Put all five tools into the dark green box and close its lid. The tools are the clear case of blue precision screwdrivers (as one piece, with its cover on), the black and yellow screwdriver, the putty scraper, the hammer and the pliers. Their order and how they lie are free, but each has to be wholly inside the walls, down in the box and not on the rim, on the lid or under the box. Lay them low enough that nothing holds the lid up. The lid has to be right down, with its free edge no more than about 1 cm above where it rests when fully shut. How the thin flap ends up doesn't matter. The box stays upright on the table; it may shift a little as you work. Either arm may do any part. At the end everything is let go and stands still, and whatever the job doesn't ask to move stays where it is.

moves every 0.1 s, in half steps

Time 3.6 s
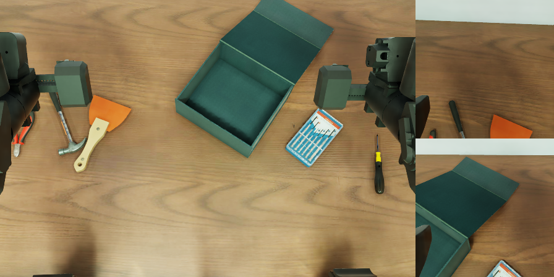C571 R567646327498563578600501502085 L438645325496562578600500505087

L497514503494498498470
L492528504486496497470
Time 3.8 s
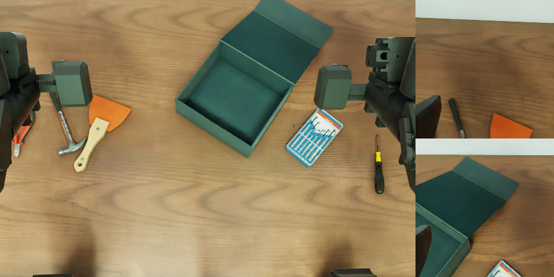C571 R567646327498563578600501502085 L438647325496564577600499506062

L483562511469490493484
L476586514457484489506
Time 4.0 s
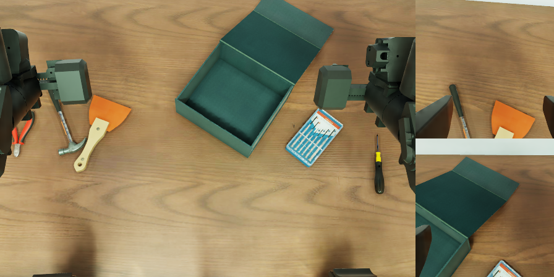C571 R567646327498563578600501502085 L437651326496569572600498508058

L468610518447478487500
L465618519442476485500
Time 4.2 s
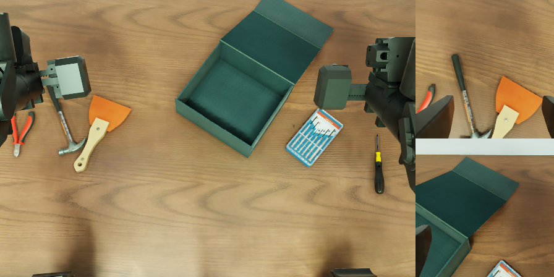C571 R567646327498563578600501502085 L433665328494585553598495518056

L465624519440474484500
L467624520440476484500
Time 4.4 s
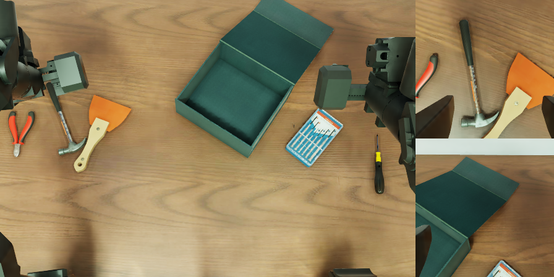C571 R567646327498563578600501502085 L429678329495594533596495529056

L468612518445476486500
L470602517451478488500
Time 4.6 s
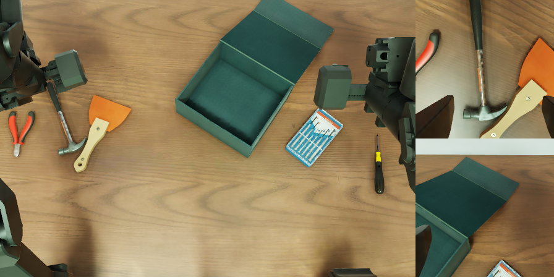C571 R567646327498563578600501502085 L426689331498599514593497537056

L479570511464484493500
L488544509478490496500
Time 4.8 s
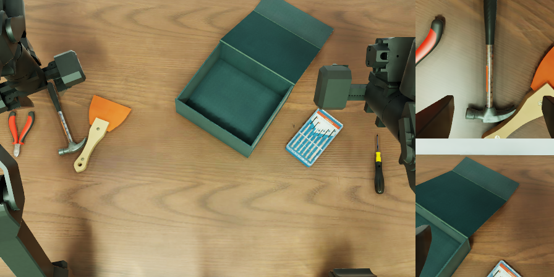C571 R567646327498563578600501502085 L425696332500600502591499542056

L494516504492496499500
L499504502
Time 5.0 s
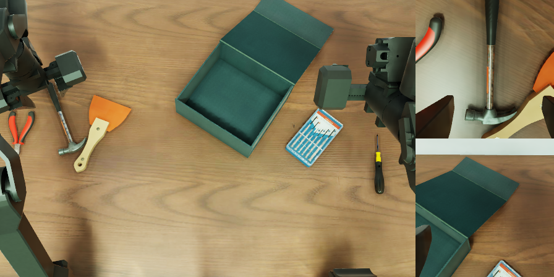C571 R567646327498563578600501502085 L424697332500600500590500543056

hold
hold
hold
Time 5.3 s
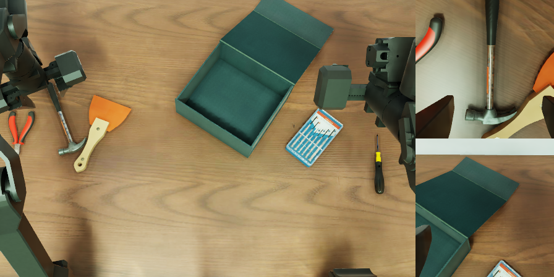C571 R567646327498563578600501502085 L424697332500600500590500543056

R508514495494502498471 L504514489500500500479
R519528490489504496471 L508530477500500500479
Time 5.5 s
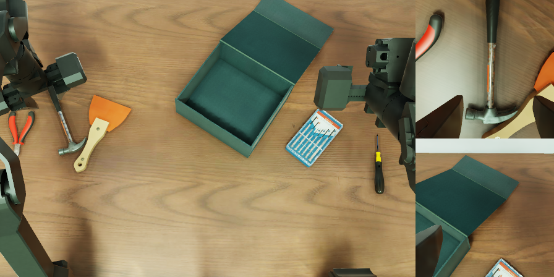C571 R567647327498563577600501501071 L425698331500600500590500543044

R536556477475506493485 L515564459500502500491
R550580469465510491507 L520590446500502500509
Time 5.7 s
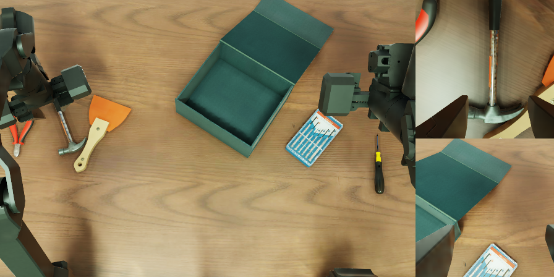C571 R572654324502571570600499498058 L427706326500600500591500542036

R563598461456512492500 L514592462
R568606459451510493500 L506580489
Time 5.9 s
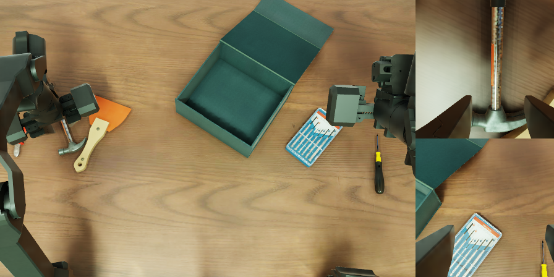C571 R578664320507581558600495494056 L428715323500600500591500542033

R572612456448508496500 L500558504
R570612455449508498500 L500546500
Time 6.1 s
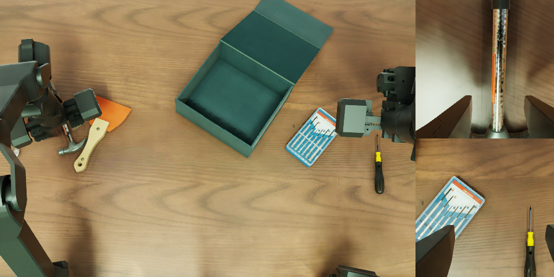C571 R584672316509588546600493493056 L428719323500600501591500542033

R570610453450508503500 L500522500500500500467
R570610453450508507500 L500510500500500500467
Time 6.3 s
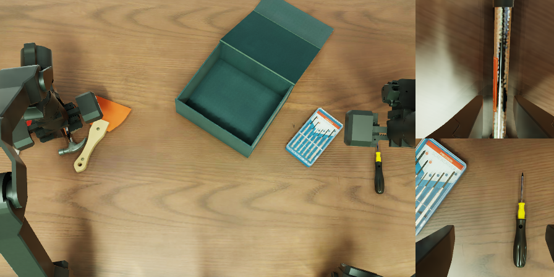C571 R592686310508596526599494491056 L428722323500600500591500542013

R565600458457508512500 L500500500500500500482
R557592461461506513500 L500500500500500500495
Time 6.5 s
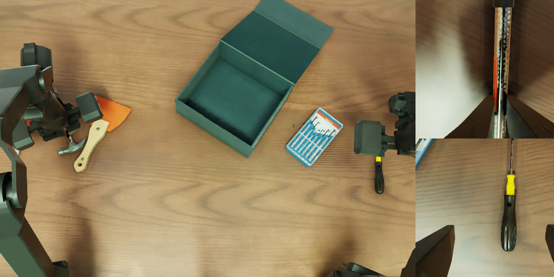C571 R597694307506599514599496489056 L428722323500600500591500542006

R540566472472504511500 L500484500500500500495
R525542484482502508500 L501470498500500500495
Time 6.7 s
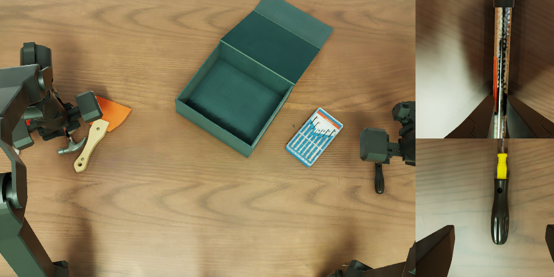C571 R602701303501600503599499488056 L428722323500600500591500542006

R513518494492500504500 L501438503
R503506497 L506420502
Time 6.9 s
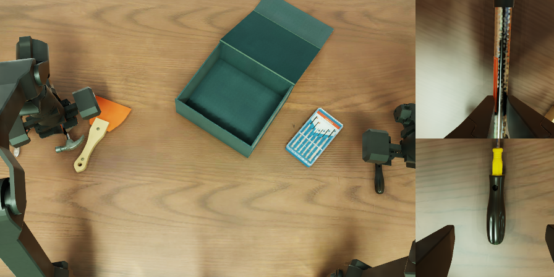C571 R603704303500600500599500488056 L428714323500600500591500542006

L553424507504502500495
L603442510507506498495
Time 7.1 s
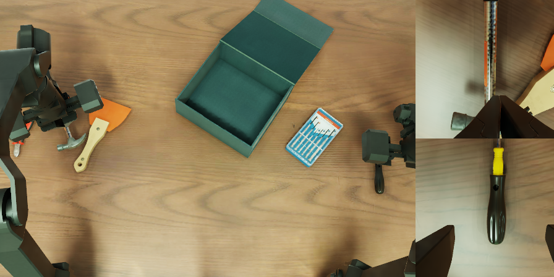C571 R603704303500600499599500488056 L431708323500600501591500542000

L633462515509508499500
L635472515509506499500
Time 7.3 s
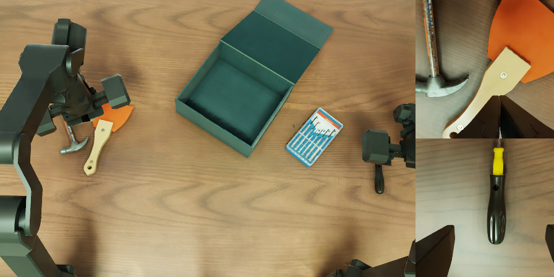C571 R603704303500600499599500488056 L445704325501600504592498539000

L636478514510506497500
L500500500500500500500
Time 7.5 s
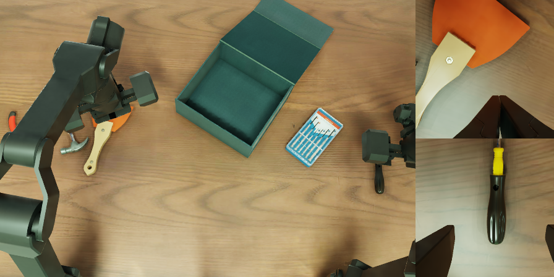C571 R603704303500600499599500488056 L459702326502600507593496537000

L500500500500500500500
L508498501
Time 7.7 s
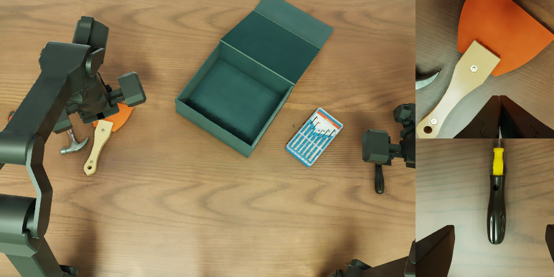C571 R603703303500600499599500488056 L456702326501600506593497537000

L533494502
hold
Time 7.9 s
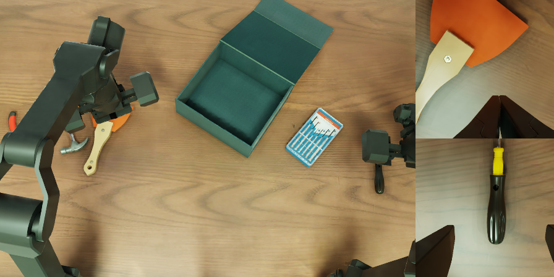C571 R603703303500600499599500488056 L459702326502600507593495537000

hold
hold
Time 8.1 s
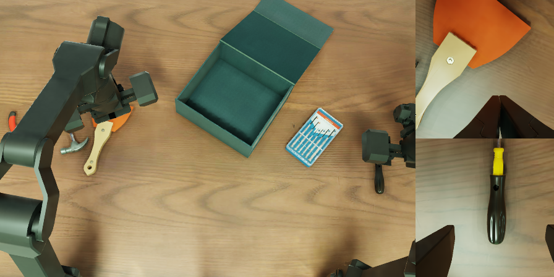C571 R603703303500600500599500488056 L459702326501600507593496537000

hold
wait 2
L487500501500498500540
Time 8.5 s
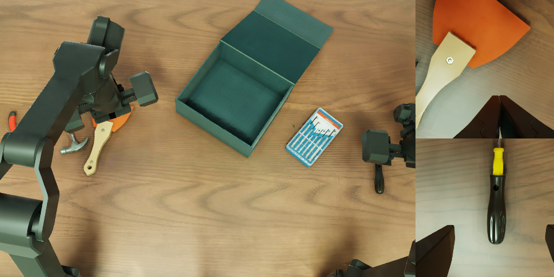C571 R603703303500600500599500488056 L458702326501600507593496537005

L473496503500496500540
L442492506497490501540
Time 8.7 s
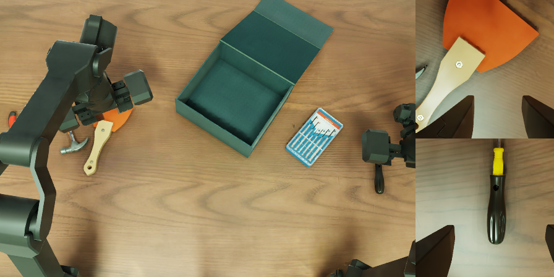C571 R603703303500600500599500488056 L455701327501600507592496539040

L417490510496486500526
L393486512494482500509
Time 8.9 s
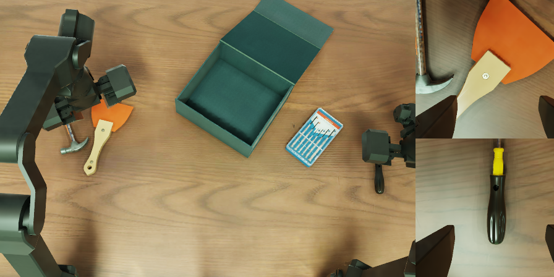C571 R603703303500600500599500488056 L448700328501600506590497543052

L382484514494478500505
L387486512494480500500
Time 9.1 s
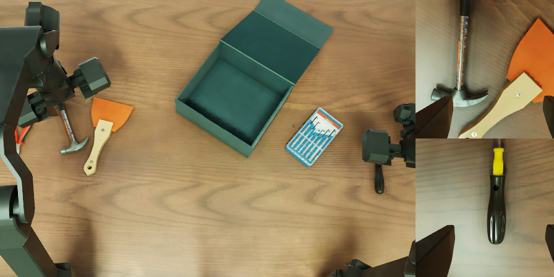C571 R603703303500600500599500488056 L436699329500600504587498549058

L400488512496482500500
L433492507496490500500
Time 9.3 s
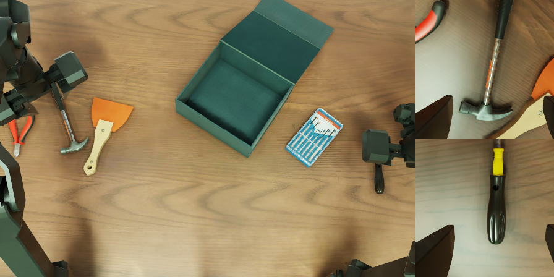C571 R603703303500600500599500488056 L426698330500600502584499555058

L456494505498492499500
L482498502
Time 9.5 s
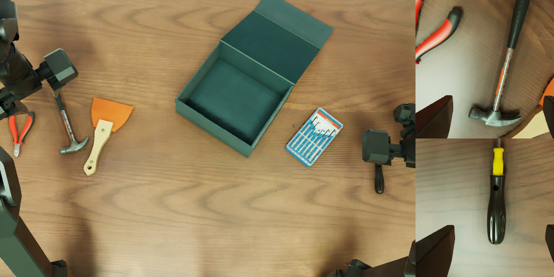C571 R603703303500600500599500488056 L421697331500600501582499558058

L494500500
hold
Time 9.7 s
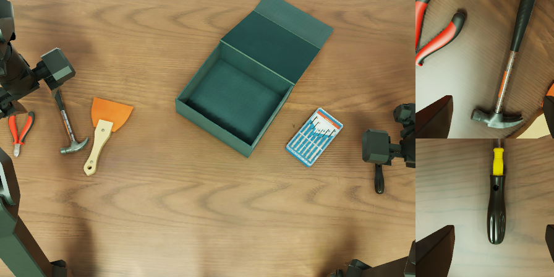C571 R603703303500600500599500488056 L420697331500600501581499558058

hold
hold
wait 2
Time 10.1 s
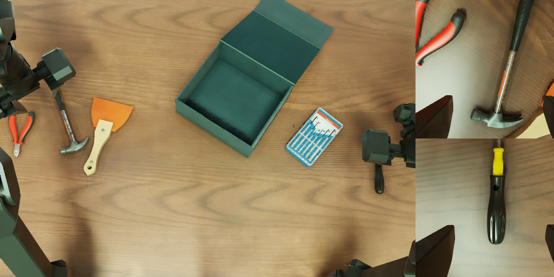C571 R603703303500600500599500488056 L420697331500600501582499558058

L507510494500504500478
L514518490500508500478
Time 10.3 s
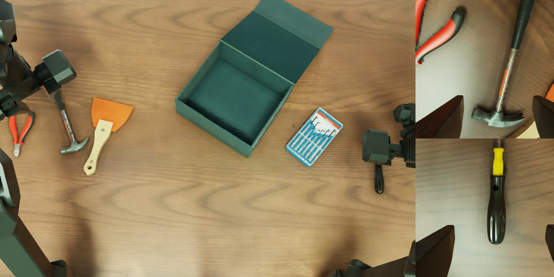C571 R603703303500600500599500488056 L421698330500600501582499558044

L530540477500520500491
L542556466500530500509
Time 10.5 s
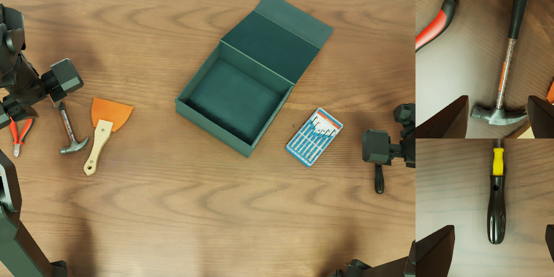C571 R603703303500600500599500488056 L424702327501600501586499550036

L537576469500526500500
L527584480500518500500
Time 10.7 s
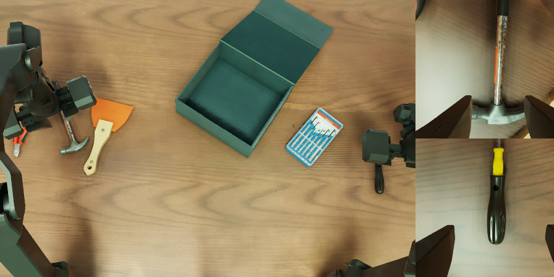C571 R603703303500600500599500488056 L428710324501600501591499542033

L514572492500508500500
L503556497
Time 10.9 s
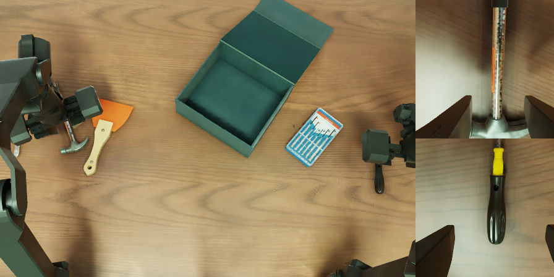C571 R603703303500600500599500488056 L429717323501600501592499540033

L499538502
L497532501
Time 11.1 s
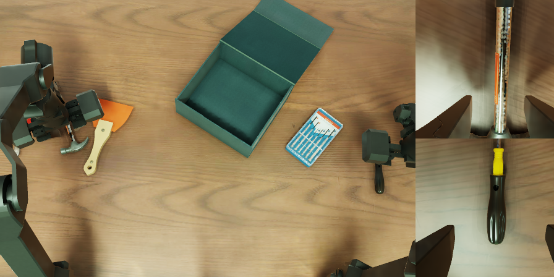C571 R603703303500600500599500488056 L429721323501600501592499540033

L500518500500500500467
L500508500500500500467
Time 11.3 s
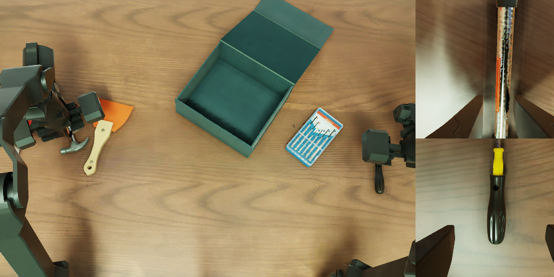C571 R603703303500600500599500488056 L429722323501600501592499540019

L500502500500500500482
L500500500500500500495
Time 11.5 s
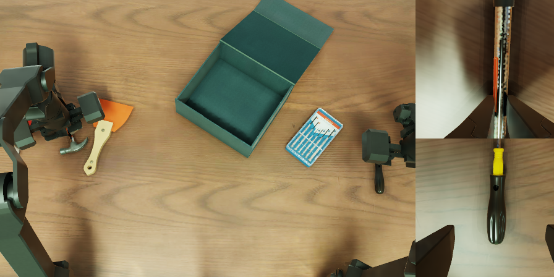C571 R603703303500600500599500488056 L429722323501600501592499540006

L500484500500500500495
L500470500500500500495
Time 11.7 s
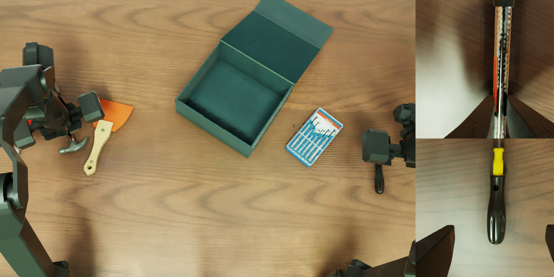C571 R603703303500600500599500488056 L429721323501600501592499540006

L503440503
L506420500
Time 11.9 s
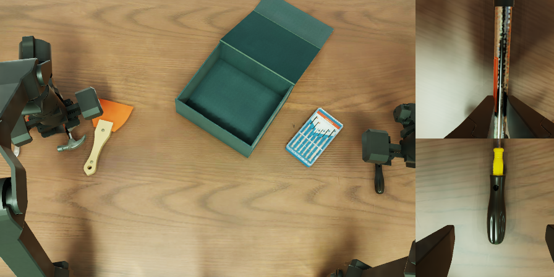C571 R603703303500600500599500488056 L429715323501600500592499540006

L553424507504502501495
L598442511508504501495
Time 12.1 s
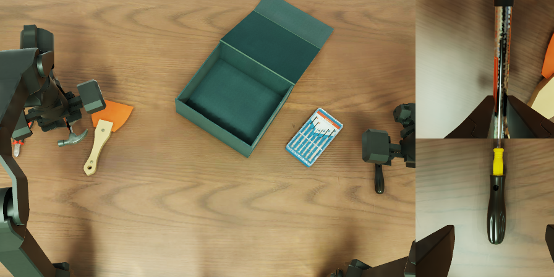C571 R603703303500600500599500488056 L436707324500600502592499539006

L629462515509506499495
L633472515510506497495
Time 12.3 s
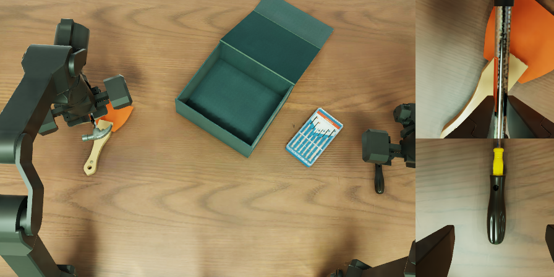C571 R603703303500600500599500488056 L449704326501600505593498537006

L635474515510506497495
L636476514510506497495
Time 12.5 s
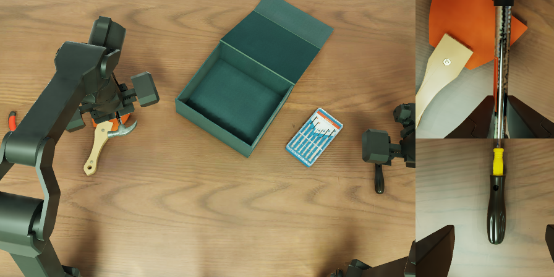C571 R603703303500600500599500488056 L459702327502600507594496535006

L635474515510506495495
L633476515509504493495
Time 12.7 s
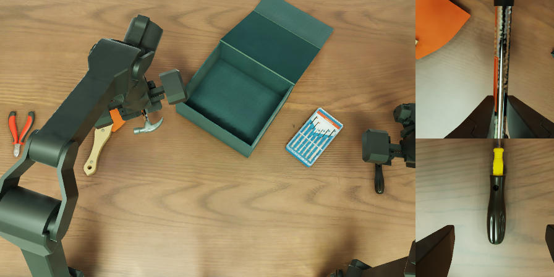C571 R603703303500600500599500488056 L476700328504599511594493532006

L633474515507504492495
L636474514507506492495
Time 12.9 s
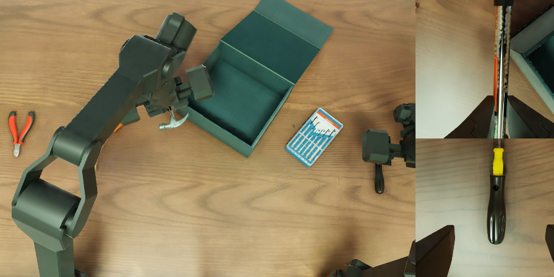C571 R603703303500600500599500488056 L486698329506599513595490531006

L636474514507506492495
L635474515507506492495
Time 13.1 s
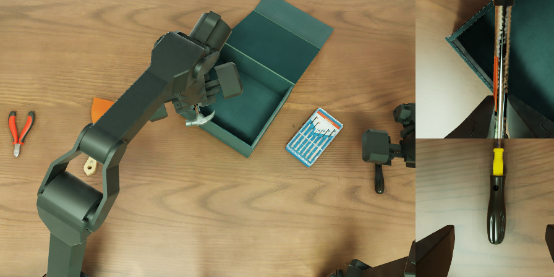C571 R603703303500600500599500488056 L500696331509599515595487528006

L620476514505506491495
L608478512503504491495
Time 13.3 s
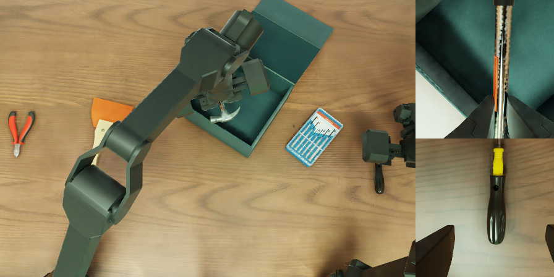C571 R603703303500600500599500488056 L515693333512598516595484526006

L578484509503504492495
L556488505502502494495
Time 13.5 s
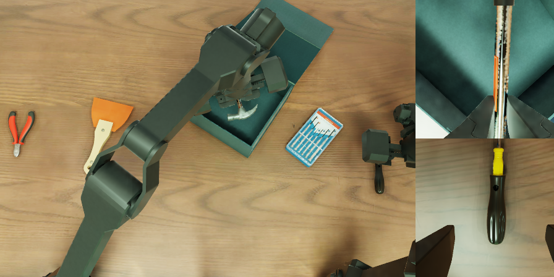C571 R603703303500600500599500488056 L522692333514598517595482525006

L526494503
L508498503
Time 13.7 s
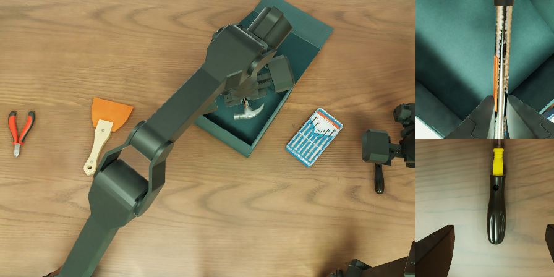C571 R603703303500600500599500488056 L525692333515597517595481524006

hold
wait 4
R500512494500500500489 L504510501
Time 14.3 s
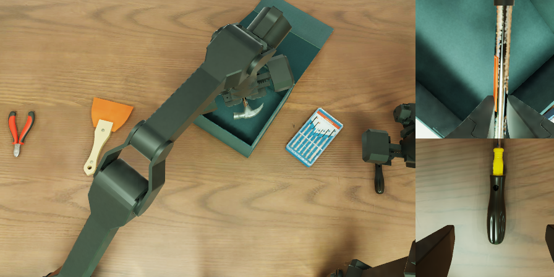C571 R603704302500600500599500488052 L525692334515597517595481525006

R500524489500500500489 L507524505499502502495
R499550478 L507554505495502507495
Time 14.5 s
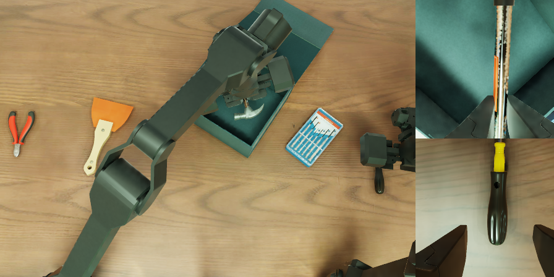C571 R603707301500600499599500488043 L525695334515598516595481524006

R502568471500500500505 L504576501490500509495
R503568475 L499586502488500510495
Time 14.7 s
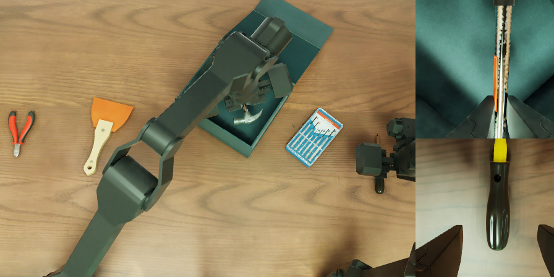C571 R603712299500600500599500488046 L526701334512598514596484524006

R499558485 L500586500488500509495
R500544496 L499570502491500507495
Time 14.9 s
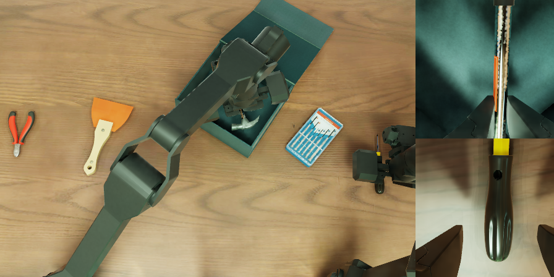C571 R603719297500600500599500488046 L525712334508599509596490525006

R499536497 L500556500493500506495
R500520500500500500461 L502542501
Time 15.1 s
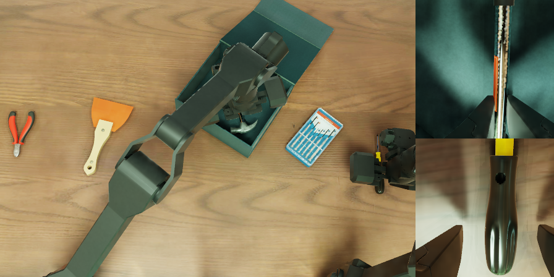C571 R603722297500600500599500488039 L525717334506600507596492525006

R500508500500500500461 L502534501497500503495
R498502499500500500476 L500520500497500501518
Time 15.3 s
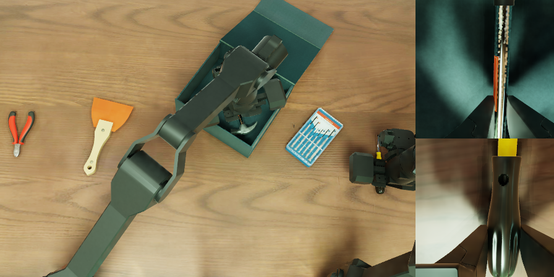C571 R603722297500600500599500488016 L525720334506600506596493525007

R499502497498500499491 L498508499499500502518
R498486499498500499491 L498500499500500500516
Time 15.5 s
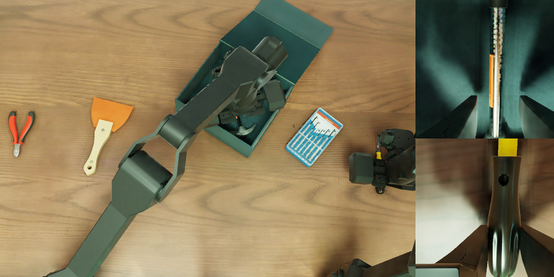C571 R603722297500600500599500488016 L525720334506600506596493525026

R500472500500500500491
R497444501 L498484499503500499500
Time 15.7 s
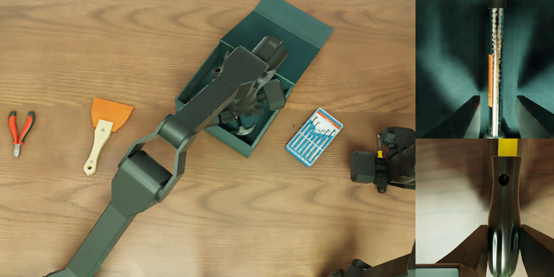C571 R603720297500600499599500488016 L525720334506600506596493525023

R496424500 L501470498503500497500
R458426527500486500490 L498430499509500493500
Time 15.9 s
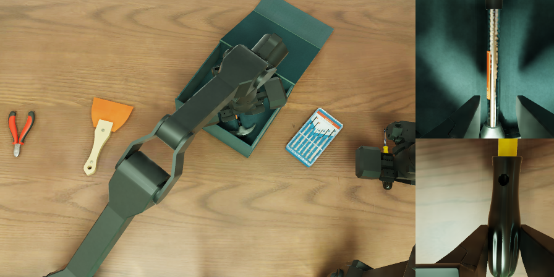C571 R602711298500600499599500490016 L525715334507599508596491525023

R417440551500474500490 L496396499512500490500
R392458569500466500490 L457394495514502492534
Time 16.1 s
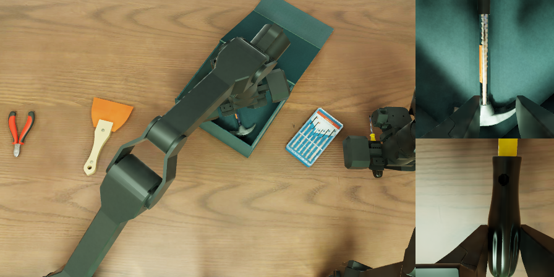C571 R592705304500600499600500500016 L524704334511599513596486524030

R389470570500466500490 L420410492512504496534
R388476572500466500490 L382460491507504505520
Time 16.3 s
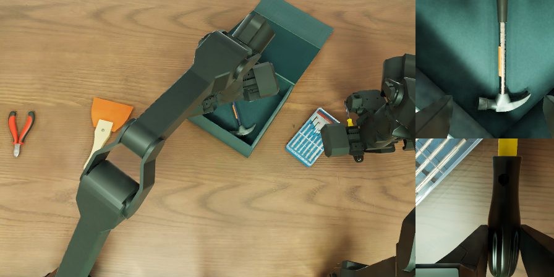C571 R581703311500600499599500512016 L515696333512598516596484522058

R389474570502466501490 L366496489500506511500
R389474570500466500490 L358516486498506512500
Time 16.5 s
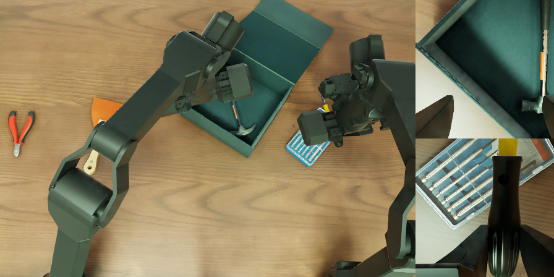C571 R573701317501600500598499521016 L505696332510598516597487521057

R389474570500466500490 L358516486496506511500
R387474569500466500490 L360512487497506509500
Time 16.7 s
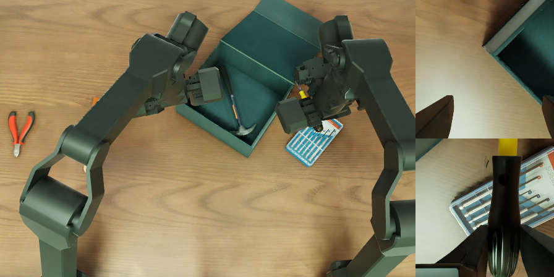C571 R559698326501600500593500536016 L487697330506599514598491519057

R387474569500464500490 L361512485494508511500
R397476565500468500490 L359514484495508509500
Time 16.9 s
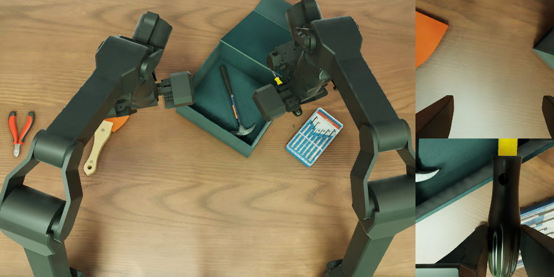C571 R548695333501600500588500547016 L473698329503599512599495516057

R408478560500470500490 L360512487495506507500
R435484542500480500490 L361514485493506506500
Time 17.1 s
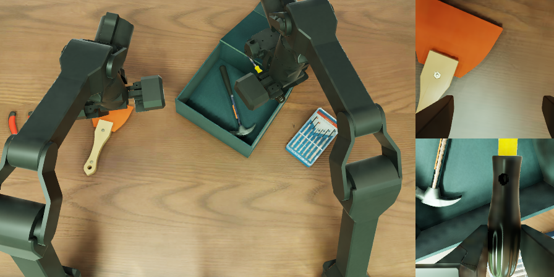C571 R540694338501600500584500555016 L459699328501599511599497514057

R456490527500486500490 L358512486493508506500
R483496513 L359512484492508504500
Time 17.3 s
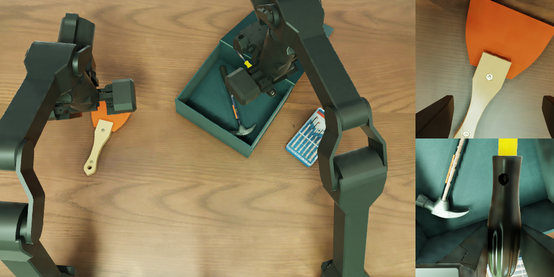C571 R536693340501600500582500558016 L448700327500600509599499512057

R494500504 L361512485492506504500
L361512485492506504500
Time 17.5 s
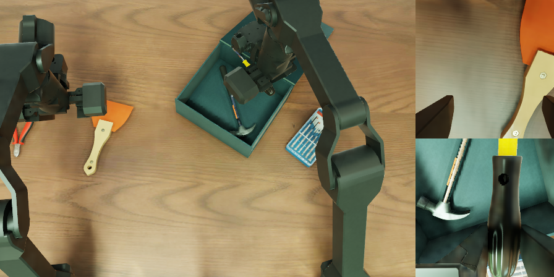C571 R536693341501600500581500558016 L431701325500600506600500510057

L361512485491508501500
L375510486494508500500
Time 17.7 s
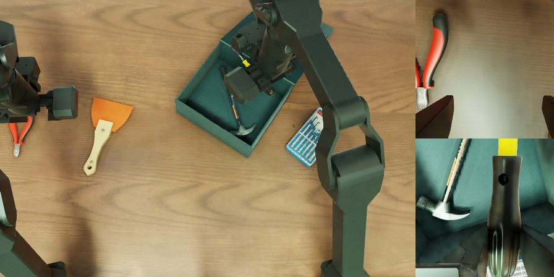C571 R536693341501600500581500558016 L417703323500600503600500507057

L389508489494506500500
L418506491496504500500
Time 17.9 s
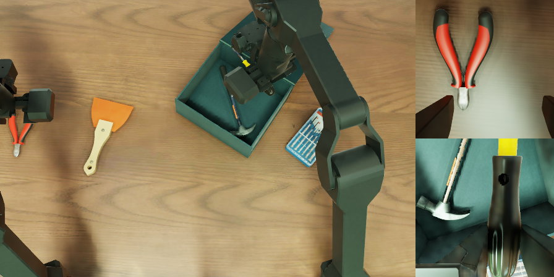C571 R536693341501600500581500558016 L409703323500600502600500505057

L439504492496504499500
L472502496
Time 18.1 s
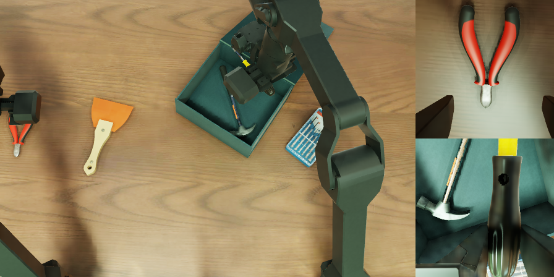C571 R536693341501600500581500558016 L401704322500600501600500504057

L489502500
hold
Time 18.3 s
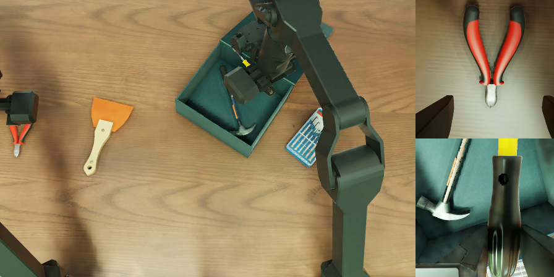C571 R536693341501600500581500558016 L401704322500600500600499503057

hold
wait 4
R500518500 L501514498500500500491
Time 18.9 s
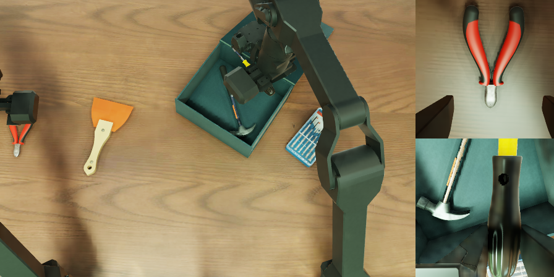C571 R536693341501600500581500558016 L401704322501600500600499503057

R498540499 L500524494500500500491
R497572501 L500550489500502500500
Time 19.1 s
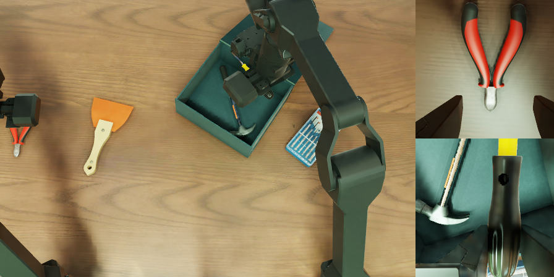C571 R536699341501600499581500558016 L401707321501600500600499504047

R497592501 L499570487
R499590502 L498570489
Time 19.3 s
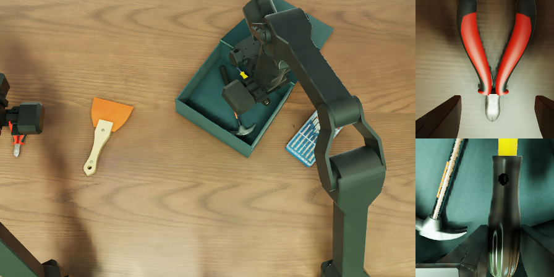C571 R536708341501600499581500558016 L401715320501600500600499503047

R500578500 L498558495
R500558500 L499540497
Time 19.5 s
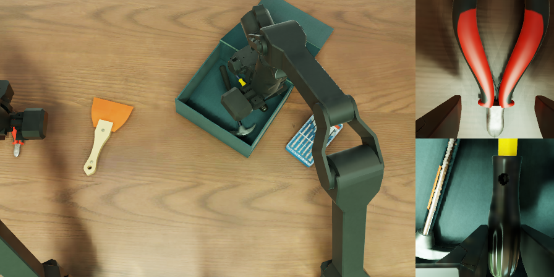C571 R536713340501600500581500558016 L401719319501600500600499503047

R500546500 L498532499
R499524502500500500519 L498518499502502501461
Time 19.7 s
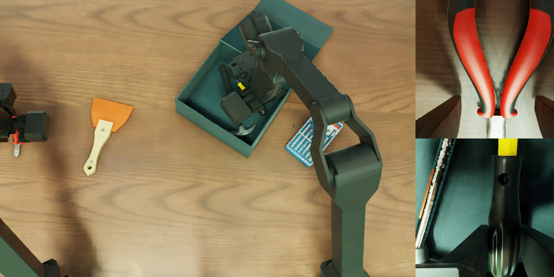C571 R536719340501600499581500558017 L401722319501600501600499503040

R499508502500500500519 L500508500502502501461
R500500500500500500517 L500500500500500500476
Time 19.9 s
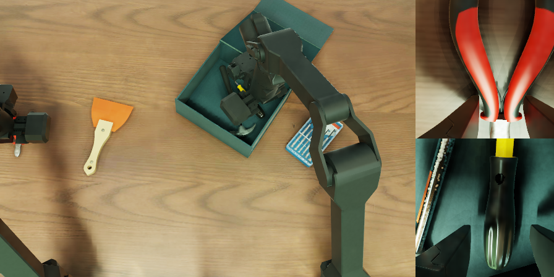C571 R536719340501600499581500558036 L401723319500600501600500502024

L500500500500500500485
R500484500 L498484499500500500485
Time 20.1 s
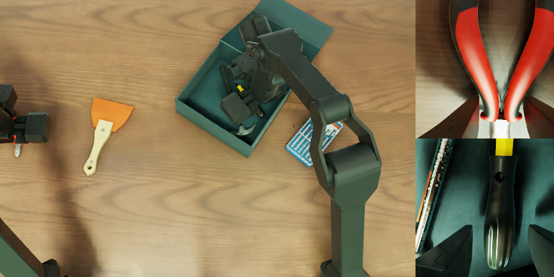C571 R536719341501600500581500558034 L401723319500600501600500502024

R501470498 L498468499500500500485
R501430498502502501500 L506436500
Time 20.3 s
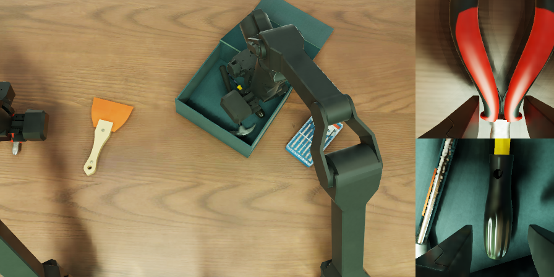C571 R536715340501600499581500558034 L401719319500600501600500502024

R503400497502504501500 L510414502
R533404485502538505540 L560426509502492501490
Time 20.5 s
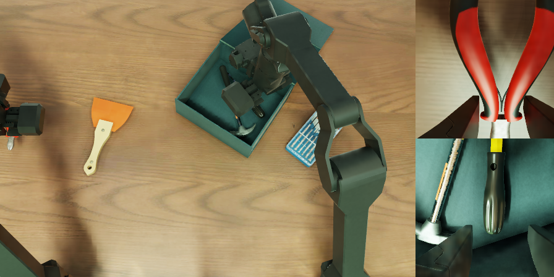C571 R536707341500600500582500558034 L401712320500600501600500502024

R563426468501568509540 L610448519506486502490
R581472459500588511539 L638470523506484500490
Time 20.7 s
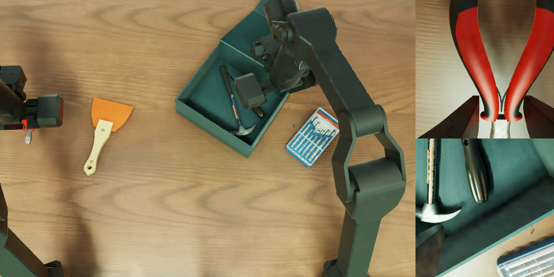C571 R544698336498600501595502530075 L416706322500600503600500508024

R584500458501592509517 L641478522507484498490
R584518456498594510505 L641482522508484496490
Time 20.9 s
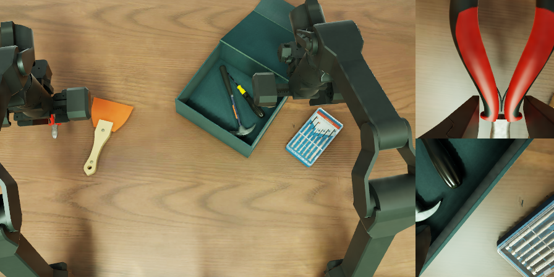C571 R552699332496600502600504499086 L430704324500600505599499513024

R584518458500594513500 L639482521508484496490
R578516461500586511500 L641480522508484496490
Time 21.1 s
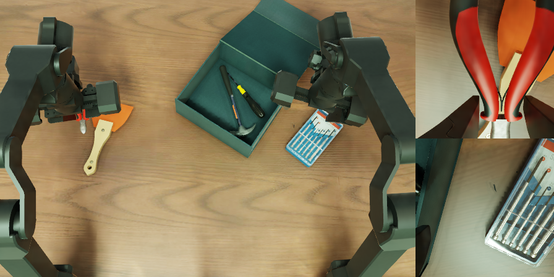C571 R559700328494600503596507474086 L440703326500600507599498517024

R573516465500580511500 L640480524507484494490
R551510476500558506500 L641480522507484494490
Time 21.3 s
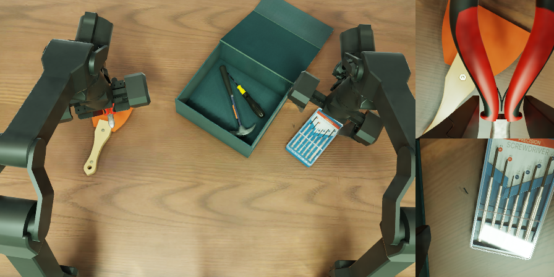C571 R566702325492600506585510449086 L455701328501600510597496522024

R532508482500536506500 L638480523505484493490
R512502491501514503500 L640480524505484491490
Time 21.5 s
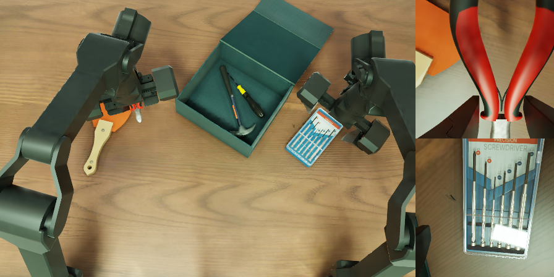C571 R570703323491599506577511437086 L469699331503599512596494527024

R505500498 L640478524506484489490
L639480521504484489490
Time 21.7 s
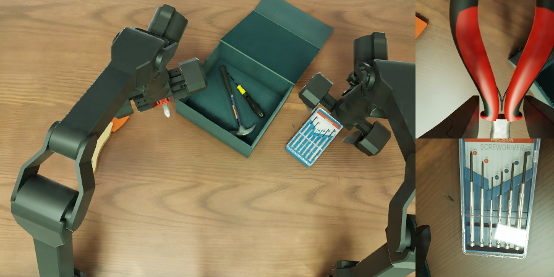C571 R570703322491599507576512435086 L487697333506599514594490534024

L638478523504486489490
L627480521502486490490
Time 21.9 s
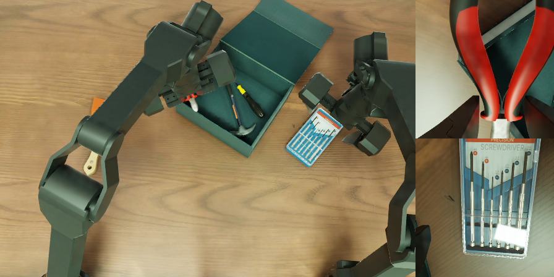C571 R570703322491599507576512436086 L500695336508598515592486538024

L615482519502488490490
L584486514501490492490
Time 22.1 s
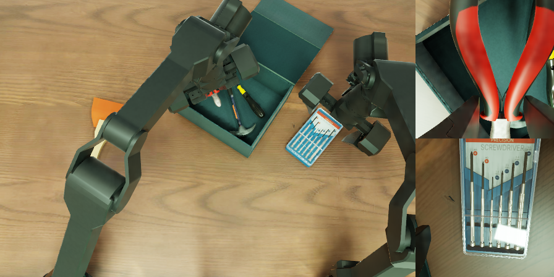C571 R570703322491599507576512435086 L511694337510598516589484542024

L563492508500494494490
L530494505
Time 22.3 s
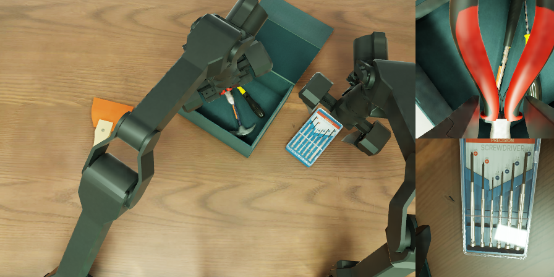C571 R570703322491599507576512436086 L515693338512598516588482543024

L508496501
hold
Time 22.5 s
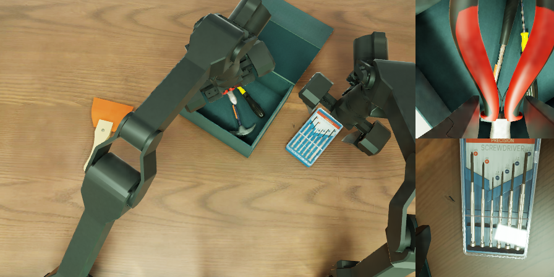C571 R570702322491599507576512436086 L516693338512598516588482544024

hold
hold
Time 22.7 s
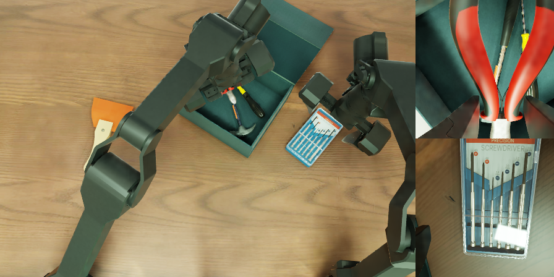C571 R570702322491599507576512436086 L516693338512598516588482544024

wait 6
R501514503497500497500 L499516502497500501490
R502528505496500494500 L501532503495500502490
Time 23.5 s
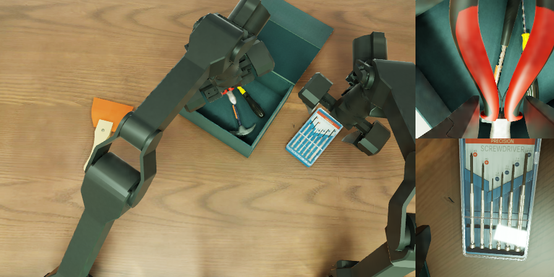C571 R571704323492599506576510435086 L516694338512598516588483544024

R506554513491502490500 L499564502491500507490
R508574518488504487500 L500588500486500510490
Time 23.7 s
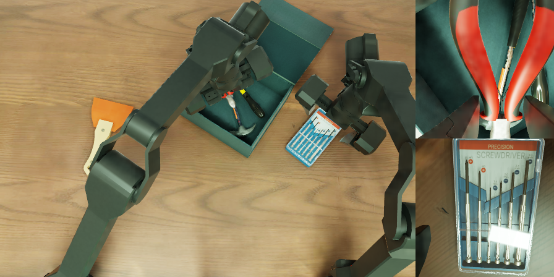C571 R571710324496600503576505435086 L516701338509599512589486544024

R505574515489504490500 L500586500486500510490
R501560509494502493500 L500572500489500507490
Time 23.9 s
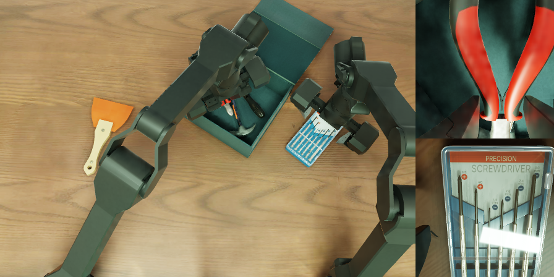C571 R572717325499600500575501434086 L516710338506600507589492545024

R500544504 L502550501494500504490
R502538501 L500542500496500505490
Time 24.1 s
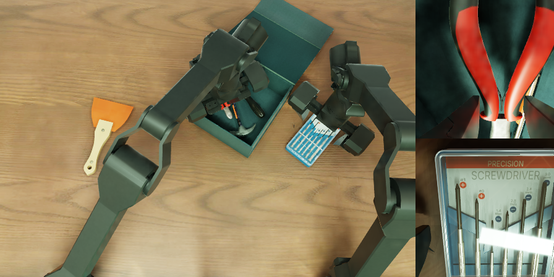C571 R572721326500600500575500434086 L516715338504600505589494545024

R501520498500500500469 L500522500497500503514
R501508498500500500469 L500510500498500499514
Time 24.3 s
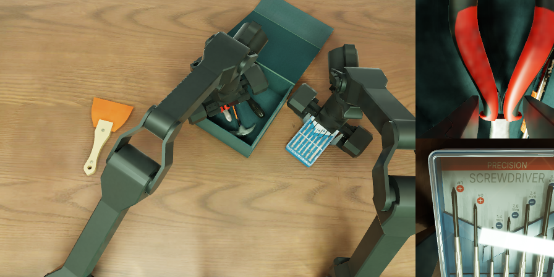C571 R572722325500600500575500434069 L516717338503600504589495545033

R500502500500500500483 L501500503501500498512
R500500500500500500489
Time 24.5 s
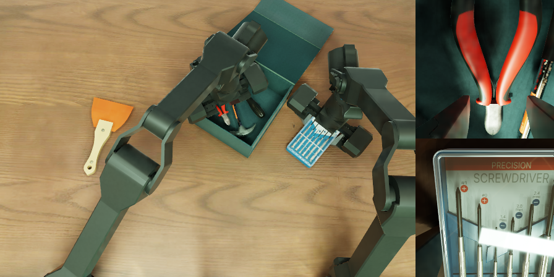C571 R572722325500600500575500434067 L516717338504600504589494545036

R501486498500500500489 L500484500503500499500
R499472497500500500489 L497466501505498498500
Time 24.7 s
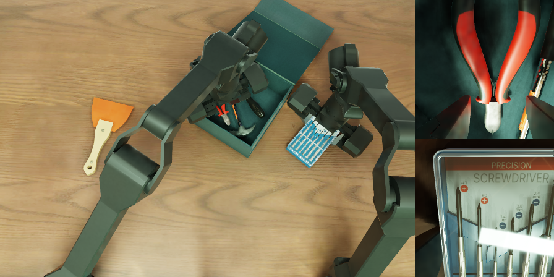C571 R572721325500600500575500434067 L516715338505600505589494545035

R500442500 L492428497511502493500
R499420502 L487396495514504490500
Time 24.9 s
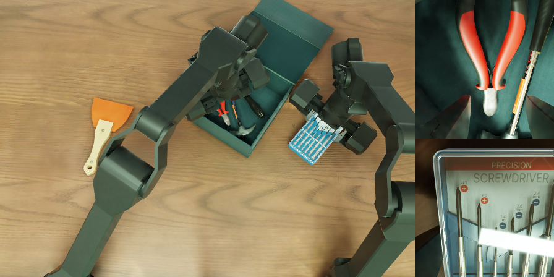C571 R572715326500600500575500434067 L515707338507599509589490544035

R488396504500492500490 L442410483511516498521
R476380506500486500490 L399438474509526505521
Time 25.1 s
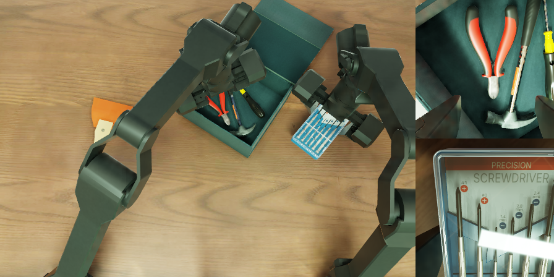C571 R570704326500600499577500436067 L509697336509599513592487537053

R435406521504460500490 L370482465502534511509
R397436532506438500490 L366508464497538514500
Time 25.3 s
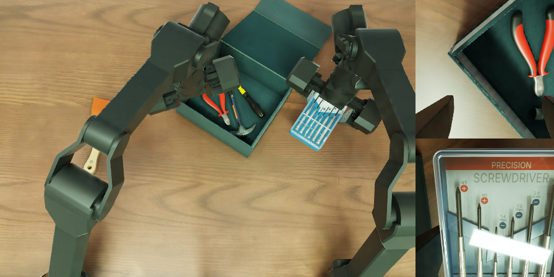C571 R563695329500600502586501448067 L496696333507599512596490526056

R372472540507422498490 L363518462495538513500
R371488544509422499490 L361518462493538512500
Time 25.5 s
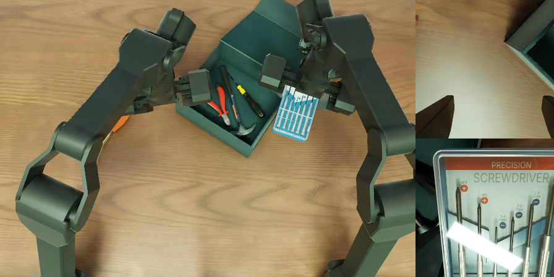C571 R553693332500600503594501467066 L485697330504599510599494516056

R373498543507422498490 L361516462492538510500
R371498544510422497490 L363516462492538510500
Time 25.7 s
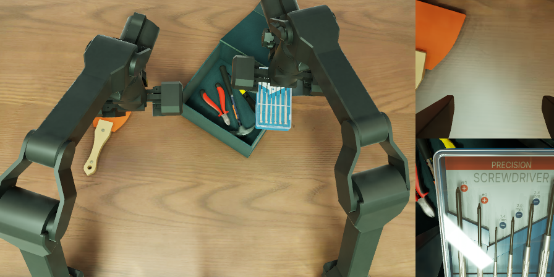C571 R537693338498600506600502500066 L467699325502600506600498500056

R381498539510428497490 L371516463492536505500
R391498537507432498490 L380514467492536505500
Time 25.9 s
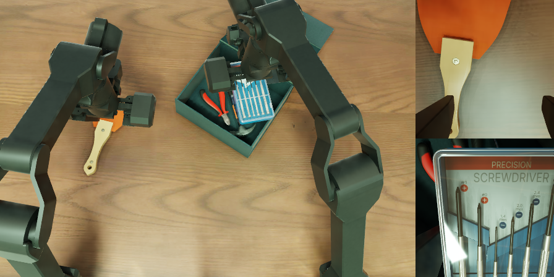C571 R527693341497600508598501520066 L457700323501600504600500490056

R425498526505452498490 L415510475495526502500
R451500516504470500490 L446504484497516501500
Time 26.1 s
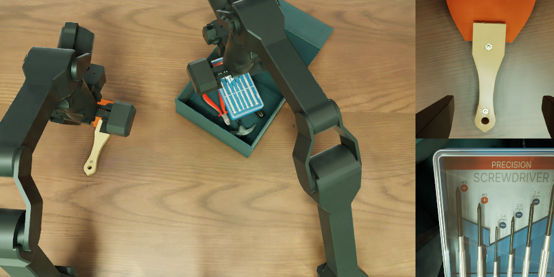C571 R518693344496599509592500540066 L447701320501600501598500479056

R479502509502488501490 L477502494498506499500
R494500504 L492502497
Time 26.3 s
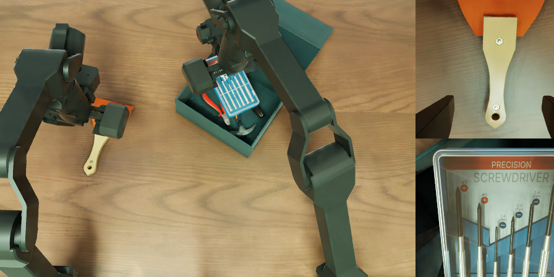C571 R516693345496599510590500543066 L445701319501600501597500478056

hold
hold
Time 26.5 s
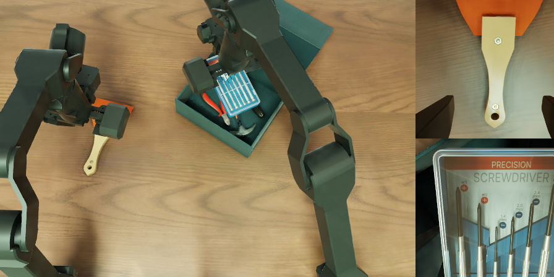C571 R516693345495599510590500543066 L445701319501600501597499477056

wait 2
R500518500497500497490 L500514496500500500488
R500534500494500498490 L500526494500500500488
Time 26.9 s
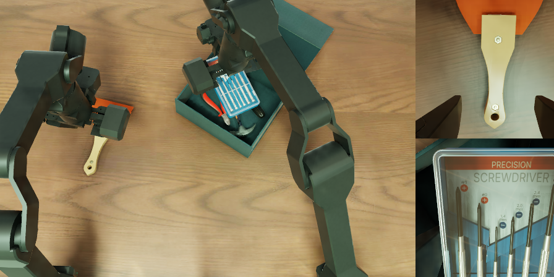C571 R516695345496600508590500544066 L445702318501600501597499477044

R502564501489500494490 L500558483
R500582500486500493490 L501580475
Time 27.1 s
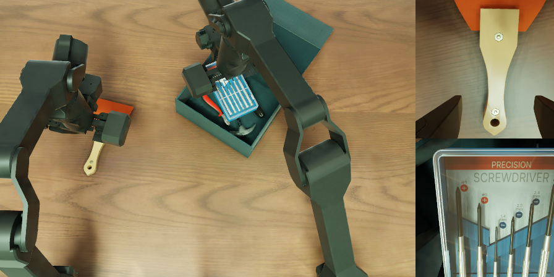C571 R516702345498600504590500543066 L445709316501600501597499477045

R500580500488500493490 L501578479
R500566500492500497490 L500564487
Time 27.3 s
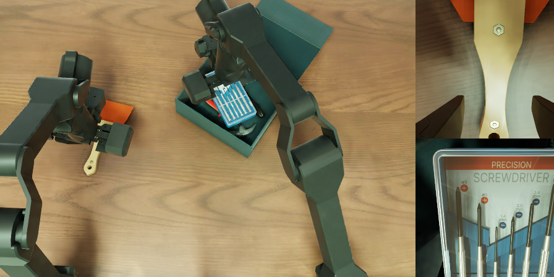C571 R517710345500600500590500543066 L445716314501600501597499477043

R499546502 L501548498
R499538502 L501538498
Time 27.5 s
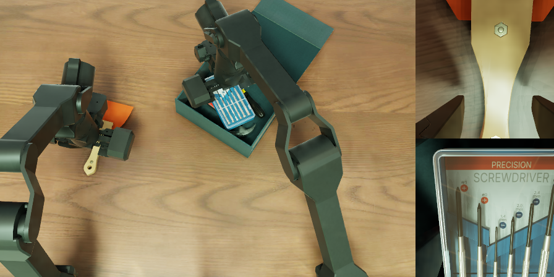C571 R517714345500600500590500543066 L445721314501600501597499477043

R498522499500500500517 L500518500500500500463
R500508500500500500517 L498508499498500499463
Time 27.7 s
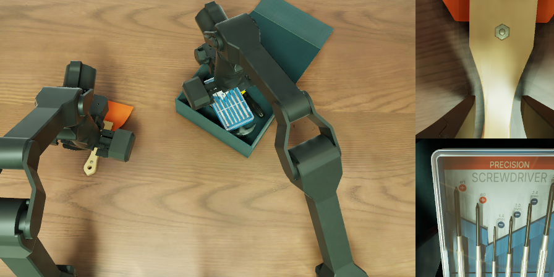C571 R517716345500600500590500543077 L445722314501600501597499477023

R500500500500500500514 L501500503500500500478
L500500500500500500490
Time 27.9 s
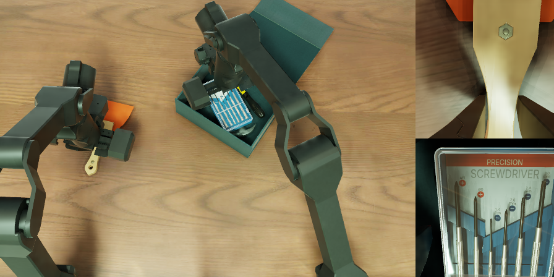C571 R517716345500600500590500543083 L445722314501600500597499477017

R500482500 L500484500500500500491
R500466500504500501500 L500468500500500500491
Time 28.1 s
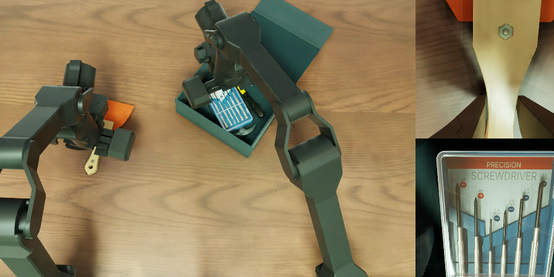C571 R517714345500600500590500543082 L445721314501600501597499477017

R511426504512508509500 L502434501
R521396506518518515500 L500410500
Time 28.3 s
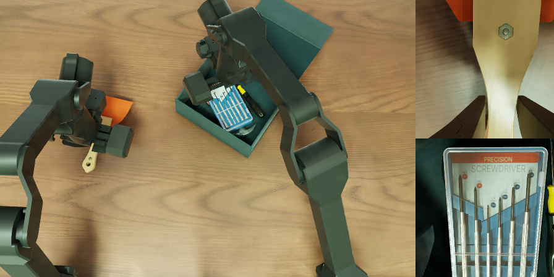C571 R517709345499600503591500543082 L445716314501600501597499477017

R556412523526548529500 L537400516504520501490
R584448533526574539500 L573404529506538500490
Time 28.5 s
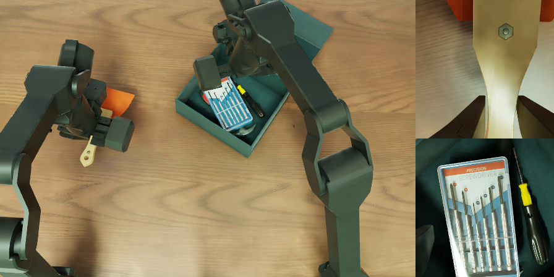C571 R524697348488598516597508523082 L449704316501600501595500470017

R601488537523586547500 L609434544511558500490
R601498539524584549500 L624462552513568500490
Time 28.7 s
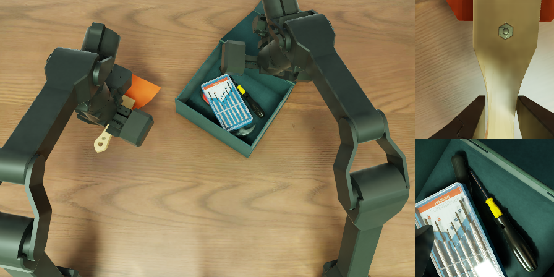C571 R534696352480594529597523494082 L460698321502600505587501451017

R603506540523580553500 L634478553512572502490
R607506539524578556500 L634480553512572502490
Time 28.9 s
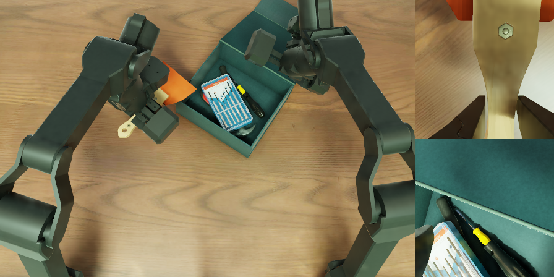C571 R545697356474586544586541470082 L474696326503600508572503430017

R613506540525576560500 L632480553513572500490
R616506543526574563500 L633480555513570500490
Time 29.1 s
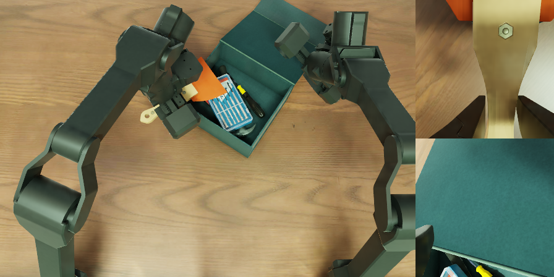C571 R557698360471576559565561454082 L487695332506599511552507415017

R614510544528566563500 L624480552513566500490
R614512544530562564500 L618482545513562500490
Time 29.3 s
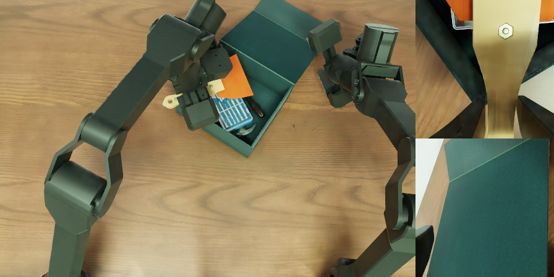C571 R568699364472562573538577449082 L500693337508599514532510406017

R564536541521538548500 L584486533510544502490
R518560539512520530500 L556490523506530500490
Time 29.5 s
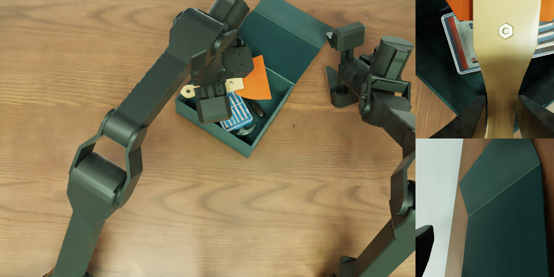C571 R574703368473553581519585451082 L508692340510598515517513402017

R486558527504504512500 L522496510502512501490
R483544517 L508498503
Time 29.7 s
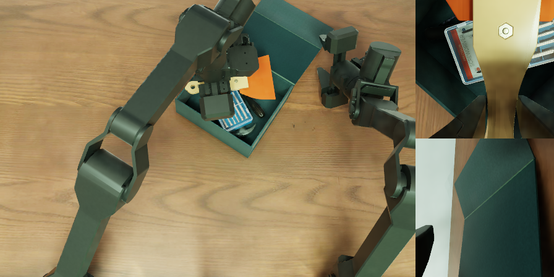C571 R572708370472551581515586452082 L509692341511598515514514402017

R488522509
R497508503
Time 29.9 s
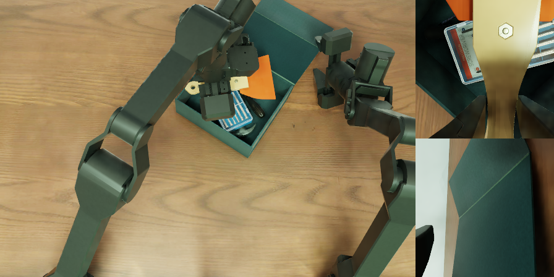C571 R571710371472551581516586452082 L509692341511598515514513402017

hold
hold
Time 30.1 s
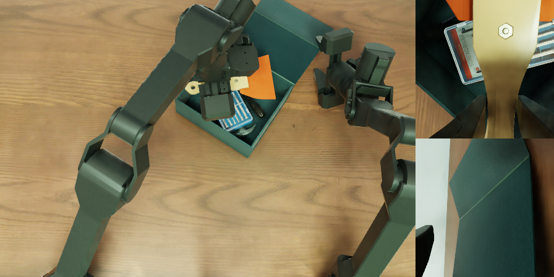C571 R571710371472551581516586452082 L509692341511598515514513402017

hold
hold
L499514502
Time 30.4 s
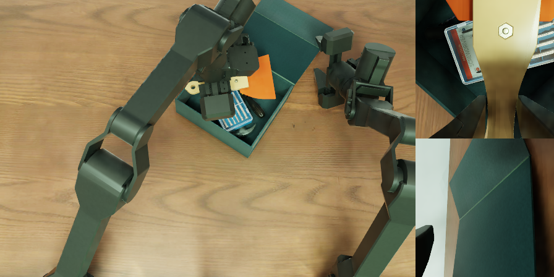C571 R571710371472551581516586452082 L509692341511598515514513402017

L499526502497500503490
L500554500492500505490
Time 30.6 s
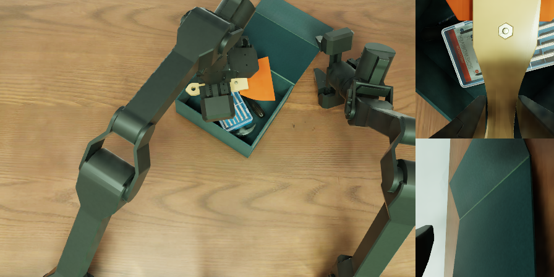C571 R571710371472551581516586452082 L509694342510598515514513402017

L500570500486500508490
L500570500486500508490
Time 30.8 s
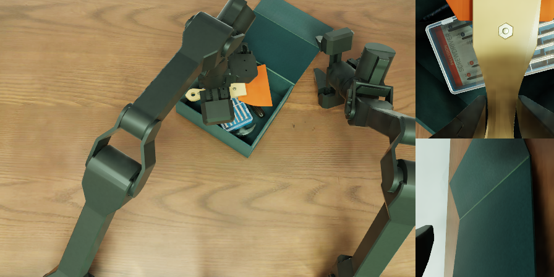C571 R571710371472551581516586452082 L509703341507599509514508401017

L500558500492500505490
L500540500495500502490
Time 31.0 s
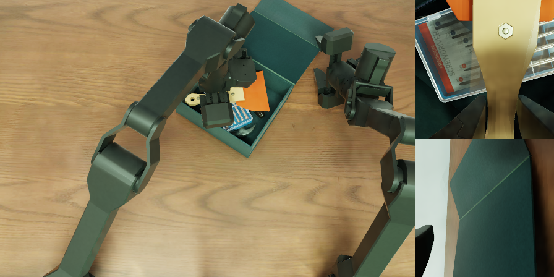C571 R571710371472551581516586452082 L509708341505600506514506401017

L500534500497500503490
L500518500497500501518
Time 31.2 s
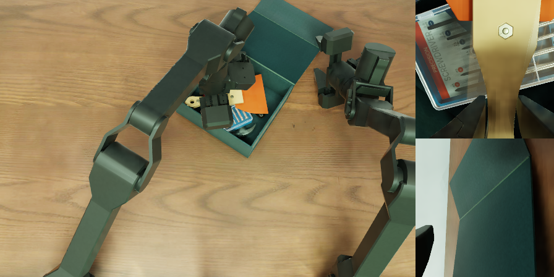C571 R571710371472551581516586452082 L509711341504600505514504401017

L500506500500500500518
L500500500500500500515
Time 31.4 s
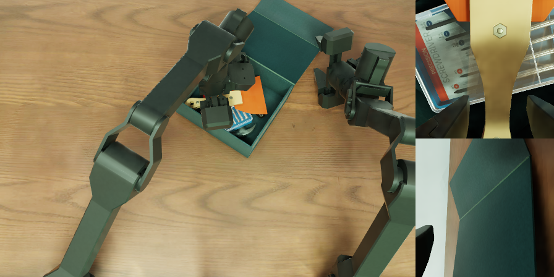C571 R571710371472551581516586452082 L509712341504600505514504401035

hold
L500482500503500499500
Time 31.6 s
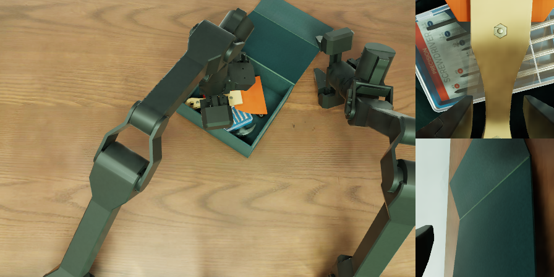C571 R571710371472551581516586452082 L509711341504600505514504401032

L501468498505500498500
L494428487515494488500
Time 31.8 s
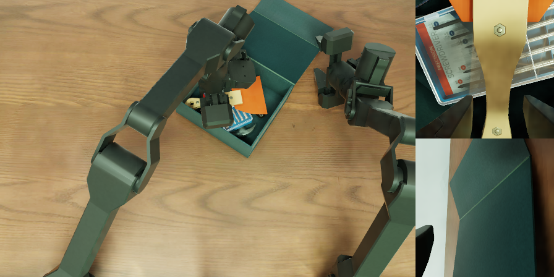C571 R571710371472551581516586452082 L509707341506600508514507401032

L488402474524486481500
L480408450531470469540
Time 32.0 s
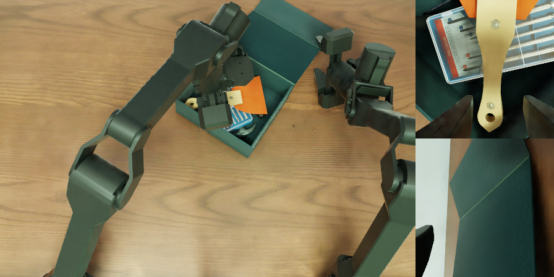C571 R571710371472551581516586452082 L507696338513598518522515403040

L479448452523472472540
L470458431526462465540
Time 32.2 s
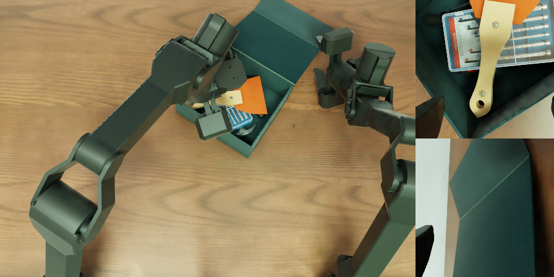C571 R571710371472551581516586452082 L505691332520594528534520408075

L459448408530452447518
L452442388534442430506
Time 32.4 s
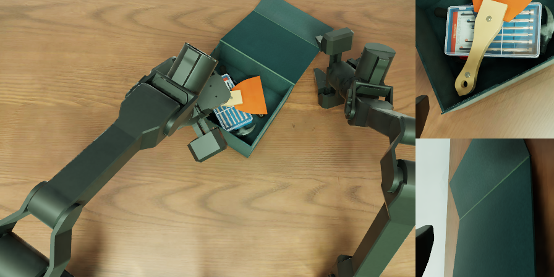C571 R571710371472551581516586452082 L501685322531584544555521419088

L453450395527448427500
L456454401520458428500
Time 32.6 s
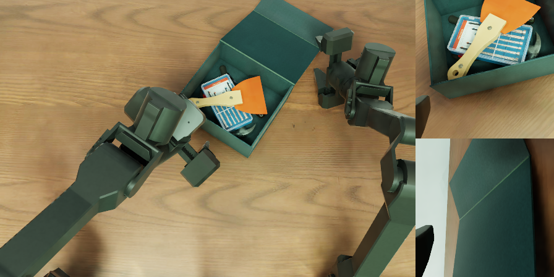C571 R571710371472551581516586452082 L497681314540574554569515429087

L469466429513472447500
L481480454509484465500
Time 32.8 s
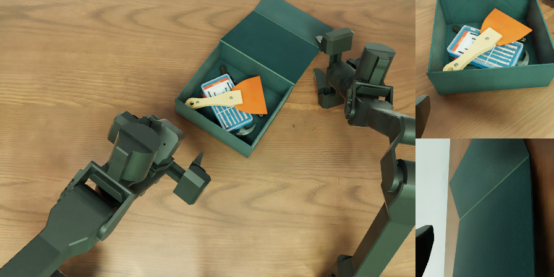C571 R571710371472551581516586452082 L494677305548560564579502439087

L491490479504494484500
L496498492
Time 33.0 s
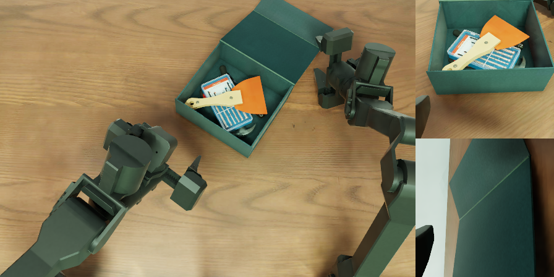C571 R571710371472551581516586452082 L493676303549557566581499441087

hold
hold
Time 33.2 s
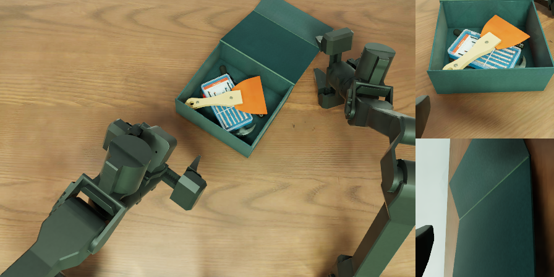C571 R571710371472551581516586452082 L493676303549557566581499441087

hold
R484500503502496501500 L504496508507504505484
R473498505502492501500 L509492516516508508484
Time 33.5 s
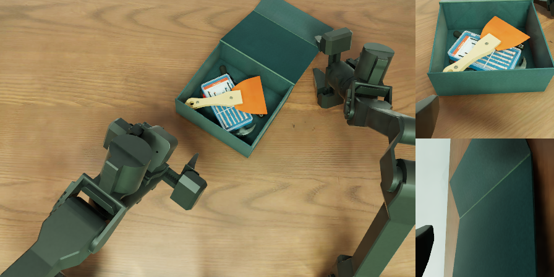C571 R571710371472551581516586452082 L493676304549557566580500440075

R457498508502488501500 L515484529531516515500
R449496507504488501500 L520482537537522520506
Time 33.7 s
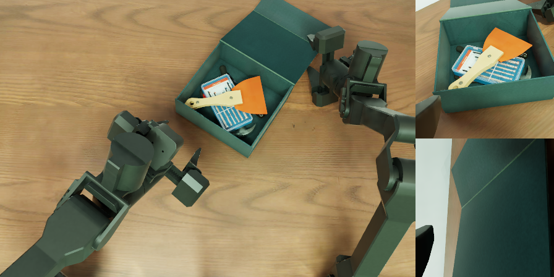C571 R565710372467550580518587454082 L495674307551552569575513435071

R457482506516488497500 L527478548551526529500
R475464506527490491500 L528474557560528535500
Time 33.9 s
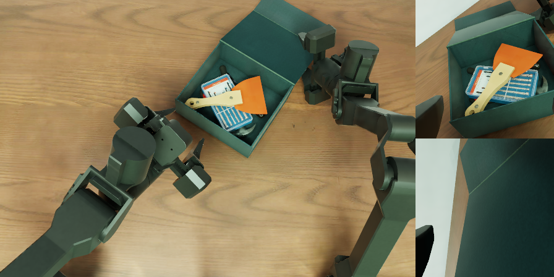C571 R561708373464545582521589460082 L498672313553544573566533432070

R492450499540492485500 L531472560564528541500
R500440496547494481500 L531472560566524541500
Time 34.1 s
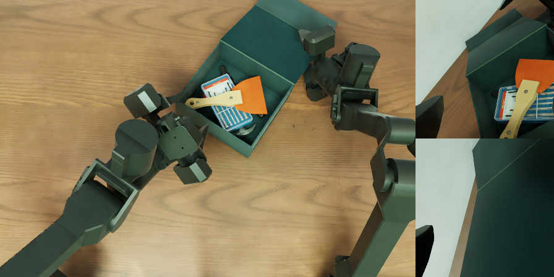C571 R561703373465535587527593473082 L500669319554535576553556437070

R494424487555494478500 L533468561567520544500
R489416479558494475500 L531470560567516544500
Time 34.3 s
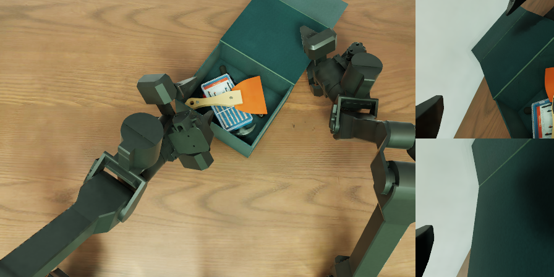C571 R560696372465521591535593492082 L504666325556525579539576449070

R480418463560492471500 L531470560567512544500
R471420451559492468500 L532472559566508546500
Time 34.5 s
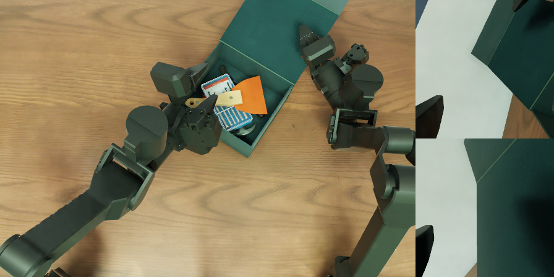C571 R558687369464506593544589512082 L507663331557515581524591467070

R463436438550494469500 L526474550558504540500
R458448429541494470500 L523478542550502533500
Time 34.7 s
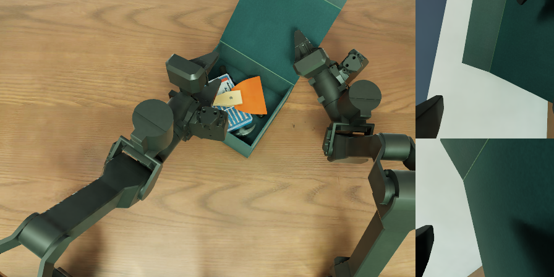C571 R555682364462496592551582524082 L509661335557508582513597482070

R464466436527494478500 L516482531534500523500
R469478444518494485500 L513488522525500518500
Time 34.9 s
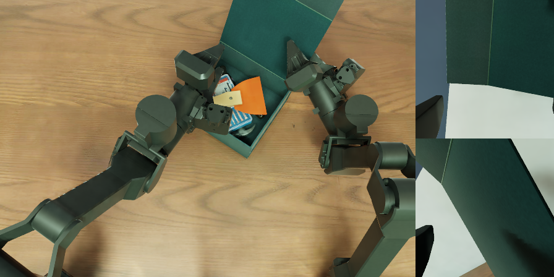C571 R551678358459490591558574534082 L511659339556502583504600495070

R478486456510496491500 L507494511512500509500
R481490463509496493500 L503500503
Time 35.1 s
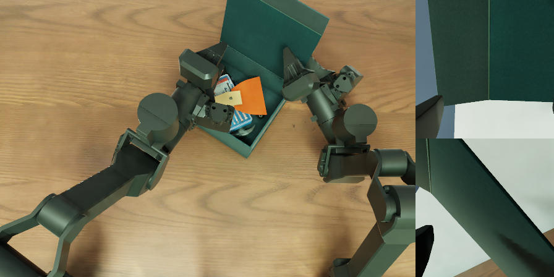C571 R548676352457487589560570539082 L512659340556500583500600500070

R491494479506498496500
R496498492
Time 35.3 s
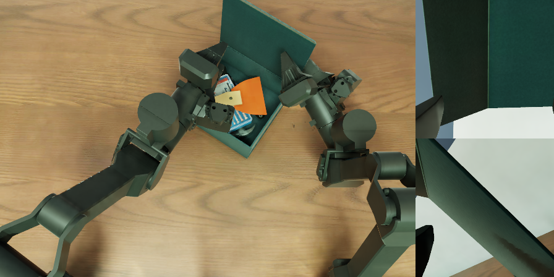C571 R547675350456486589560569541082 L512659340556500583500600500070

hold
hold
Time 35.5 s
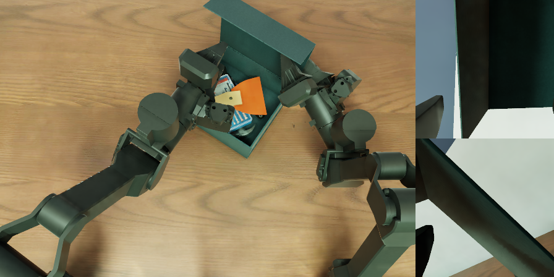C571 R547675350456486589560569541082 L512659340556500583500600500070

hold
hold
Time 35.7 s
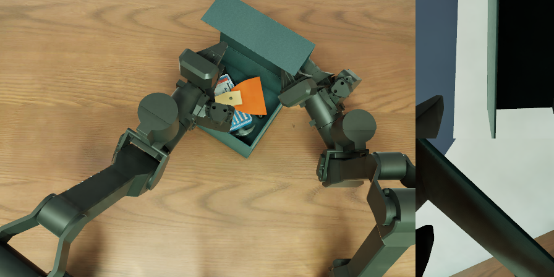C571 R547675350456486589560569541082 L512659340556500583500600500070

hold
hold
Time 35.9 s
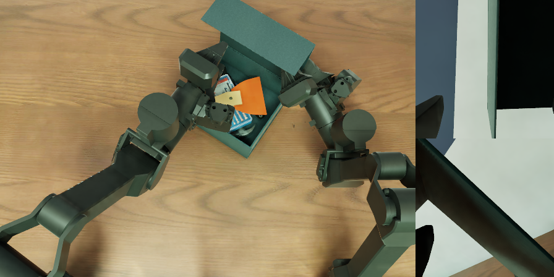C571 R547675350456486589560569541082 L512659340556500583500600500070

hold
hold
L508498514503500499471
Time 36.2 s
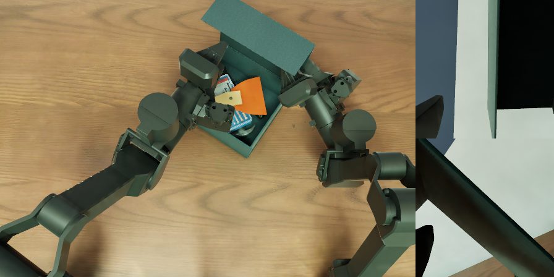C571 R547675350456486589560569541082 L512659341556500583500600500063

R500502500 L515498529503498497471
L531496548506500496484
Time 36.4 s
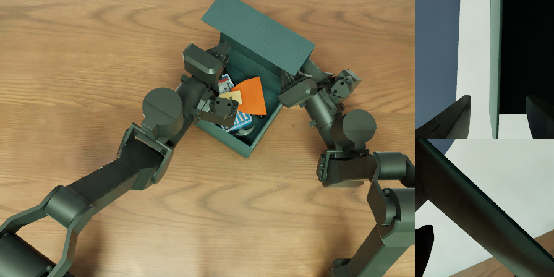C571 R547675350456486589560569541082 L515659344556498583502600501038

L543498558508502495506
R514502492498504499500 L536498554508500496500
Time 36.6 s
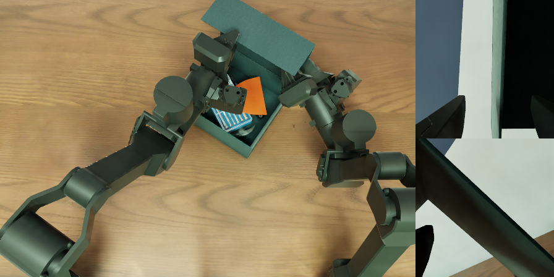C571 R548675350456486589560569540082 L518659350556495582504600504041

R525502484496508499500 L526500539505500498500
R553502466496514500500 L512500519503500499461
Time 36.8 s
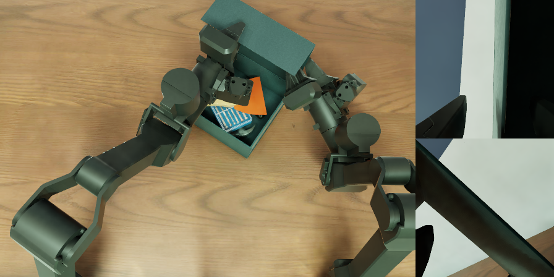C571 R550675349458487590561569539082 L520659353556493582504600505040

R575502453495520502500 L504502506500500500461
R590502441495526502500 L499502502500500500476
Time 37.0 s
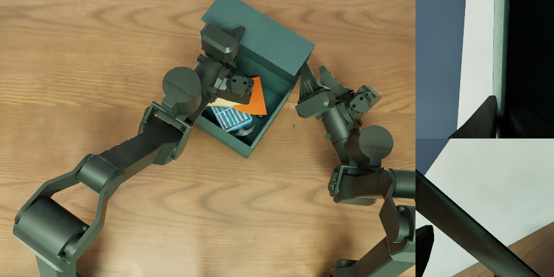C571 R559676343466489594564570531082 L521659354556493582504600506002

R589502437495528502500 L502500501
R587502432495528502500 L492500486497500503500
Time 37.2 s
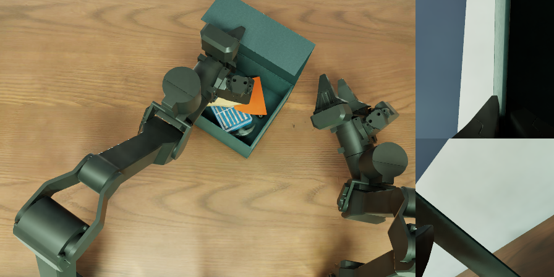C571 R566676338473490596566571526082 L521659354556493582505600506000

R584500429497528503500 L484504475493500506500
R559500445499522502500 L464514446483500511500
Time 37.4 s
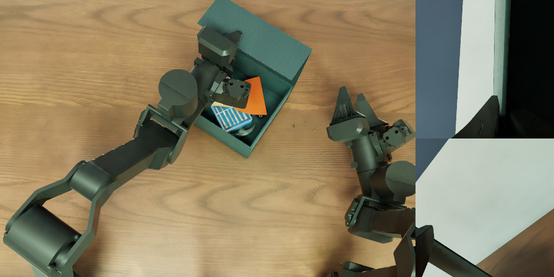C571 R576676329485492599568572516082 L518659350556497583502600502000

R538500465499514502500 L448520426477500515500
R516500487 L441540412472500519500
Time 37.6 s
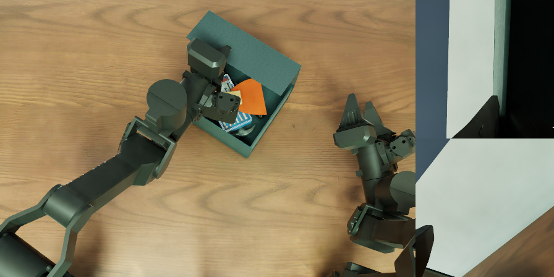C571 R579675326489491599568572514082 L513661342556507582497600494000

R506500496 L438556409469500521500
L444578415469500521500
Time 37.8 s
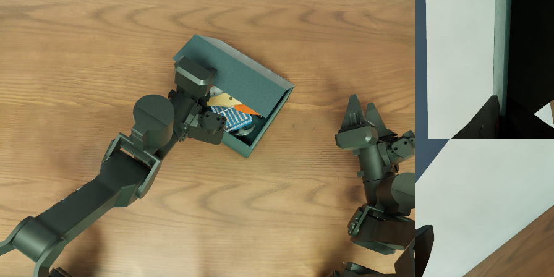C571 R579675326489492599568572513082 L508664335556516582491599486000

L449594424470500519500
L460608441472500518500
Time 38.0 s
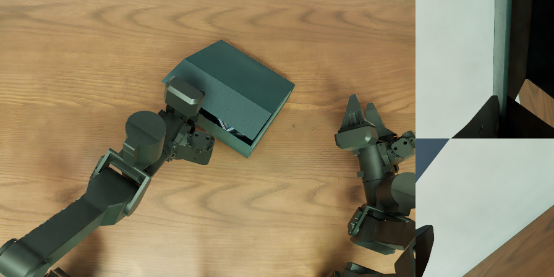C571 R579675326489492599568572514082 L502675326554530579483595474000

L469616452472500518500
L481600472477500515500
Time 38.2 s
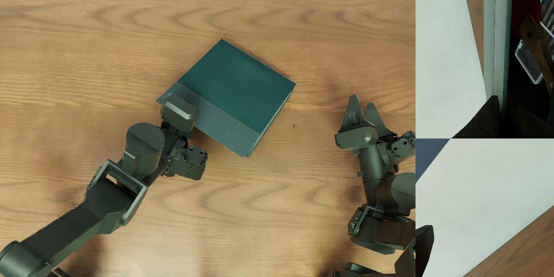C571 R579675326489492599568572514082 L499686322551541575478591466000

L491582484483500513500
L496558492488500509500
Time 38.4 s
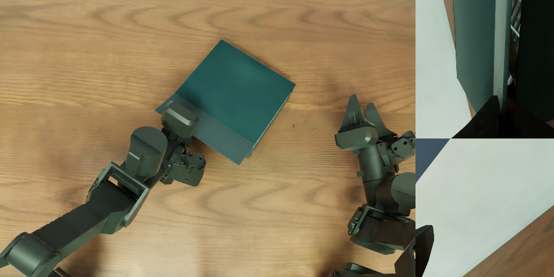C571 R579675326489492599568572514082 L498694320550547573474588461000

L498544495492500505500
L498524499495500502530
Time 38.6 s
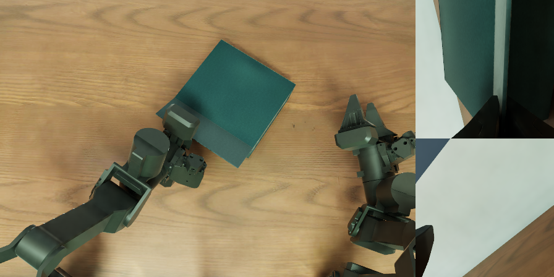C571 R579675326489492599568572514082 L498696320549549572473587459000

L498510499497500501530
L495496492500500500540
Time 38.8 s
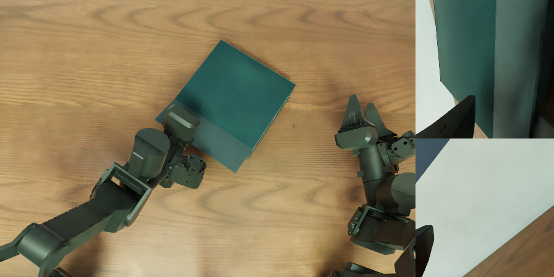C571 R579675326489491599568572514082 L498698320549550572473587459035

L489490483500500500540
L475472463500500500540
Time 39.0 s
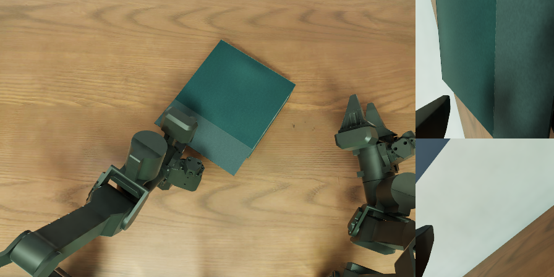C571 R579675326489491599568572514082 L497696318549549572473587459070

L465456449500500500526
L470436459500498500509
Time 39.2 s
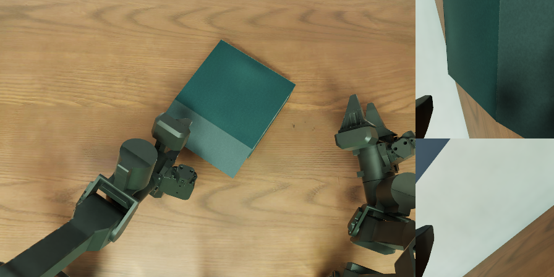C571 R579675326489491599568572514082 L494690313549549572473587459085

L482424472
L492438486
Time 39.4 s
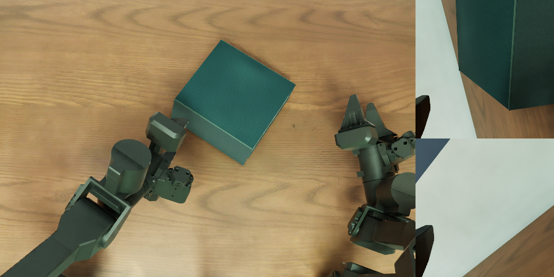C571 R579675326489491599568572514082 L492683310549549572473587459087

L496460494
L496484499
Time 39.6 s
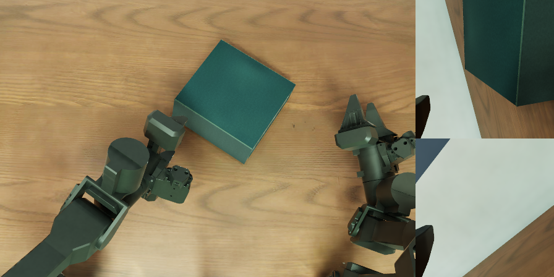C571 R579675326489492599568572514082 L492680310549549572473587459087

L498494499
hold
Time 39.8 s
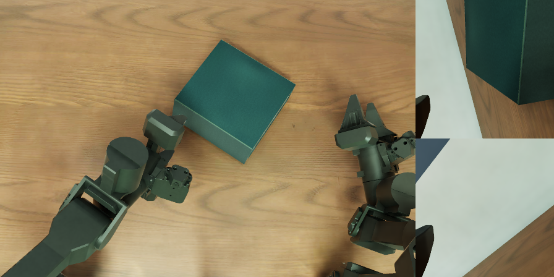C571 R579675326489492599568572514082 L492680310549549572473587459087

hold
hold
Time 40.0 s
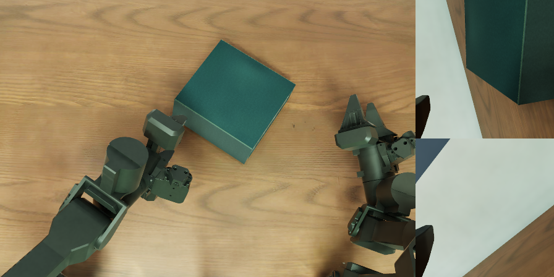C571 R579675326489492599568572514082 L492680310549549572473587459087

hold
hold
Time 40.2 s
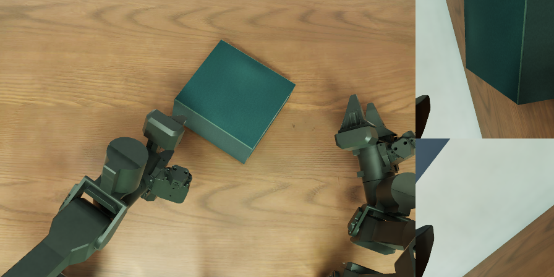C571 R579675326489492599568572514082 L492680310549549572473587459087

hold
hold
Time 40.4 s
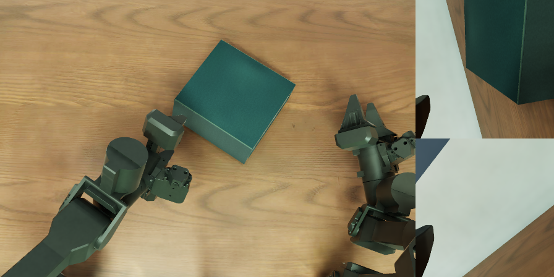C571 R579675326489492599568572514082 L492680310549549572473587459087

hold
hold
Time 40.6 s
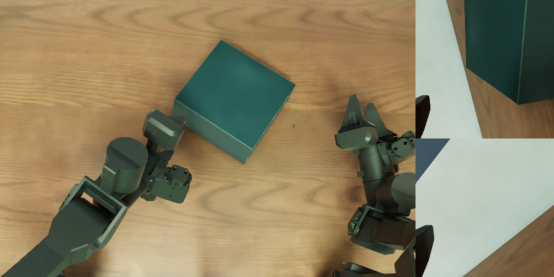C571 R579675326489492599568572514082 L492680310549549572473587459087

hold
hold
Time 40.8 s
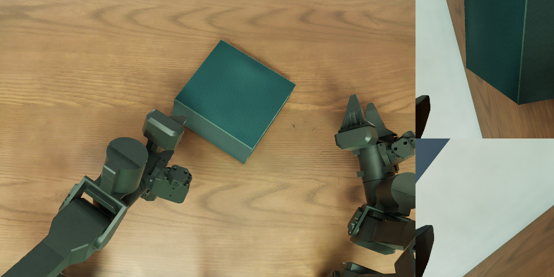C571 R579675326489492599568572514082 L492680310549549572473587459087

done
